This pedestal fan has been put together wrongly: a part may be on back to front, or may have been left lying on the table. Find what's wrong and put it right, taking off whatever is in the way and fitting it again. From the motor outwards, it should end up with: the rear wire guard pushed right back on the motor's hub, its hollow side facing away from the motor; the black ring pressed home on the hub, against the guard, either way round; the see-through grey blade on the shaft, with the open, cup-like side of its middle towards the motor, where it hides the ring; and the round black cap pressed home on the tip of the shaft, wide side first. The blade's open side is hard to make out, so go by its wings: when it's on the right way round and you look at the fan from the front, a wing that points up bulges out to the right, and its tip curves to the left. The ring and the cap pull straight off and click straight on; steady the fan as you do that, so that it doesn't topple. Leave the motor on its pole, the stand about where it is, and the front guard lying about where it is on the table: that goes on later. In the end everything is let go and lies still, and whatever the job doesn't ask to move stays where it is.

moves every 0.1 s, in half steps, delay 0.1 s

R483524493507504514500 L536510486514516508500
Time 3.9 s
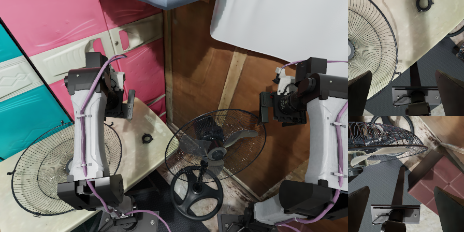C549 R590624352500587549600501497087 L452624355499588547600502498087

R465550486513508527500 L569520472528532516500
R448562475519512540500 L597520451539544522500
R439554469522514548500 L600510443544544524500
R435552470522514552500 L595518445543542526500
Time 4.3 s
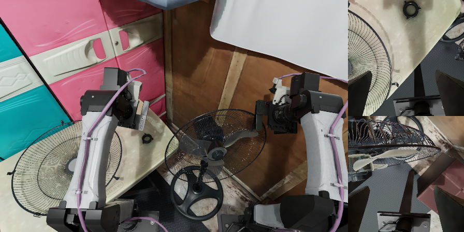C549 R586634351493584553599512494087 L465629351505580559597510479087

R432554471522514554500 L588532451538540528500
R432558471519514555500 L585540454538536530493
R432556471519514555500 L582540457540534529493
R432554471516514556500 L581542459543530528492
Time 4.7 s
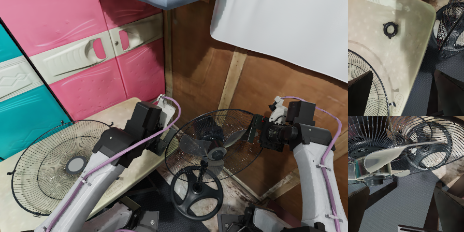C549 R578647346480574564593535489087 L486636342518566573583530452083

R433554469516512556500 L578542462545528529495
R437552468514514557500 L577544468545528529493
R440550467514514557500 L576546472545528527495
R447542472511514558500 L574548476546532531493
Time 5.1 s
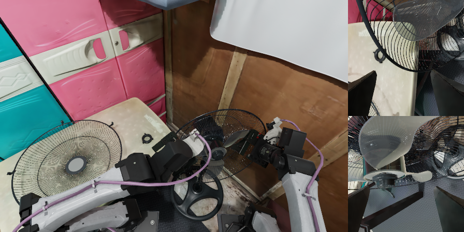C549 R570659341469560573581558487087 L505645334532553579563550441073

R451534472509514558500 L576552477546536536495
R462520481508512555500 L574554482546538540493
R471506486508512551500 L571556485547540545495
R481494494506508539500 L565556494547542549500
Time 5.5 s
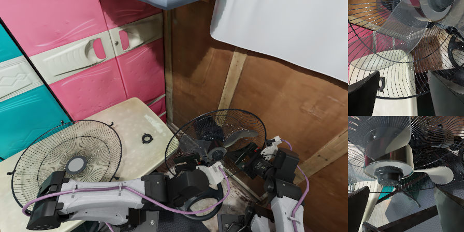C549 R564666338463545581563576486087 L523655329546538580545568442065

R484492496503504531500 L563554499548546552500
R487488499503502520500 L561548505548548552500
R490488498503500514500 L563548504548554552500
R492490499503498508500 L557540508545552548500
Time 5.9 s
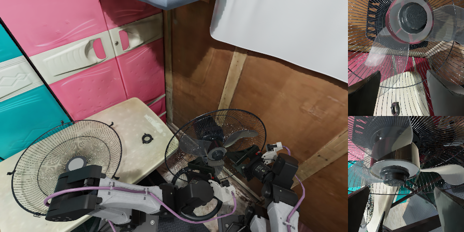C549 R563666338460539583552584485087 L535663329557527577521586454063

R494492498504498506500 L549536511542548545500
R496494499 L537524510533538537500
R496494499 L528516505525530529500
R496494499 L519506501515520517500
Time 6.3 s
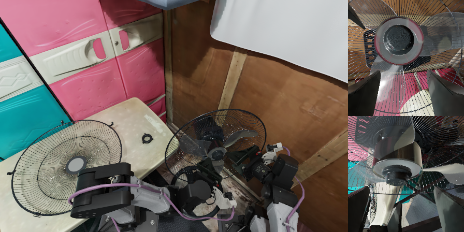C549 R562665338459538583550585486087 L541668331567525570496595469063

R498496499 L511502500508514507500
L506502500505508504500
L504500501504506501500
hold
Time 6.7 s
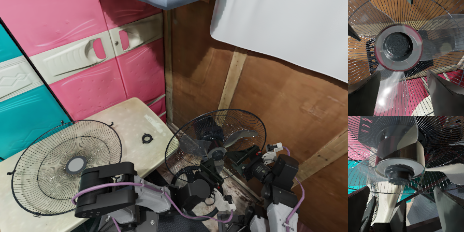C549 R562665337458537583549586487087 L543668331570526566489596474063

hold
hold
hold
hold
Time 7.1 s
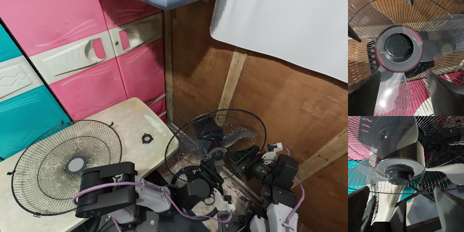C549 R562665337458536583549586487087 L543668331571525566489596475063

hold
R501500509498500499476 L517498511500498500500
R500500517498500499476 L535494525
R499502523497500501463 L549490533
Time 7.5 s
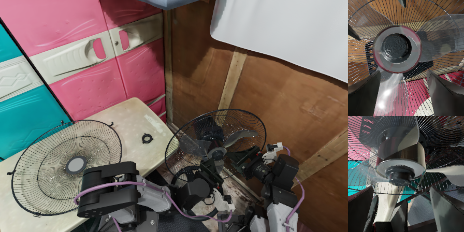C549 R562664338458536584549586488070 L544670332570527566487596475063

R499504525496500500475 L559478536500500494500
R499504525496500500462 L553480530500500494500
R498504527494502498475 L546484525500502494500
R500500528496502499478 L536482517501502492500
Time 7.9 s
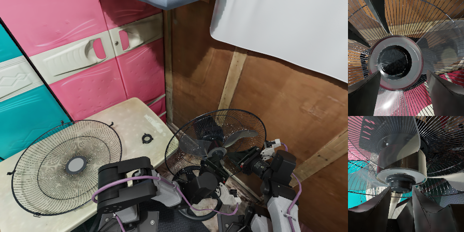C549 R562665342457536583549586488022 L550672337569529566486595474063

R501498529499504497490 L529480514503502493500
R502494527499504497492 L524478510503500493500
R501494524 L520480508502500494500
R501492524 L519478506500500494500
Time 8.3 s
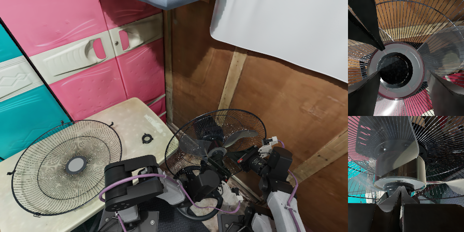C549 R561667345456537582549586487000 L552672339570528566486596474063

R501490524 L517478505500500494500
R503488520 L517478505500500494500
R503486519 L516480504500500494500
R502486516 L511484504
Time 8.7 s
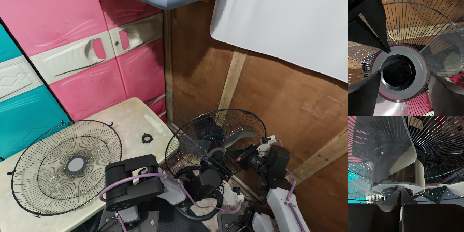C549 R561668346456538582548586485000 L553671339570527566487596475063

R503484514 L506494502
R503482514
R504482512
R504482512
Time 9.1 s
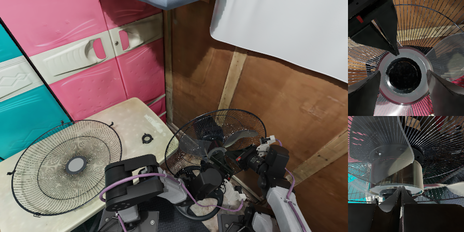C549 R561668347457539581548586484000 L554669340571526566488596475063

R502484512
R501490507
R500496504
hold
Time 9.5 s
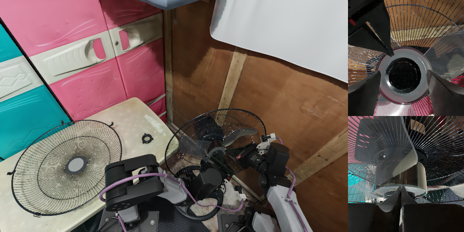C549 R561667348457538582549586485000 L554669340571526566488596475063

hold
L500500500500500500460
L500500500500500500460
L500500500500500500460
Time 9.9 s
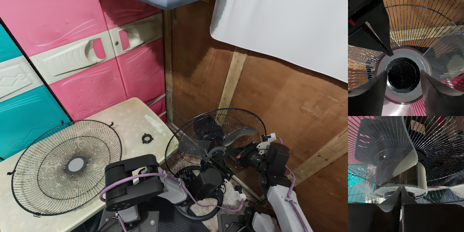C549 R561666348458538582549586485000 L554669340571526566489596475042

L498502499500500500463
L498502499500500500463
L498502499499500502463
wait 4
R499500502 L501498486
R500500504 L502496473
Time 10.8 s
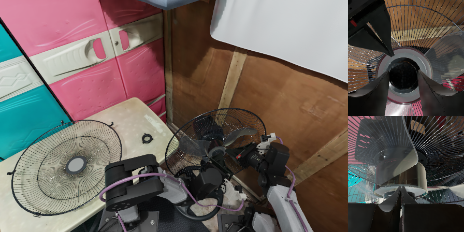C549 R561666348458538582549586485000 L554669340571526566489596475038

L502492462
L506488453
L492478445
R503498503 L477468445
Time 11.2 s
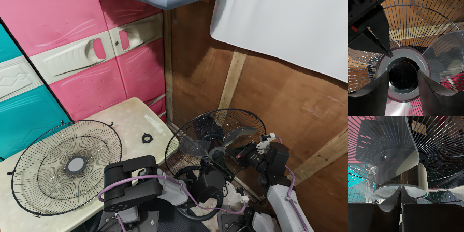C549 R561666348457538582549586486000 L555669336570528566486596474038

L444448462497496490490
L421432471494490487490
L404414477487484478490
L396402480481480471490
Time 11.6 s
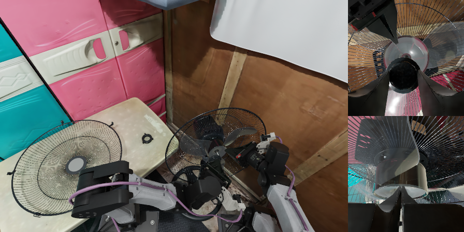C549 R561666349457538582549586485000 L547662330570531565486595471038

R502500494 L387402487476476469490
R502498490 L388400490475472466490
R503494477501500496514 L393390498474466462490
R503492467502498494507 L395382505477462456490
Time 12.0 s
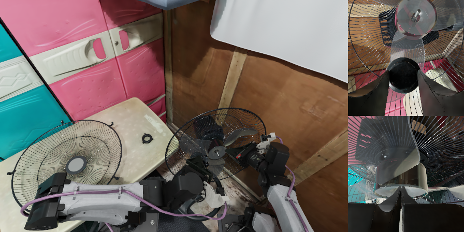C549 R561666348458539582549586485002 L527650327564536568495590457038

R501488470506494481523 L390392516476454458490
R496486477510490470517 L383404529475448460490
R494484483513488458536 L382424548474438462490
R491486484513488451525 L385442557476436462490
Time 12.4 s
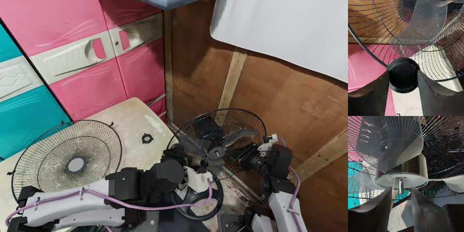C549 R560664343459541582556582487031 L507635329553538576518582446038

R494490487512488449536 L398474571477438467490
R502494490512492449524 L413498577477444467490
R505496493512494455525 L433526587478452470490
R509502495509496461513 L449544596478460470490
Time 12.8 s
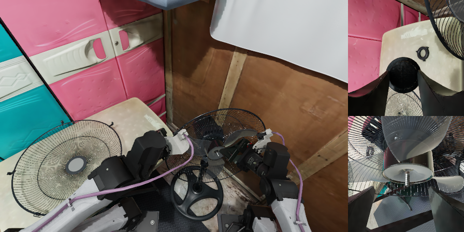C549 R557660341463544581574567498076 L486632343523543588552570452038

R510504496505500472508 L464560600480468468490
R510504496503500482500 L469578600480472470490
R508506497502500490500 L476592598482476469490
R504506495500500494500 L474602597482476469490
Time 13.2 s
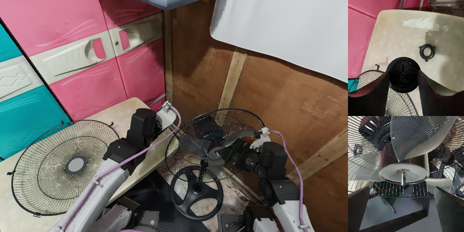C549 R558660341468546583582557500086 L476640361508548587574556462038

R502506494 L475604594484478465490
R500506494 L475602594484478464490
R500506496 L479604591485480462490
R499504497 L481602591488482461490
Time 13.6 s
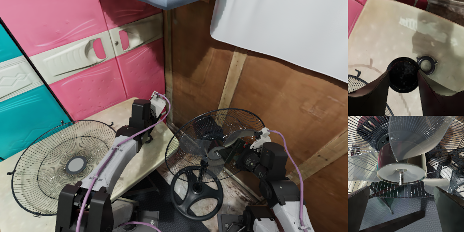C549 R558660340469546583583555500086 L470657380503555584587539471038

R499504497 L483590592492484460490
R499504497 L485576597497484460490
L488558594500486461490
L490548589502488462490
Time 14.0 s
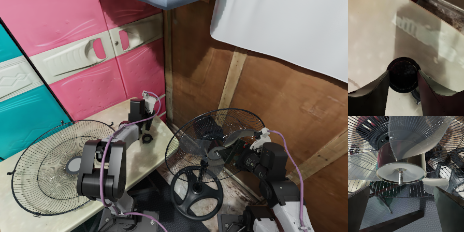C549 R558660340469546583584555500086 L465676394504561579596519480038

L494546575504490467490
L496546565505492472490
L501542539503496482490
L504536523504500491490
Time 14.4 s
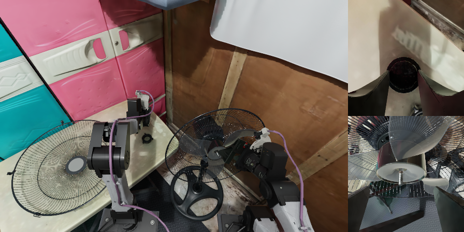C549 R558660340469546583584555500086 L463686405508560579599503487038

L505522515506502496490
L503520510
L501524503
L501526498
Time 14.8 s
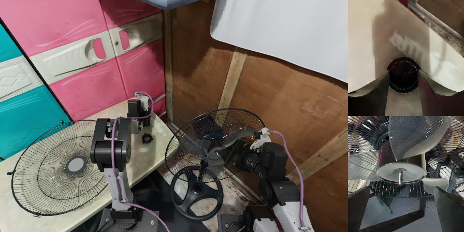C549 R558660340469546583584555500086 L463689408510558581599500488038

L500524496
L500522494
L499520491
L499520491
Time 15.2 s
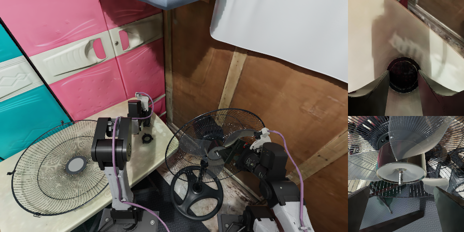C549 R558660340469546583584555500086 L463690409510558581599500488038

L499520491
L499518491
L499518491
L499516491
L500510496
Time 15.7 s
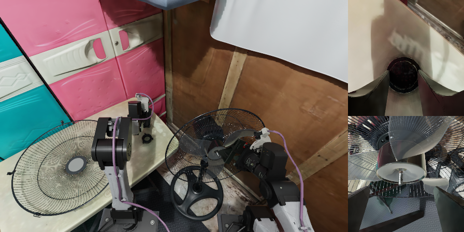C549 R558660340469546583584555500086 L464692408510558581599500488038

hold
hold
hold
R495506517 L498504499
R490508537497500501500 L500506500
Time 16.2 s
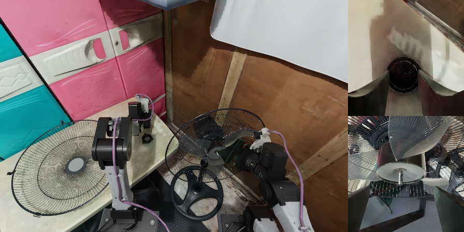C549 R558660340469546583584555501086 L464693407510558581599500488038

R490514548 L500508500
R492516546494504500500 L501508498
R496508542 L499508497
R497504540 L500510496
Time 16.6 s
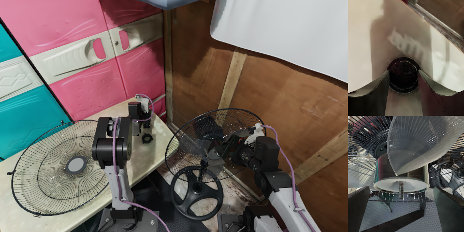C549 R556664347467549581584555501086 L463693408510557581599500488038

R497500533504506501500 L500510496
R495502524 L500510496
R495506513 L500510496
R494516504 L500508496
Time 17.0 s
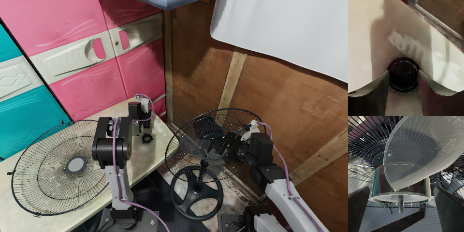C549 R554666351467549581584555500087 L463693408510557581599500487038

R496518500 L500508496
R496514500 L500508496
R499508502 L500508496
R500508500 L499508497
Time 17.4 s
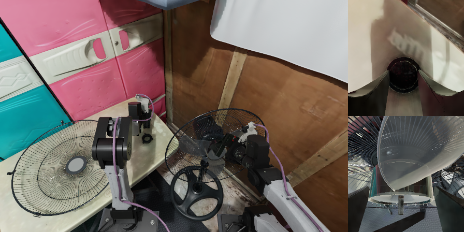C549 R553668350468549581584555500087 L463693408510557581599500487038

R502508501 L500508496
R502508501 L499508497
R502506501 L500508496
R502506501 L499508497
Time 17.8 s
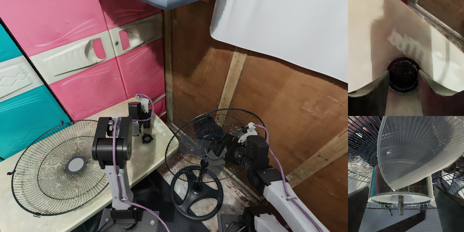C549 R553668350468548582584555500087 L463693408510557581599501487038

R502506501 L499508497
R502506501 L499508497
R502506501 L499506497
R502506501 L499508497
R502506501 L499508497
R502506501 L499508497
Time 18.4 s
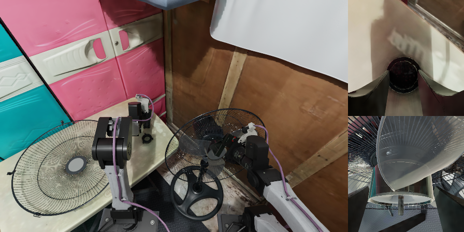C549 R552668350469548582583555499087 L463693408510557581599501487038

R502504501 L499508497
L499508497
R502502501500500500482 L499508497
R502500501500500500482 L499508497
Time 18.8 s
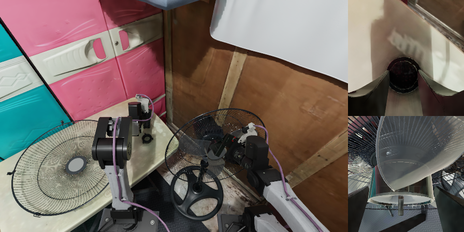C549 R552668351469548582583555499087 L463693408510557581599501487038

R502500501500500500483 L499506497
L499508497
L499506497
L499506497
L499508497
L499508497
L499506497
L499508497
L499508497
L499506497
L499506497
R501496486 L499500497
R502492473 L499492497
R506494459 L499492497498498499537
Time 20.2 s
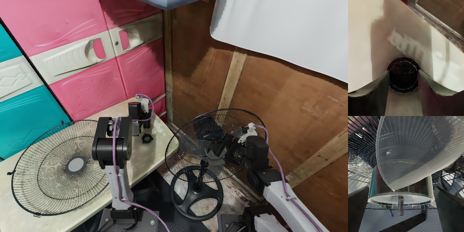C549 R553668350469548582583555499087 L464693408510557581599501487038

R506490457 L501492498498498499537
R507486449 L500490500500498500532
R509484445 L499474513506498500500
R510480433 L499462508508498501500
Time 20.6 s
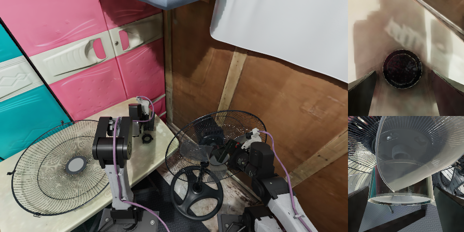C549 R554667342469549582583555499087 L464696406511561579599500487075

R510470426 L497458501508498501500
R494438433504494501490 L496444483508498501500
R478406446504488501490 L494430467508498501500
R459342473524480505490 L490406455511500500500
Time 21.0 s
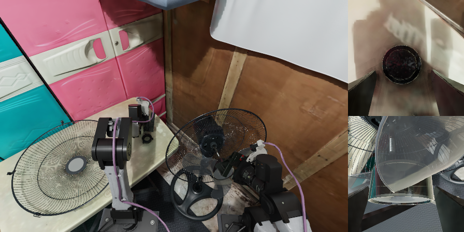C549 R555667328468556577584553496087 L464696403510563577599500487075

R452316481534478507490 L487384456515500500500
R450326480535476505490 L500386440511522504500
R452336479537476504490 L516402422503542508500
R457334478543476506490 L527432410499558508500
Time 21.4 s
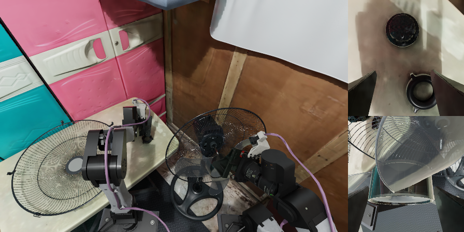C549 R546645323454546575583553519087 L462689389512568572599499484075

R460334477548476509490 L534450410499564508500
R464332477554476511490 L531462444507556505500
R468328478558476510490 L528470479512546503500
R475326477559480513490 L518466503517530500500
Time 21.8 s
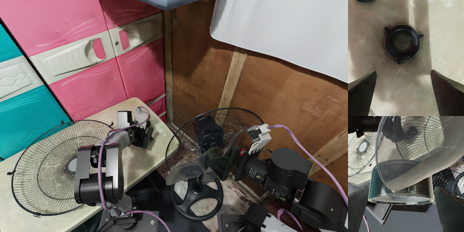C549 R536624317437529572575548546087 L465689372529576558591497459075

R480326475561482516490 L513466512515520500500
R488328476562488518490 L507466514515512500500
R497328480564492519490 L507466516513508499500
R510332487562502518490 L506466513512504498500
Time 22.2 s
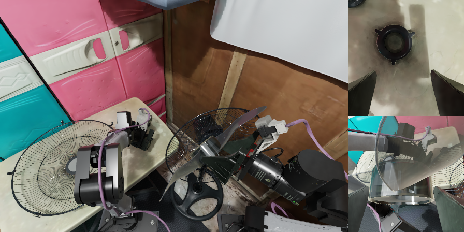C549 R528600311423502564561536571087 L467689371534575557587498451075

R519338495562508516490 L505466515512504498500
R529354507560518511490 L503466514511502500500
R536366517559526509490 L503466514511502500500
R540382525559532504490 L503468514511502500500
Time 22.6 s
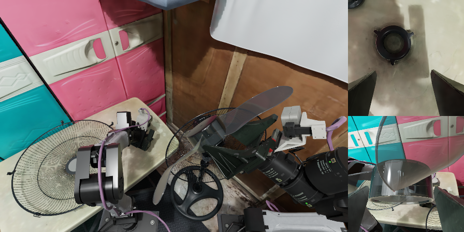C549 R525578310425474561558518579087 L467689371535575556587497450075

R545394529560536500490 L503468514511502500500
R549410533557540497490 L501472513511502500500
R551420533556542494490 L499480513508500501500
R546438529556540490490 L500486511
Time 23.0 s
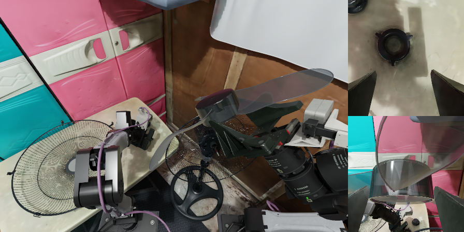C549 R530564316439455565573499568087 L467686372535573558586498450075

R542452525555540486490 L498490510
R538464517557538482490 L499492508
R541466510557536482490 L500496506
R546472499556534484490
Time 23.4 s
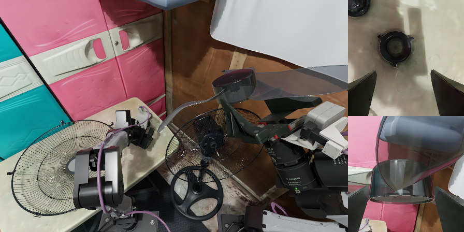C549 R537560323454441566588481544087 L467685373535572559586499450075

R552474488555532486490
R555478475555528486490
R554484468553526485490
R548492457553522487490
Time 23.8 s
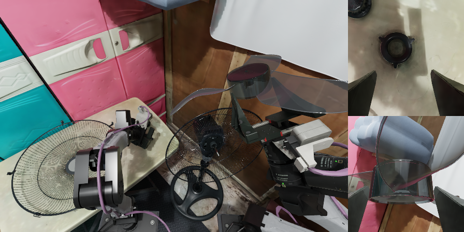C549 R545561326463429560592466518087 L467685373535572560586500450075

R540498447551520486490
R533502444545514486490
R528504447539514488490
R522496451533508492490
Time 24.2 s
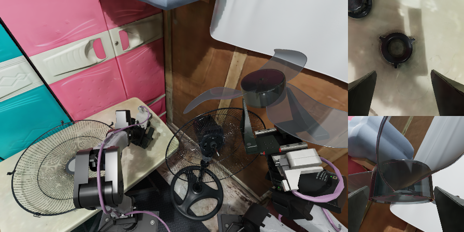C549 R552564323465420549591459498087 L467685373535572560586500450075

R514490458526504493490
R511484468519502497490
R510480470515498500490
R511478472513498501490
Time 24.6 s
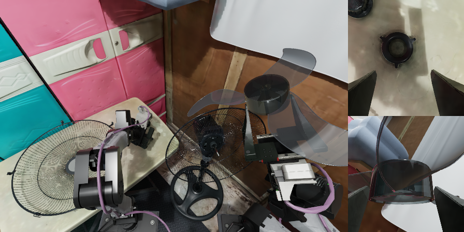C549 R553566321464417543589456491087 L467685373535572560587500450075

R513478473512498503490
R511478472509498504490
R513478473509498504490
R513480479509500504490
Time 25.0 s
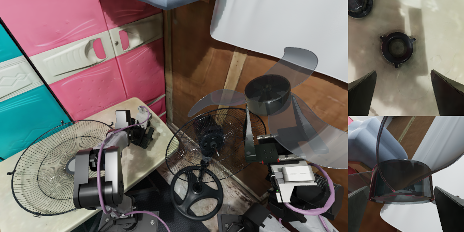C549 R553566320463417541589456490087 L467685373535572560587500450075

R509484484507500503490
R504486489
R505490493
R505490493
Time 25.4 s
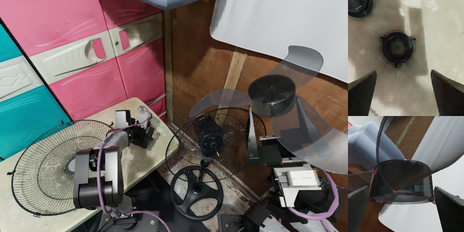C549 R554565318464415539590457490087 L467685373535572560587500450075

R505490493
R504492495
R503494497
hold
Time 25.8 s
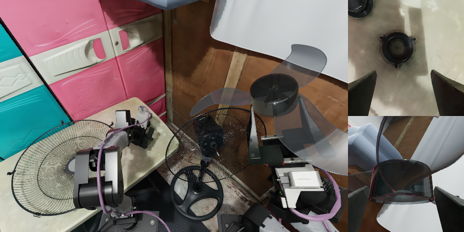C549 R555564317464415538590457489087 L467685373535572560587500450075

hold
hold
hold
L504514523498508499500
L509528547498514499500
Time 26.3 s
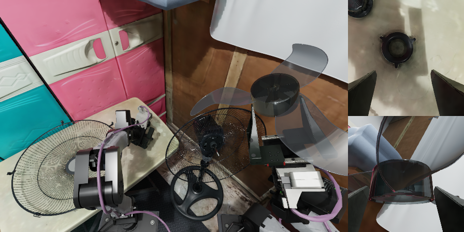C549 R555564317464415538590457489087 L467685374535572560587500450075

L514544551498514499500
L518556535496514499500
L522552515494514498500
L522544509496512499500
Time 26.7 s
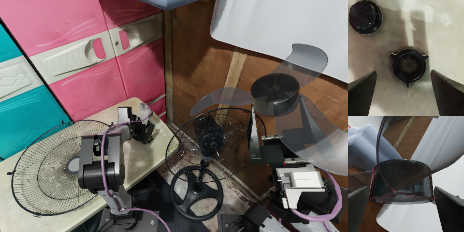C549 R555564317464415538590457489087 L466689382536572560586501448075

L519536501496510499500
L517534496496510499500
L514532491494508498500
L515530489494508498500
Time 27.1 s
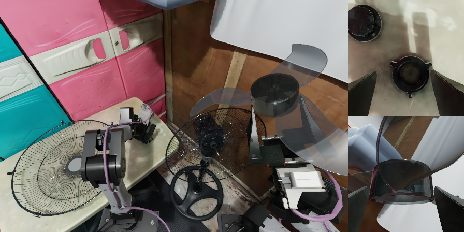C549 R555564317464415538590458489087 L467692384536571561585502447075

L515528484493508497500
L515528484493508497500
L516528483493508497500
L516528483492508499500
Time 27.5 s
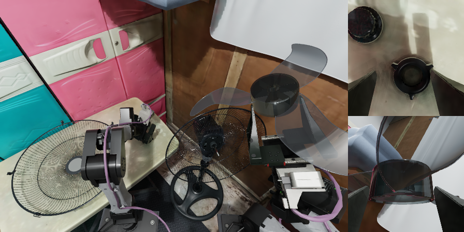C549 R555564317464415538590458489087 L467693385536571561585502447075

L513524484494508500500
L508518486496506500500
L504514489
L502510490
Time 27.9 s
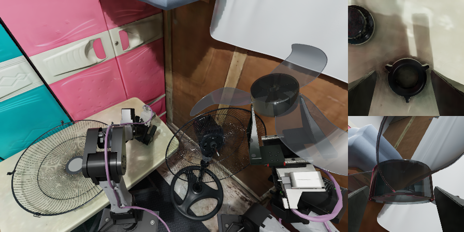C549 R555564317464415538590458489087 L469695384539571558583500445075

L501506492
L500504496
hold
hold
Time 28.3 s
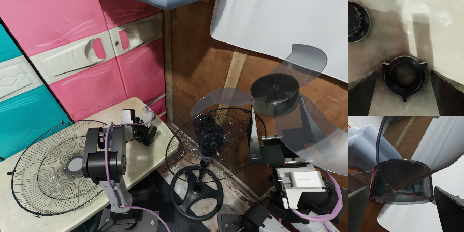C549 R555564317464415538590458489087 L469696383539572557583500444075

hold
L500500500500498500465
L500500500500498500465
L500500500500498500480
L500500500500498500487
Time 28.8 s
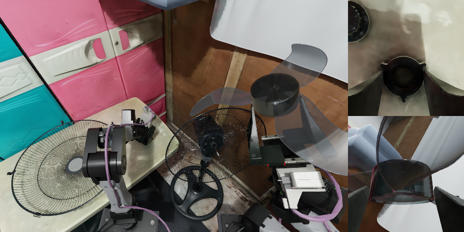C549 R555564317464415538590458489087 L469696383539572557583500444054

L500500500500498500487
L500500500500498500487
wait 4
L499470491501500503490
L500440485502502505490
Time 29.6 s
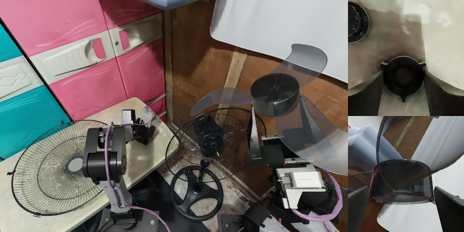C549 R555564317464415538590458489087 L469696383539572557583500444054

L507412451515506517490
L510390437533510530490
L513386413541516538490
L508396404538518541490
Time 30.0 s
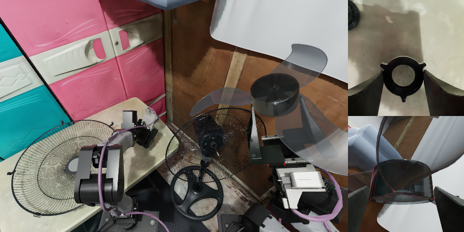C549 R555564317464415538590458489087 L473684372536572560580509441054

L504406403535520542490
L506408403533522541490
L510408405531526540490
L512408406528530537490
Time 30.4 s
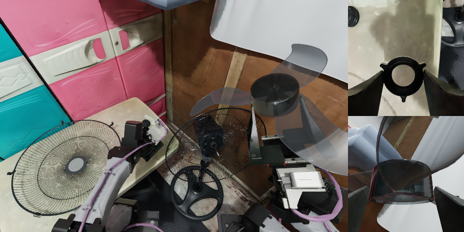C549 R555564317464415538590458489087 L478670352532568566568532434054

L522410408527538535490
L533400416527544528490
L558400435530552523490
L574412445529554520490
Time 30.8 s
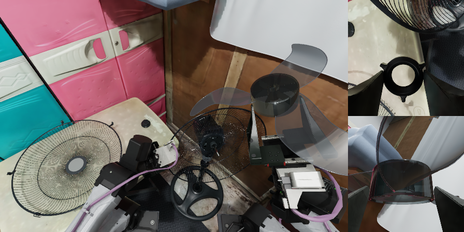C549 R555564317464415538590458489087 L485660332540569561541546421054

L592446468530548523490
L606468488533542520490
L613488513539530520490
L613500526543522522490
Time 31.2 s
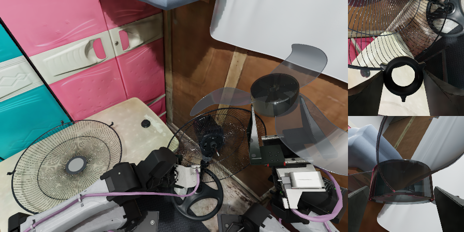C549 R555564317464415538590458489087 L506654324555565552506559420054

L600516531548516526490
L590526534551514529490
L579524534553512530490
L574516536552510527490
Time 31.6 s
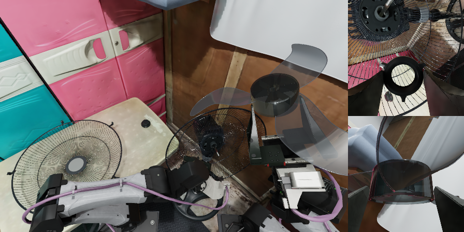C549 R555564317464415538590458489087 L528658327558558557490575434054

L568514536552508527490
L562512533549506528490
L555512529545506527490
L555508529544504524490
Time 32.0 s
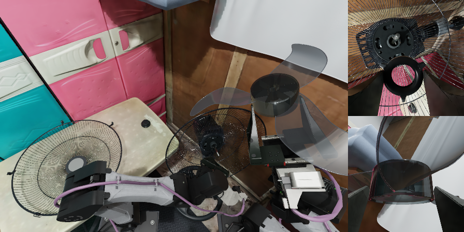C549 R555564317464415538590458489087 L543663330557549566479586454054

L548506530538502519490
L542508530529502518490
L534502529521500513490
L530494527515498506490
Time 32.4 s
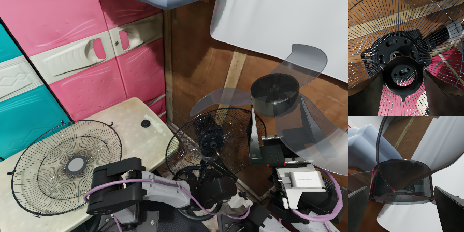C549 R555564317464415538590458489087 L550670333555544571469590468054

L526484526511496500490
L523476522508496497490
L518472520506496496490
L513470520507496494490
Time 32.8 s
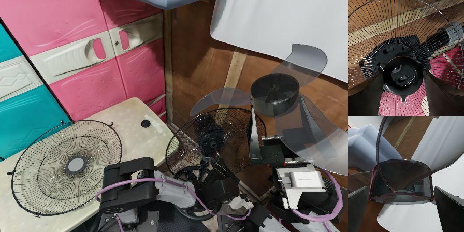C549 R555564317464415538590458489087 L553672334555544571466589471054

L513470520507496494490
L512472520506496496490
L510476519505496498490
L506478517505496498490
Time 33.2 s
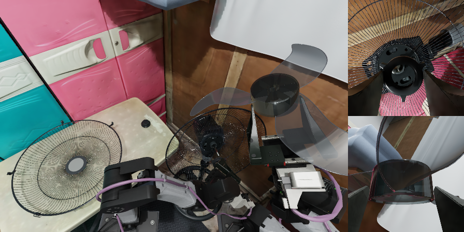C549 R555564317464415538590458489087 L554671334556543571467590472054

L502486512
L500494506
L500498504
hold
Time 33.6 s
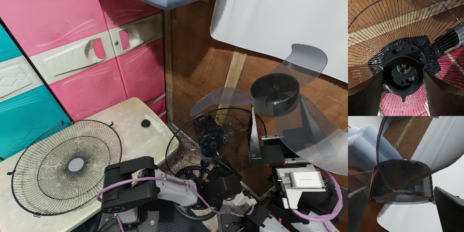C549 R555564317464415538590458489087 L555669336555541573468591473054

hold
hold
hold
L501502513498498499490
L502506527
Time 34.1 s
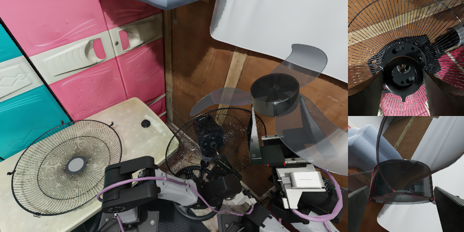C549 R555564317464415538590458489087 L555669336554541573468591473054

L497512544498498499490
L497518551
L497520551
L499524545497508503490
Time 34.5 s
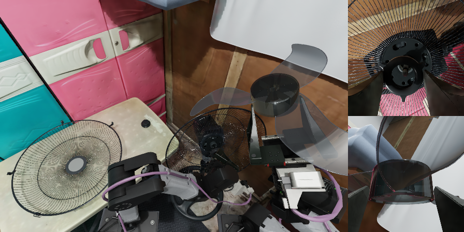C549 R555564317464415538590458489087 L553669345551539577471592472054

L503524531497510503490
L504522521497510503490
L508518507497510503490
L506514502495510502490
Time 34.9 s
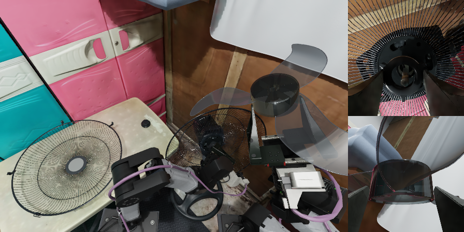C549 R555564317464415538590458489087 L551671353550540577470591472054

L508510497496510500490
L507508494496508500490
L507508492496508500490
L507508492497506501490
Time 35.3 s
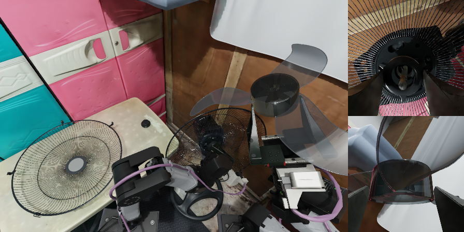C549 R555564317464415538590458489087 L551672353551540576469591472054

L507506492497506501490
L505506493497506501490
L505506493498506499490
L502506494
L500506496
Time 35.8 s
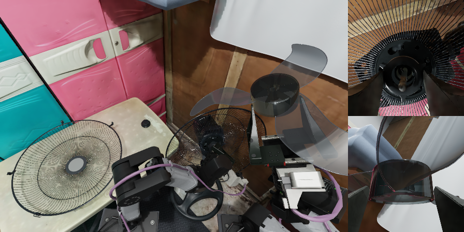C549 R555564317464415538590458489087 L552672353553541575469591472054

L497506497
L497506497
L496506499
L494506498
L494508498
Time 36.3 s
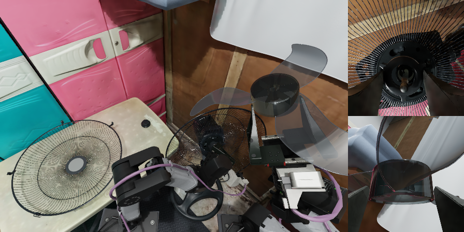C549 R555564317464415538590458489087 L553672353554540574469591472054

L496506499
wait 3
L499502504
L497504507
L497506514
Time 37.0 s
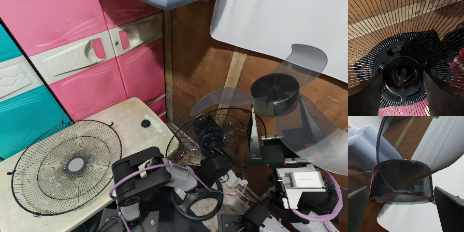C549 R555564317464415538590458489087 L552673353553541574469591472054

L496508516
L495510517
L495506517
L492506520499498502490
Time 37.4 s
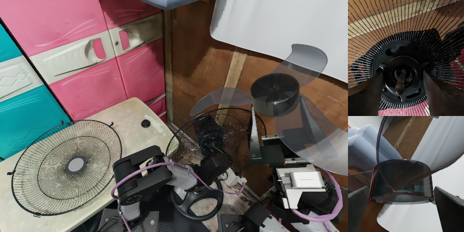C549 R555564317464415538590458489087 L552673355553541574469591472054

L489506522499496502490
L485506526500492504490
L478506532500488504490
L472506538500484504490
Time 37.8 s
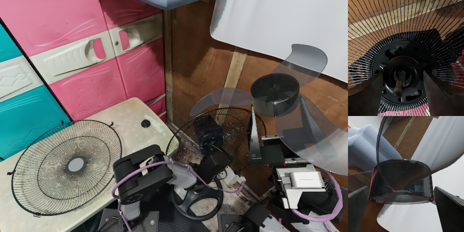C549 R555564317464415538590458489087 L552674356554541573468591472054

L467508545501482503490
L464508548503480503490
L461510549502478505490
L461510543501480507490
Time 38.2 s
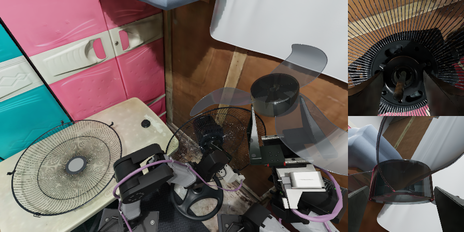C549 R555564317464415538590458489087 L551674357554541574469591473054

L461510543501480507490
L462510541502480505490
L462510541502480505490
L470508531500484504490
L478506522499488504490
L488504513499492502490
L497502503497496501490
L504502495497500501490
L514500486496504499490
L512500487
L508498490
L507500492
L507500492
L507500492
L507498492
L507498494
L506498496
L506498496
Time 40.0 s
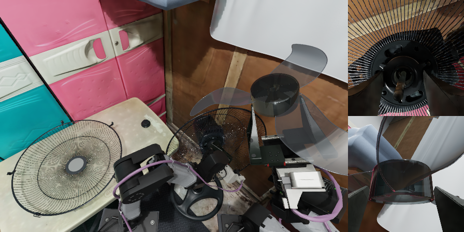C549 R555564317464415538590458489087 L552674357554541574468591473054

L506498496
L505498498
L503498497
L503498499
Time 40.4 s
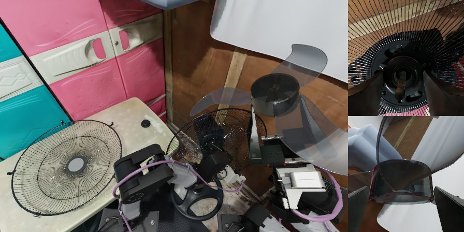C549 R555564317464415538590458489087 L552674357554541573469591472054

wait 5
L506498496
L507498492
L511498489500504500490
L514496486
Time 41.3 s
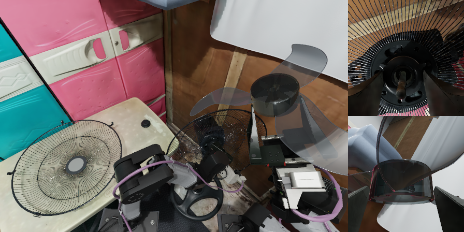C549 R555564317464415538590458489087 L552674356554542573469591472054

L513496488
L513496490
L513496490
L513496490
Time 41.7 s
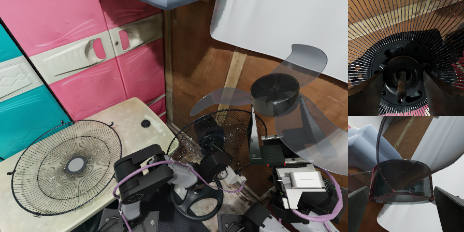C549 R555564317464415538590458489087 L552674356554542573468590471054

L513496490
L513496490
L513496490
L509496493
L509496495
L509496495
L501496503501500498490
L496498509503496499490
L496498509503496499518
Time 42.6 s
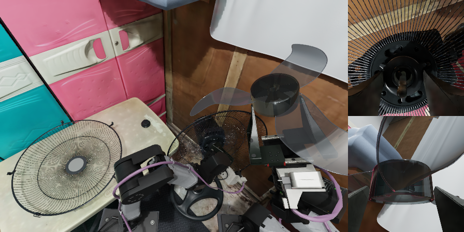C549 R555564317464415538590458489087 L553674355554542573468590471054

L494498509502496501518
L494498510502496501513
L482496523502490501500
L470490512504488501500
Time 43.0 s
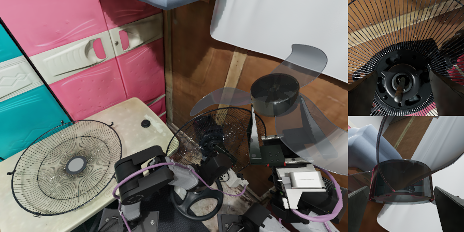C549 R555564317464415538590458489087 L555674353557542570468590472071

L460482497504488501500
L450472469504488501500
L441460448504488500500
L432456434503484499500
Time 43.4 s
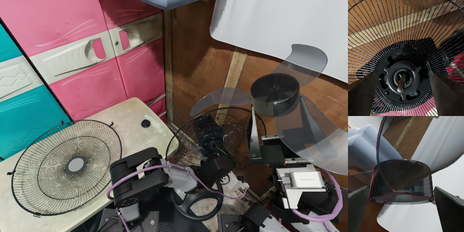C549 R555564317464415538590458489087 L554672348558543569467590471071

L428456428501482498500
L426446421491478490500
L426438415480474481500
L432420417474474474500
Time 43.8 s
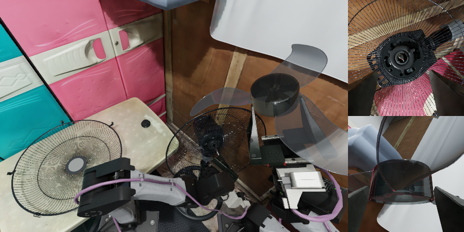C549 R555564317464415538590458489087 L548665330558549565464587467071

L446398420471476465500
R487510495499494497490 L455378428471482460500
R477520488500486496490 L457378429470488462500
R465530484500482494490 L458378434471494465505
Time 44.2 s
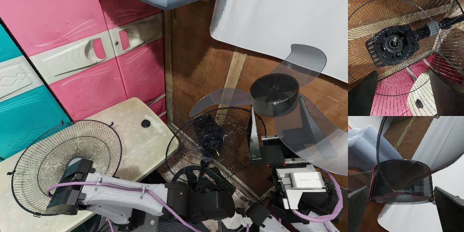C549 R554564317464415537590457491087 L539652312562556556469582452071

R459542484500480494490 L460380434470498468505
R455548484499478491490 L458376438471502471505
R455548484499478491490 L462376439470506473500
R458546481501478492490 L462376444470510473500
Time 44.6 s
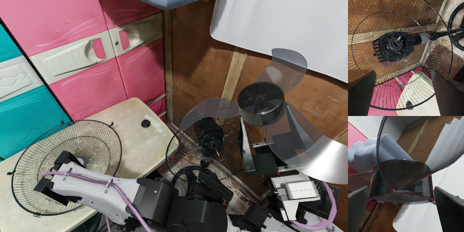C549 R548568314457416532589455502087 L533632297571556542474576441077

R456546480501478492490 L463376447469512475500
R454548480499478491490 L461374452468514477505
R454546480499478491490 L462372455468514477505
R456546480501478492490 L464374460467512476505
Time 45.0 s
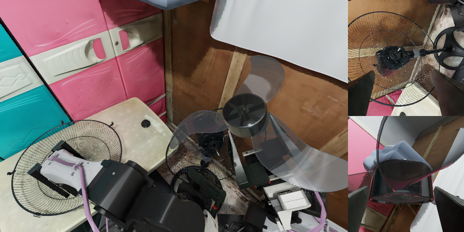C549 R541573310451417526587453513087 L525610286582553522474568431080

R457546483501480492490 L467376465466512478500
R458544487500482489490 L466374482462506476505
R458542492498484488490 L469372492459500473500
R470532494497488490490 L474392517455486473500
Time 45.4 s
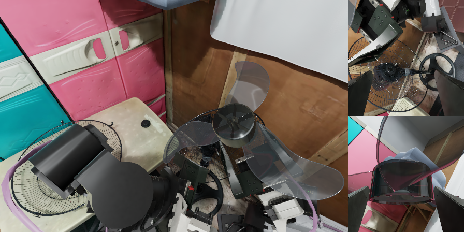C549 R537577307447417519585450520087 L518586280591542502476556421086

R477526497496490494490 L480410539452474474500
R482522501496494494490 L489448560454464481500
R484522502495494496490 L497476568457458485500
R484522502495494496490 L504500564461460489500
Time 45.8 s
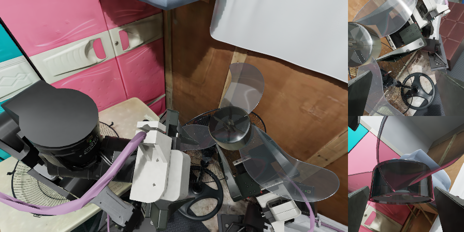C549 R536578306446418517583449522087 L514571286596528505495535407087

R484522502495494496490 L506516561462462493500
R488518504497496497490 L509528558465466497500
R493510501 L513534555467468497500
L513534548470472499500
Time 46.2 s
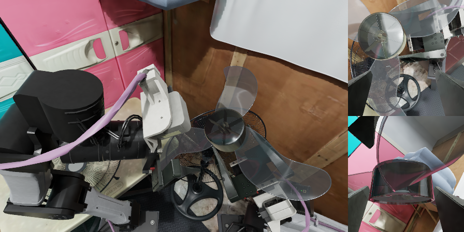C549 R534581306444419517582448524087 L514571297594524523519515403087

L510532545475474499500
L509526536481478499500
L504522532487482501500
L500516526493484501500
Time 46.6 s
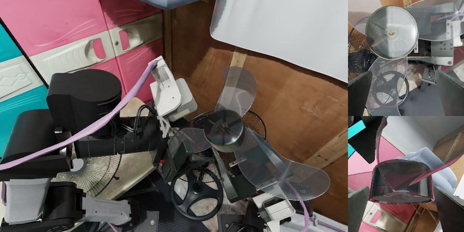C549 R534581306444419517582448525087 L515574301592525529529502404087

L499514523497486501500
L499512523499488502500
L497512523501488503500
L499512523501490503500
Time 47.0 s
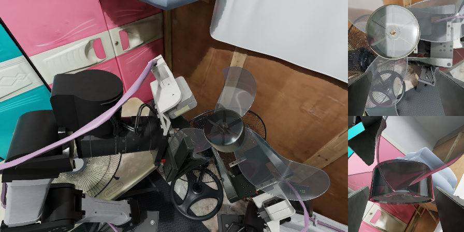C549 R533581306444419517582448525087 L516574302592525529531499405087

L499512523503490503500
L499510519502492505500
L499506513501494503500
L498502510
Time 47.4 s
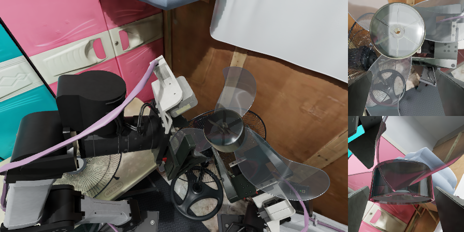C549 R533581306444419517582448525087 L515575303591526532533499406087

L500504506
L500502504
L500502504
hold
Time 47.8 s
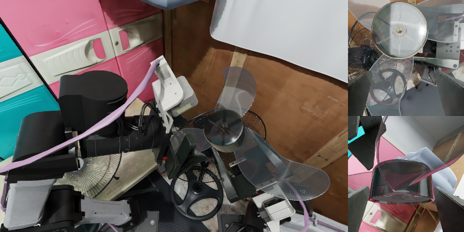C549 R533581306444419517582448525087 L515576304591526533534499406087

hold
hold
hold
hold
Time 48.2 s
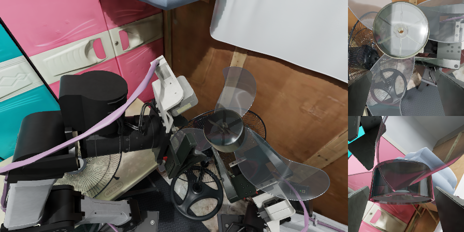C549 R533581306444419517582448525087 L515576304590526534535499406087

hold
L516512509503500499500
L534524518503498497500
L536534519
L530532516
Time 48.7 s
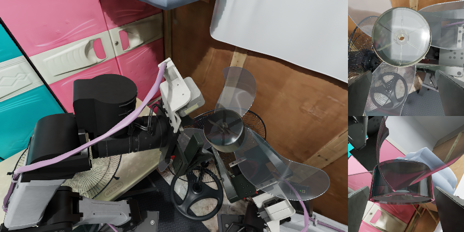C549 R533581306444419517582448525087 L520578306591524534535499406087

L522522511
L518514509
L512510507
L507506505
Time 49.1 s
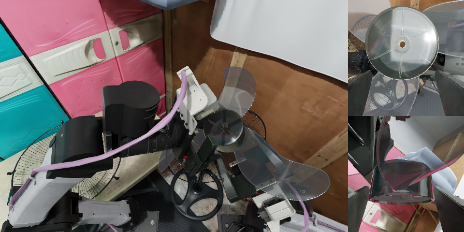C549 R533581306444419517582448525087 L525582308590525534536500407087

L503504503
hold
hold
hold
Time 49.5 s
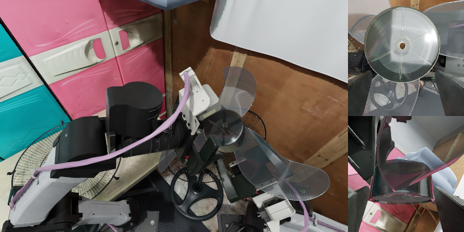C549 R533581306444419517582448525087 L526583309590526535536500407087

L503496503
L507492505
L509486504
L511482504
L509478504
L506474502
L504474501
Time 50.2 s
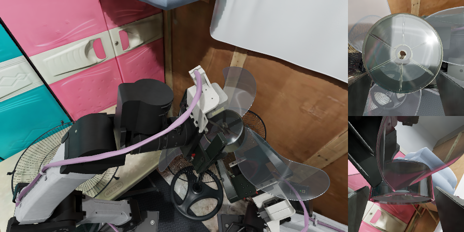C549 R533581306444419517582448525087 L529583310590528534536500407087

L502474501
L498476499
L498480499
L496484499
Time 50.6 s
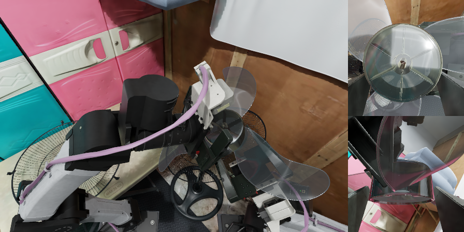C549 R533581306444419517582448525087 L530582311590527535536500407087

L494484498
L493486497
L493484497
L493488497
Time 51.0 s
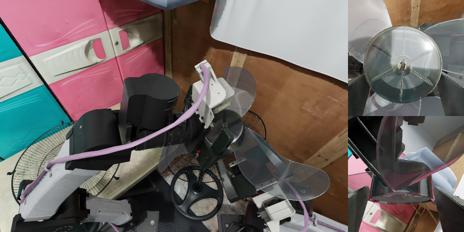C549 R533581306444419517582448525087 L531581311590527535536500407087

L496492499
hold
hold
hold
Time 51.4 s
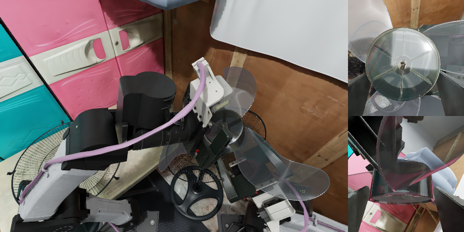C549 R533581306444419517582448525087 L530580310590526535536500407087

hold
hold
L500500500500500500483
L500500500500500500483
L500500500500500500484
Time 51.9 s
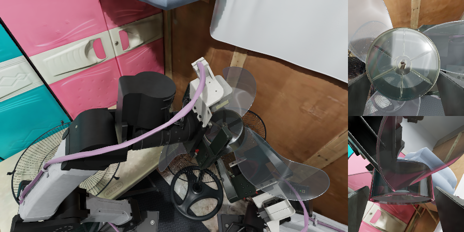C549 R533581306444419517582448525087 L530580310590526535536500407087

hold
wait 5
R501500498500500500514
R501500496
R502500494
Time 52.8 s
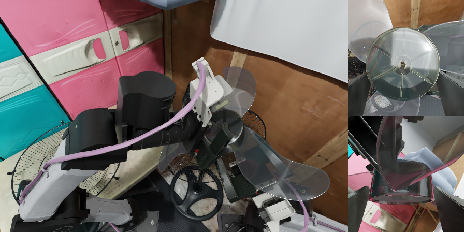C549 R533581306444419517582448525087 L530580310590526535536500407086

R505500493
R510502485 L500496500
R513506479 L498496499
R528526490496508500500 L498496499
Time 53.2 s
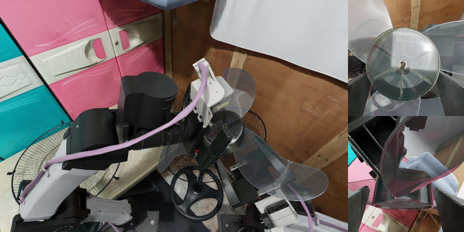C549 R534581302443419513581448527087 L530580311590527535536500407086

R538550509494512500500 L498496499
R535572536491516496500
R531576551487514495500
R512574582476516490500
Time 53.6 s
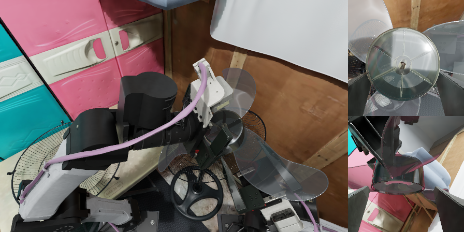C549 R540588303445418518583449520087 L530580311590527535536500407086

R496568602466516488500
R493568620456518487500
R497574632450524484500
R513574628448530486500 L484516498506502507490
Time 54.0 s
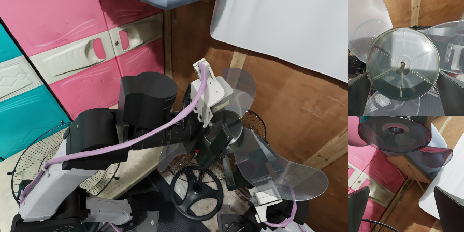C549 R542598321445427540583445513087 L530580311590527535536500407086

R528570619447532487500 L469534496511504515490
R555552600451536489487 L446566496520508532490
R574534584454540490487 L433592495527510545490
R591526562456538491483 L434600499533512552490
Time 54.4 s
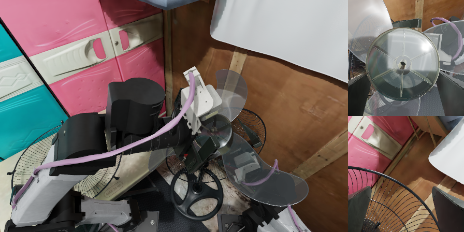C549 R547614341447454571577438517078 L523585310588531535534509407086

R598524546459536490489 L439598501539514552490
R608520526458530487482 L448594505540516555490
R608516509459524484487 L456594508540516557490
R610510499460518482479 L475596509537518558490
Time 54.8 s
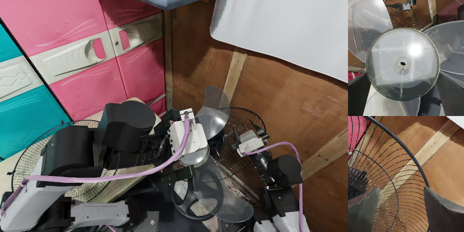C549 R566625350467485593575436517056 L511598309581546536523533408086

R604516499457512478485 L487602510536518560490
R581516513460504477491 L503616510531518562490
R561510526467500476500 L510622508529516563490
R532496532481496477500 L517630507526518564490
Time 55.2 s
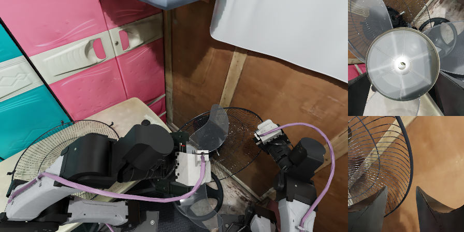C549 R586631351480516597573437525038 L510614308570561536500551414086

R522490530488500480500 L526634506524520564490
R513484516497502486500 L534636512524522564490
R510482506499504491500 L538632513526524560490
R509484499502504494500 L545624522530528559490
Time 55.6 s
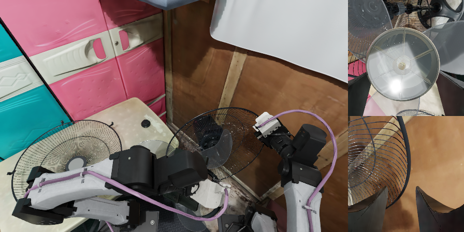C549 R589633356480526594567434533037 L516635309552577537474555421086

R507482499 L546612529533532556490
R504484500 L555592541538534552490
R506484500 L556580548538536550490
R504486500 L558560555540532544490
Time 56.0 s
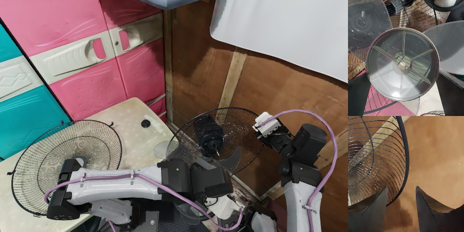C549 R589632356481526595566432532037 L527651313539582541450557435086

R503490499 L554548558541530542490
L546538562541526538490
L545528561538522535490
L542518558537518532490
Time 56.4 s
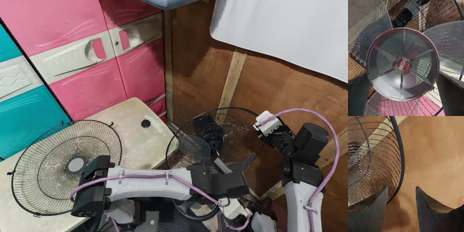C549 R590631356482525595566432531037 L540658321535579550433558454086

L541512553534516529490
L542504551530514521490
L538502550526510515490
L526510547518506514490
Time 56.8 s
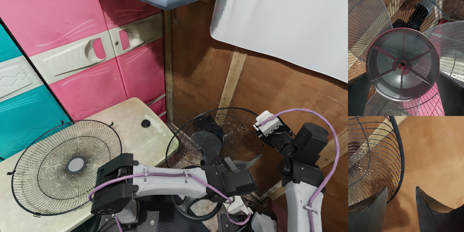C549 R590631356482525595566432531037 L548662328533575557424557469086

L517520543513502512490
L513522538509500510490
L512524530507500509490
L506522522505500509490
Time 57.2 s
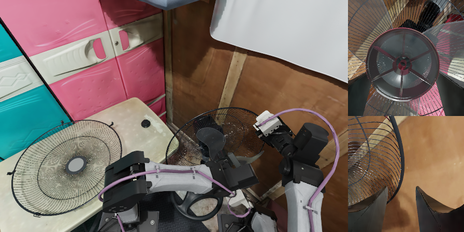C549 R590631356482525595566432531037 L552664334532573561422557474086

L504518517503498508490
L498512510501498507490
L499510508502498505490
L500508506
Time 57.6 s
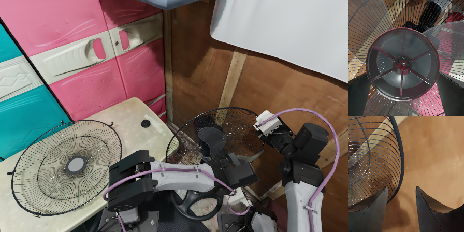C549 R590631356482525595566432531037 L553666336532573561421556474086

L498508506
L496508505502498505490
L496510505502498505490
L496508505502498505490
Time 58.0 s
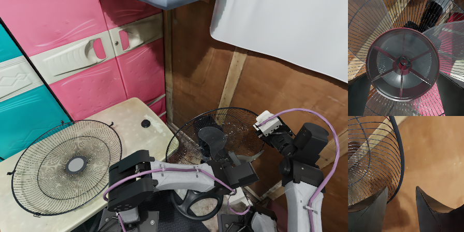C549 R590631356482525595566432531037 L553666336532572561421556475086

L497506503
L497500503
L497498503
hold
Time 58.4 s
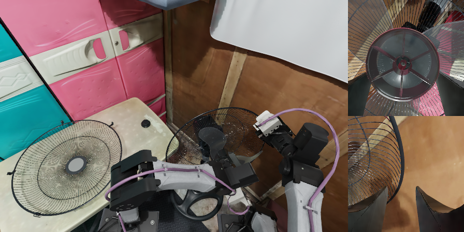C549 R590631356482525595566432531037 L553667337530573562420555475086

hold
hold
hold
R496506520
R493512540
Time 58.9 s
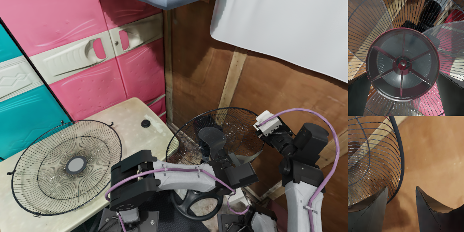C549 R589631356482525595566432531037 L553667337530572562420555475086

R490518552
R493526551
R496524542
R497522533
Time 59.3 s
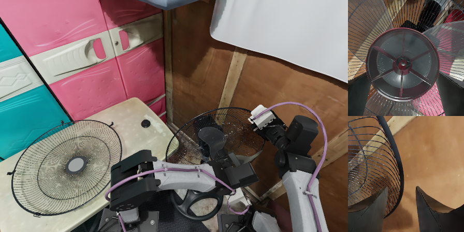C549 R588633365480526595566432532037 L552667337530572562420555475086

R496516526
R497516523
R498514516
R497510512
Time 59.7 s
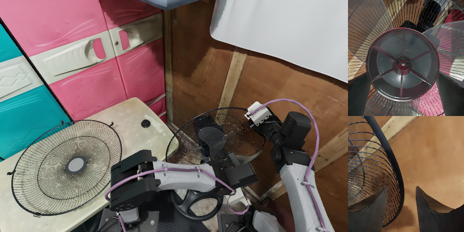C549 R587635369482526595566432532037 L552667337530572562420555475086

R497506507
R498506506
R497504503
R497504503
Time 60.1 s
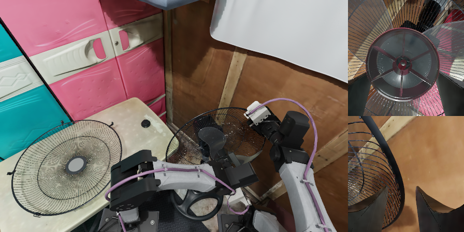C549 R587635370482527595567433532037 L552667337530572562420555475086

R497504503
R497506503
R497506501
R500508500
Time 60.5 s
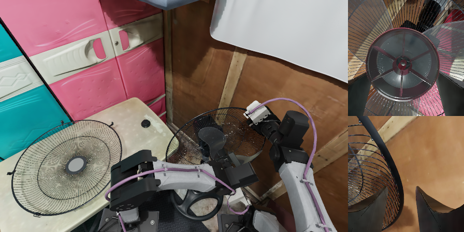C549 R587635370482526595566432531037 L552667337530572562420555475086

R500506500
R500506500
R500506500
R500506500
R501506498
R501506498
R501506498
R501504498
hold
R500502500497500501463
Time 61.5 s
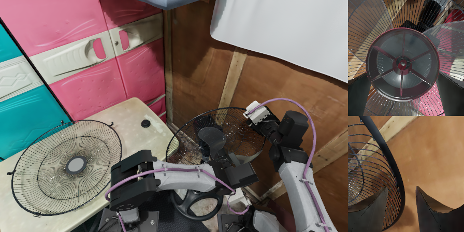C549 R587635370482526595566432532037 L552667337530572562420555475086

R500502500497500501463
R502498501500500500483
R502494501502500501483
R502496501502500501483
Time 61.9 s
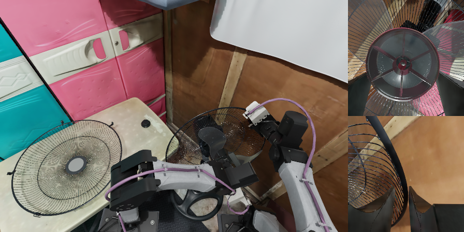C549 R587636370481527594567433533018 L552667337530572562420555475086

R502496501
R500496500
R500496500
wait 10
L501500503
L499500508
L497502512
L497502512
L500504511
L503506510
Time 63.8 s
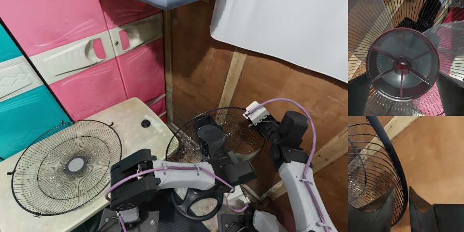C549 R587636370481527594567433533018 L551667339529572563420554474086

L503508510
L500510511
L499510514
L497510518
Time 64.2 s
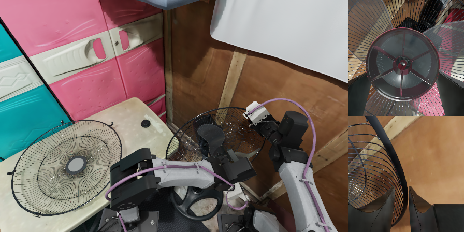C549 R586636370481527594567433533018 L552667340530573562420555474086

L494510519
L495512524
L493512527
L494510521
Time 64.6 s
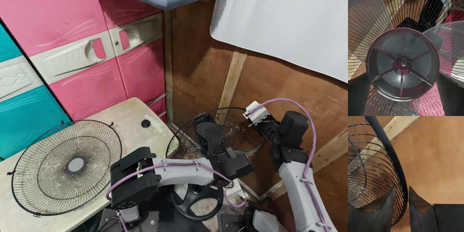C549 R586636370481527594567433533018 L551667343530573561420554473086

L493510519
L493510519
L492510520
L492510520
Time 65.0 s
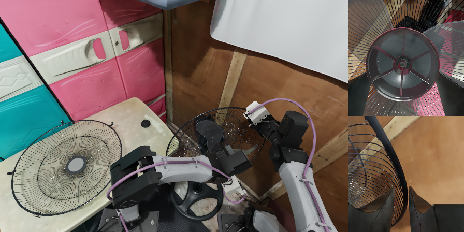C549 R586636370481527594567433533018 L551668346530573561420554473086

L492512520
L492510520
L492510520
L492510520504498501490
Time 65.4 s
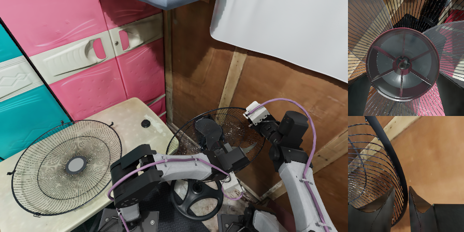C549 R586636370481527594567433533018 L550669348530573561420554473086

L492510520
L492510520
L492510520
L492510520
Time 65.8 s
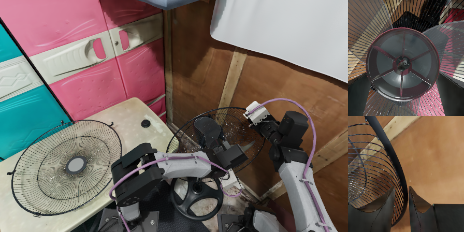C549 R586636370481527594567433533018 L550670351529573561420554473086

L492510520
L492510520
L493508519
L493508512
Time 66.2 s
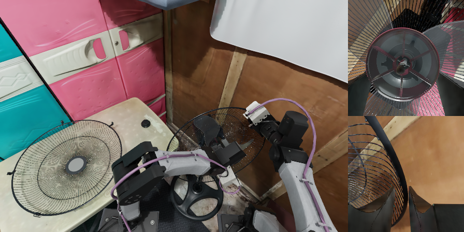C549 R586636370481527594567433533018 L549670354529573561420554473086

L494506509
L494506509
L495506507
L495506507
L495506507
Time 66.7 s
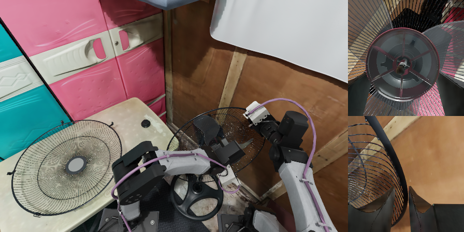C549 R587636370481527594567433533018 L549671354529573561420554473086

L493504506
L493504506
L496500505502500501514
L497496501
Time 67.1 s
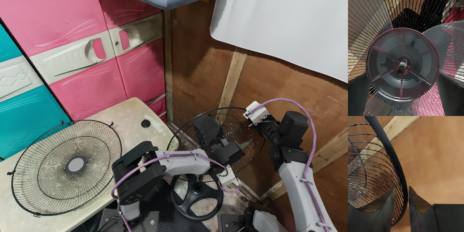C549 R587636370481527594567433533018 L549671354529573561420554473086

L495494502
L496492500
L489480496
L481468493
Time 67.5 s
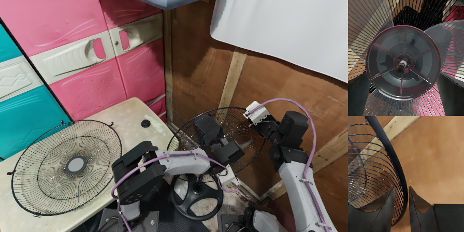C549 R587636370481527594567433533018 L549670355529573562420554474087

L478446463
L478430435
L476420419502496490500
L479416408500492483500
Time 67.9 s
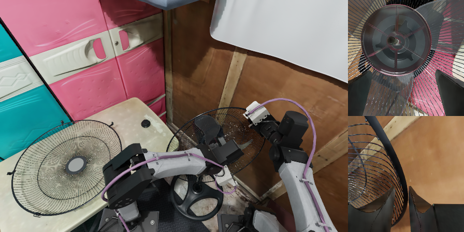C549 R587636370481527594567433533018 L544664350526574562418551474087

L447420416497476469500
L422424426496460455500
L398434438496448447500
L383456442494444446500
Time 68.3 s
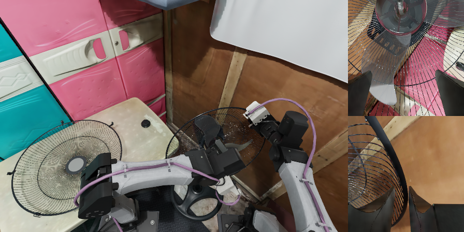C549 R587636370481527594567433533018 L536648338530569566428562468087

L373480456491442447500
L373490467489442446500
L376500483489442446500
L377510494489442446500
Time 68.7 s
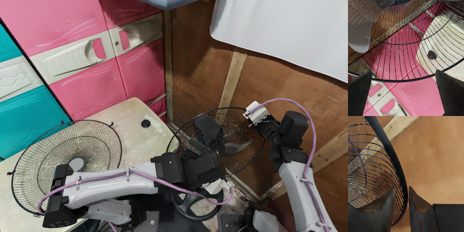C549 R587636370481527594567433533018 L516639332530562573460577451087

L380524510488442448495
L381534523488442450495
L389546535487448452493
L404558541485454451500
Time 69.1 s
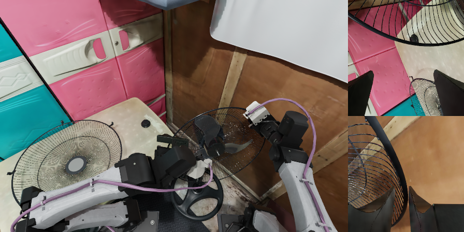C549 R587636370481527594567433533018 L495638336522554581502583444082

L421574548482462454494
L435584554480468453500
L452596561478474452494
L466602564479478451500
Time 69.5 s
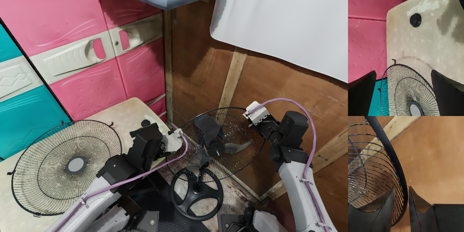C549 R587636370481527594567433533018 L475642348507548587544577454075

L481608570478480446495
L486616572478476442500
L492618574479474440500
L496620574478470435500
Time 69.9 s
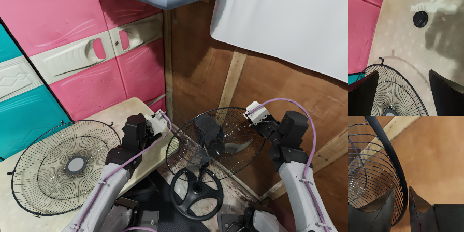C549 R587636370481527594567433533018 L466652364501548588570563465069

L501618572481466434500
L506616571482462432500
L510610571484460433500
L514596577488456433500
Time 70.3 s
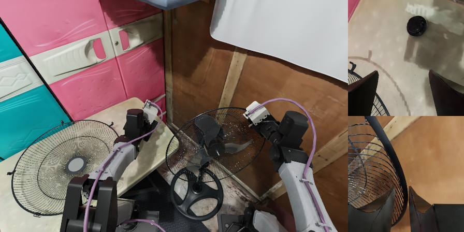C549 R586636370481527594567433533018 L462669380497554584590539479069

L519572577495458438500
L519562570495458442500
L516548547497468454500
L513534531497474464500
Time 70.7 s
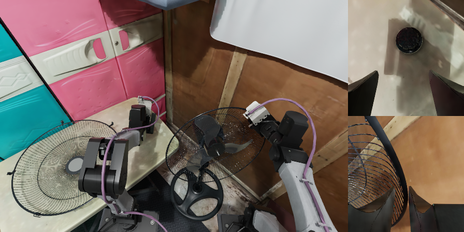C549 R586636370481527594567433533018 L463681393494557582599513498069

L510520513497484475500
L508512507498490484500
L508510501498494488500
L507512499497496492500
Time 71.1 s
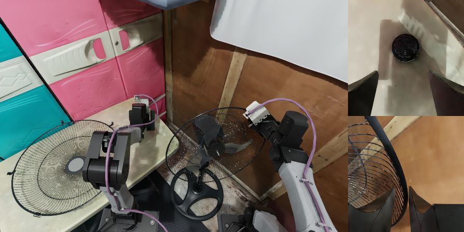C549 R586636370481527594567433533018 L463683396493558581600503506069

L508514497497498492500
L507514499496498494500
L507512499
L507506499
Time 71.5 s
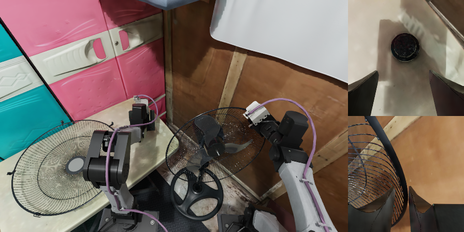C549 R586636370481527594567433533018 L464684396493559581600501507069

L505502498
L505502498
L505502498
L505502498
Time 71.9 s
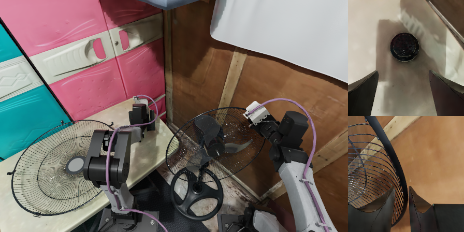C549 R586636370481527594567433533018 L464684396493559580600500508069

L505502498
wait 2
L500506528500504500500
L497512557
L498524564
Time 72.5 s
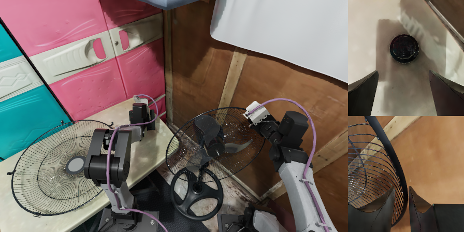C549 R586636370481527594567433533018 L464685398493559580600500508069

L495530556500504500500
L491528538
L491524527
L492518514
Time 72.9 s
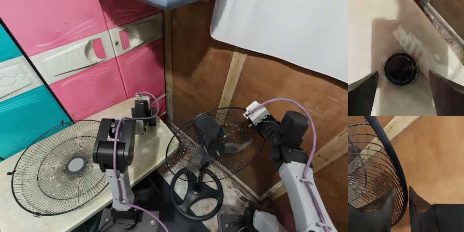C549 R586636370481527594567433533018 L464690406494560580600499507069

L494516510
L493510506
L491508505
L492504503
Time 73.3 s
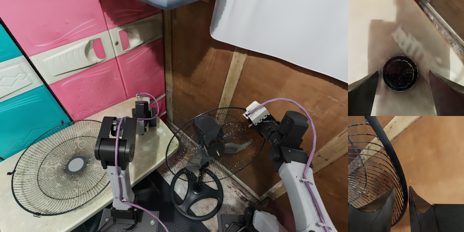C549 R586636370481527594567433533018 L464692408495560580600499507069

L492504503
L492502503
L492502503
L493502501
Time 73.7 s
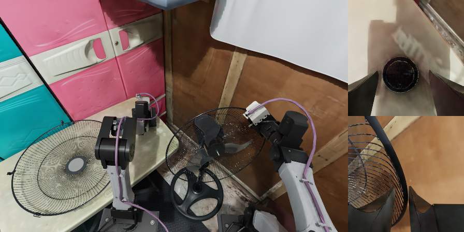C549 R586636370481527594567433533018 L464693408495560580600499507069

L496502500
hold
hold
hold
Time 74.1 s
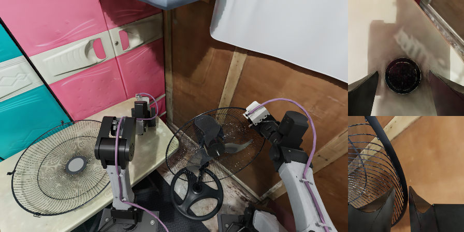C549 R586636370481527594567433533018 L463693408495559580600500506069

L501502498500500500460
L501502498500500500460
L499502497500500500460
L500504496500500500463
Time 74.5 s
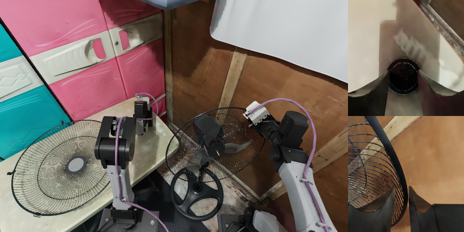C549 R586636370481527594567433533018 L463692408495559581600500506038

L500504496500500500463
L500506494497500501463
L500506494
L500506494
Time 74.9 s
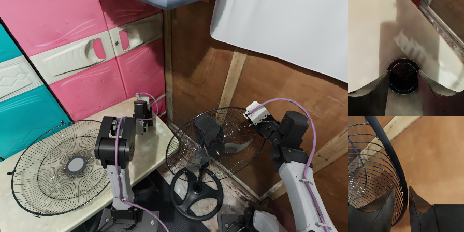C549 R586636370481527594567433533018 L463692409495558581600500506038

L500506494
L500506494
L500506494
L500504496
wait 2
L500474494499502502490
L502446490
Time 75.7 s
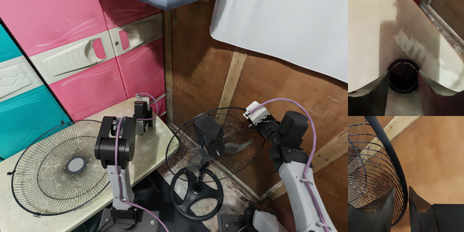C549 R586636370481527594567433533018 L463692408495559581600500506038

L504420457501516513490
L509396435507528525490
L514378415514538534490
L519378409516546536490
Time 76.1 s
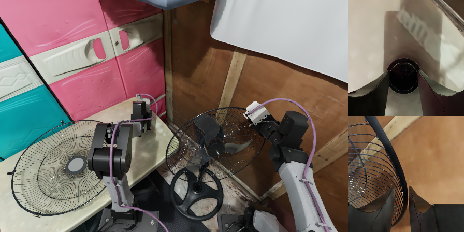C549 R586636370481527594567433533018 L462686397495564577600508499038

L529392402512550539490
L534400399510554539490
L536402398510556539490
L536402400513558538490
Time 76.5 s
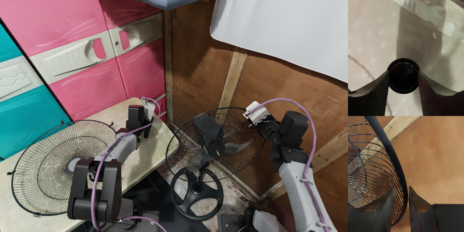C549 R586636370481527594567433533018 L465672378501564577593527476038

L542404400514560536490
L546408400512560535490
L553412400510562534490
L558406405513564531490
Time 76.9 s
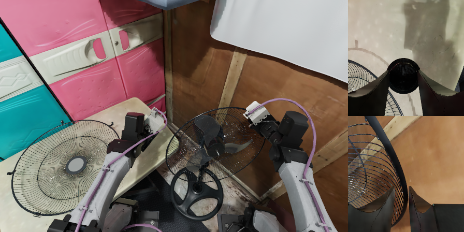C549 R586636370481527594567433533018 L470661357511567573576542450038

L565394414519566527490
L571390419521566523490
L578404423520562521490
L583418428520560519490
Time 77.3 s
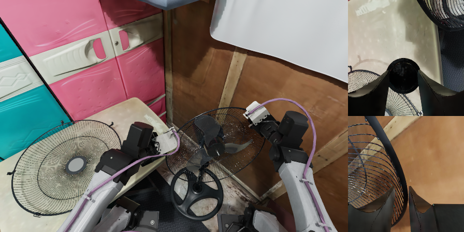C549 R586636370481527594567433533018 L481651338528571564543550425038

L595436439522556515490
L602450448521550513490
L611470469522542509490
L617486482523538507490
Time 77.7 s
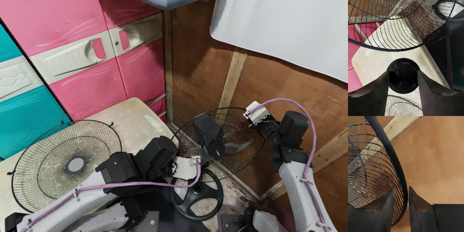C549 R586636370481527594567433533018 L500646326544572553503559419038

L623500500529534503490
L623516506532534506490
L611534512536532512490
L604540514537532515490
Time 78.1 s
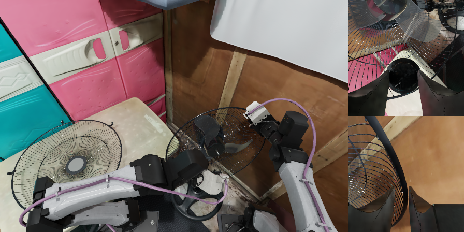C549 R586636370481527594567433533018 L523649325554567552484568429038

L592536517540530514490
L586536517541528516490
L576532515541524516490
L572530514539522516490
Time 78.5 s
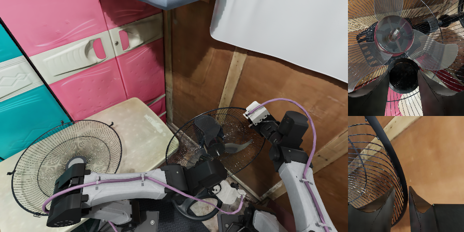C549 R586636370481527594567433533018 L540657328559560554470579446038

L563526514535520514490
L557526514533518513490
L548524515526514510490
L539526516519510507490
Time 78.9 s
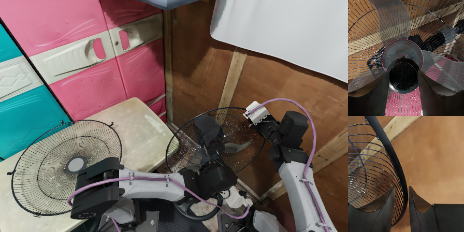C549 R586636370481527594567433533018 L551663331561554557460584464038

L526518515511506504490
L517512516506502500490
L512502513
L506498513
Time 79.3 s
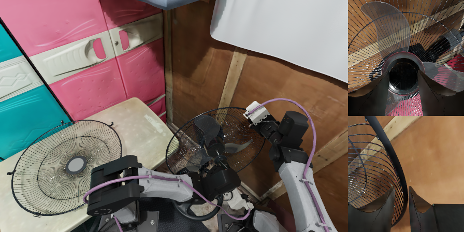C549 R586636370481527594567433533018 L556668332562553558455584470038

L503494510
L504494506
L505492504
L505492504
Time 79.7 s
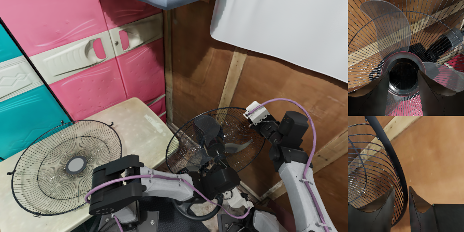C549 R586636370481527594567433533018 L556668333561553558455584471038

L505492504
L503494503
L501496503
hold
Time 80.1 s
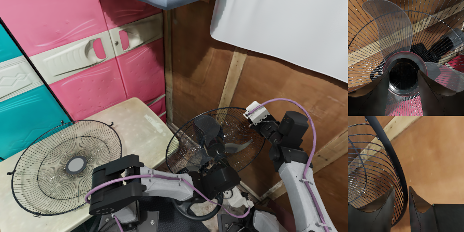C549 R586636370481527594567433533018 L556668334562552559456585471038

hold
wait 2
L500502506
L499504513
L496508516
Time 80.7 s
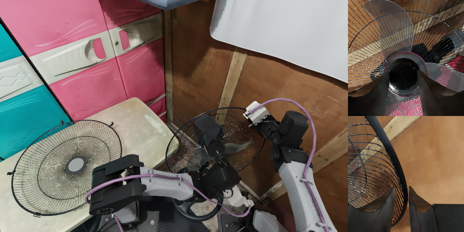C549 R586636370481527594567433533018 L556667335562551559457586471038

L497512514
L497514514
L497512514
L494512515500500504490
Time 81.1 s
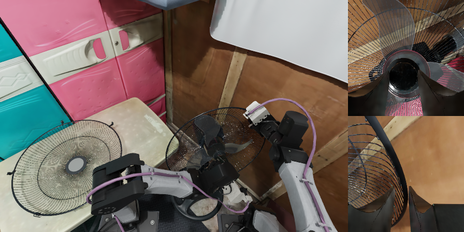C549 R586636370481527594567433533018 L555668337562551559458586470038

L493510517
L490508520502496505490
L486508525504494506490
L481508531506490507490
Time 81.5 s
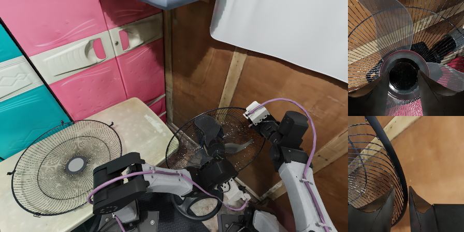C549 R586636370481527594567433533018 L555669339563552558457585470038

L474510539506486507490
L466510547508482507490
L459512555507480509490
L454514561508476512490
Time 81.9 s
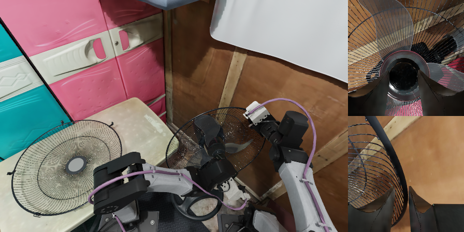C549 R587636370481527594567433533018 L555669340563552558458585470038

L453512559508476512490
L454512557508474512490
L452512554508474512490
L454512551508476512490
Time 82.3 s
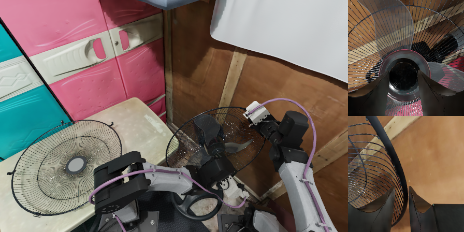C549 R587636370481526595566433532018 L555669341563551558457586471038

L457512549508476512490
L465512538505480509490
L475508525503486508490
L484508513504490506490
L492504503502494505490
L499504491501500503490
L510500480499504502490
L508500486
L506498490
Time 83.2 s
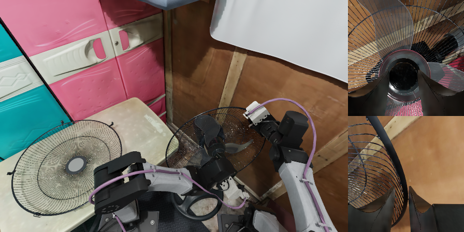C549 R587636370481527594566433533018 L555669341563552558457585471038

L504500491
L504498491
L504500491
L504500491
L504498491
L505498493
L505498493
L506498496
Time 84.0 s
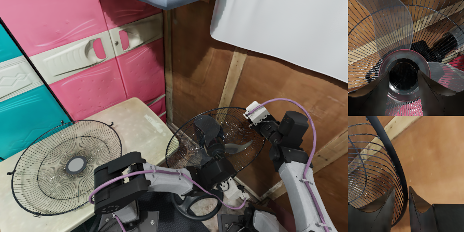C549 R586636370481527594566433533018 L555670340562552559456585471038

L506496496
L506496496
L506496496
L506496496
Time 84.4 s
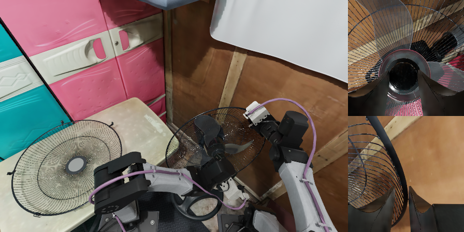C549 R586636370481527594566433533018 L555670340562552559456585471038

L506496496
L505498498
L505498498
L505498498
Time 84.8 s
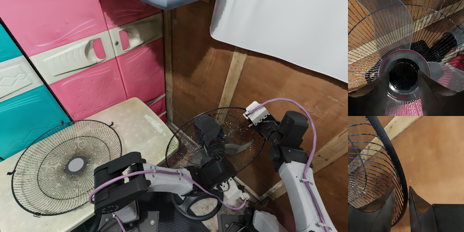C549 R586636370481527594566433533018 L555670340562552559456585471038

L505498498
L505498498
L503498497
L505498498
L503498497
L503498497
L503498497
L501498503501500498522
L497500507500498500522
L497500507500498500526
L487498521502492501508
L482500523504490501500
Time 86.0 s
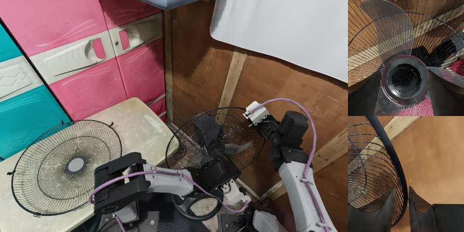C549 R586636370481527594567433533018 L557669338565552556456585471064

L482502523504490501500
L480502522504490501500
L480502524504490501500
R500500500500500500519 L480502522503490503500
R500500500500500500519 L483504517503492503500
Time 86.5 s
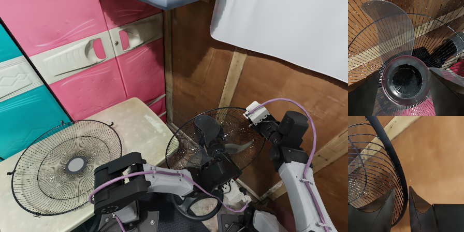C549 R586636370481527594567433533019 L557669338565552555456585471066

R500504500499500497516 L484504517503492503500
R499514497493498495500 L486504514503494503500
R501512498494498493500 L490504509
R501510498496498494500 L494506504
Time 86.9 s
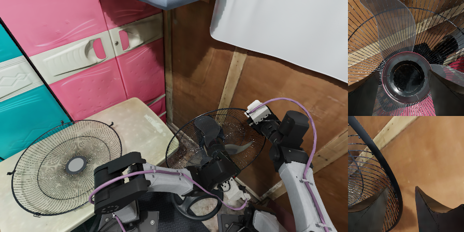C549 R587635370482525595568434531036 L556669340563552558457585471066

L496506500
L486496486
L476488473
R505494472 L461472457
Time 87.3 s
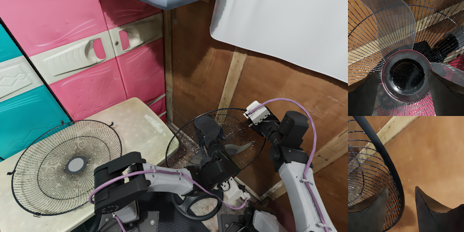C549 R587636370482526595567433532036 L554669340562552559456585471066

R510486444 L457450446
R510472431 L461442441499502491500
R503466434508494501500 L461450446499500491500
R496480455506492502500 L469468460499498493500
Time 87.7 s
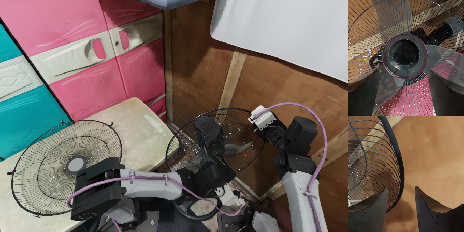C549 R590634361485529595567433531036 L547663333561553559454584472066

R490488470504490501500 L478480470
R486494486502490501500 L487490480
R488494493502492501500 L491496484
R490494498502494501500 L495496485
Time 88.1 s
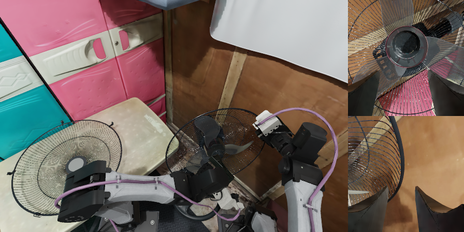C549 R591633356484528595567432531036 L545660330561552560456585471066

R492494499501494503500 L495498485
R492494499501494503500 L495498485
R492494499 L497498486
R494498500 L498496488
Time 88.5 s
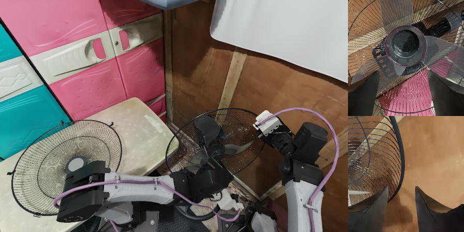C549 R590632356483527595567432532036 L544660330561552560456585471066

R496498500 L499498493
hold
hold
hold
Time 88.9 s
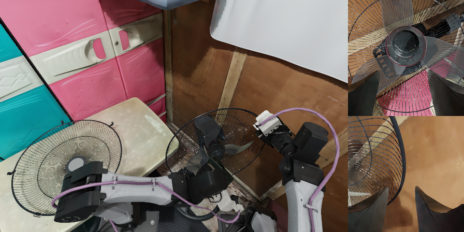C549 R589632356481527594566433533036 L544660329562552559457585471066

hold
hold
hold
hold
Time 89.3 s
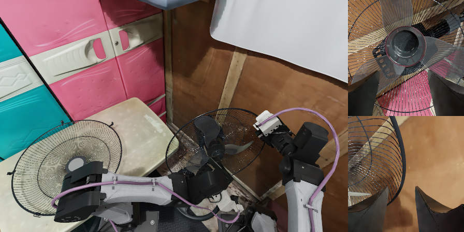C549 R589632356481527594566433533036 L544660329562552559457585471066

hold
hold
hold
hold
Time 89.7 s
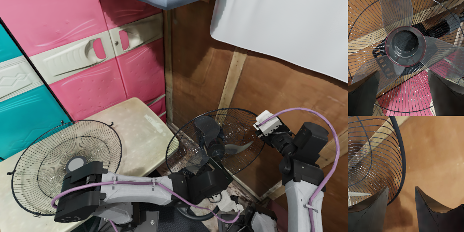C549 R589632356481527594566433533036 L544660329562552559457585471066

hold
hold
hold
hold
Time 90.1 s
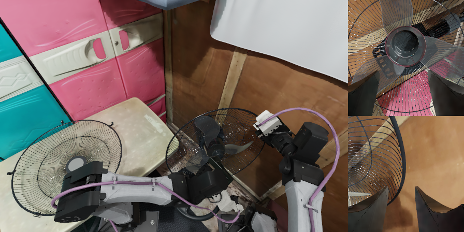C549 R589632356481527594566433533036 L544660329562552559457585471066

done
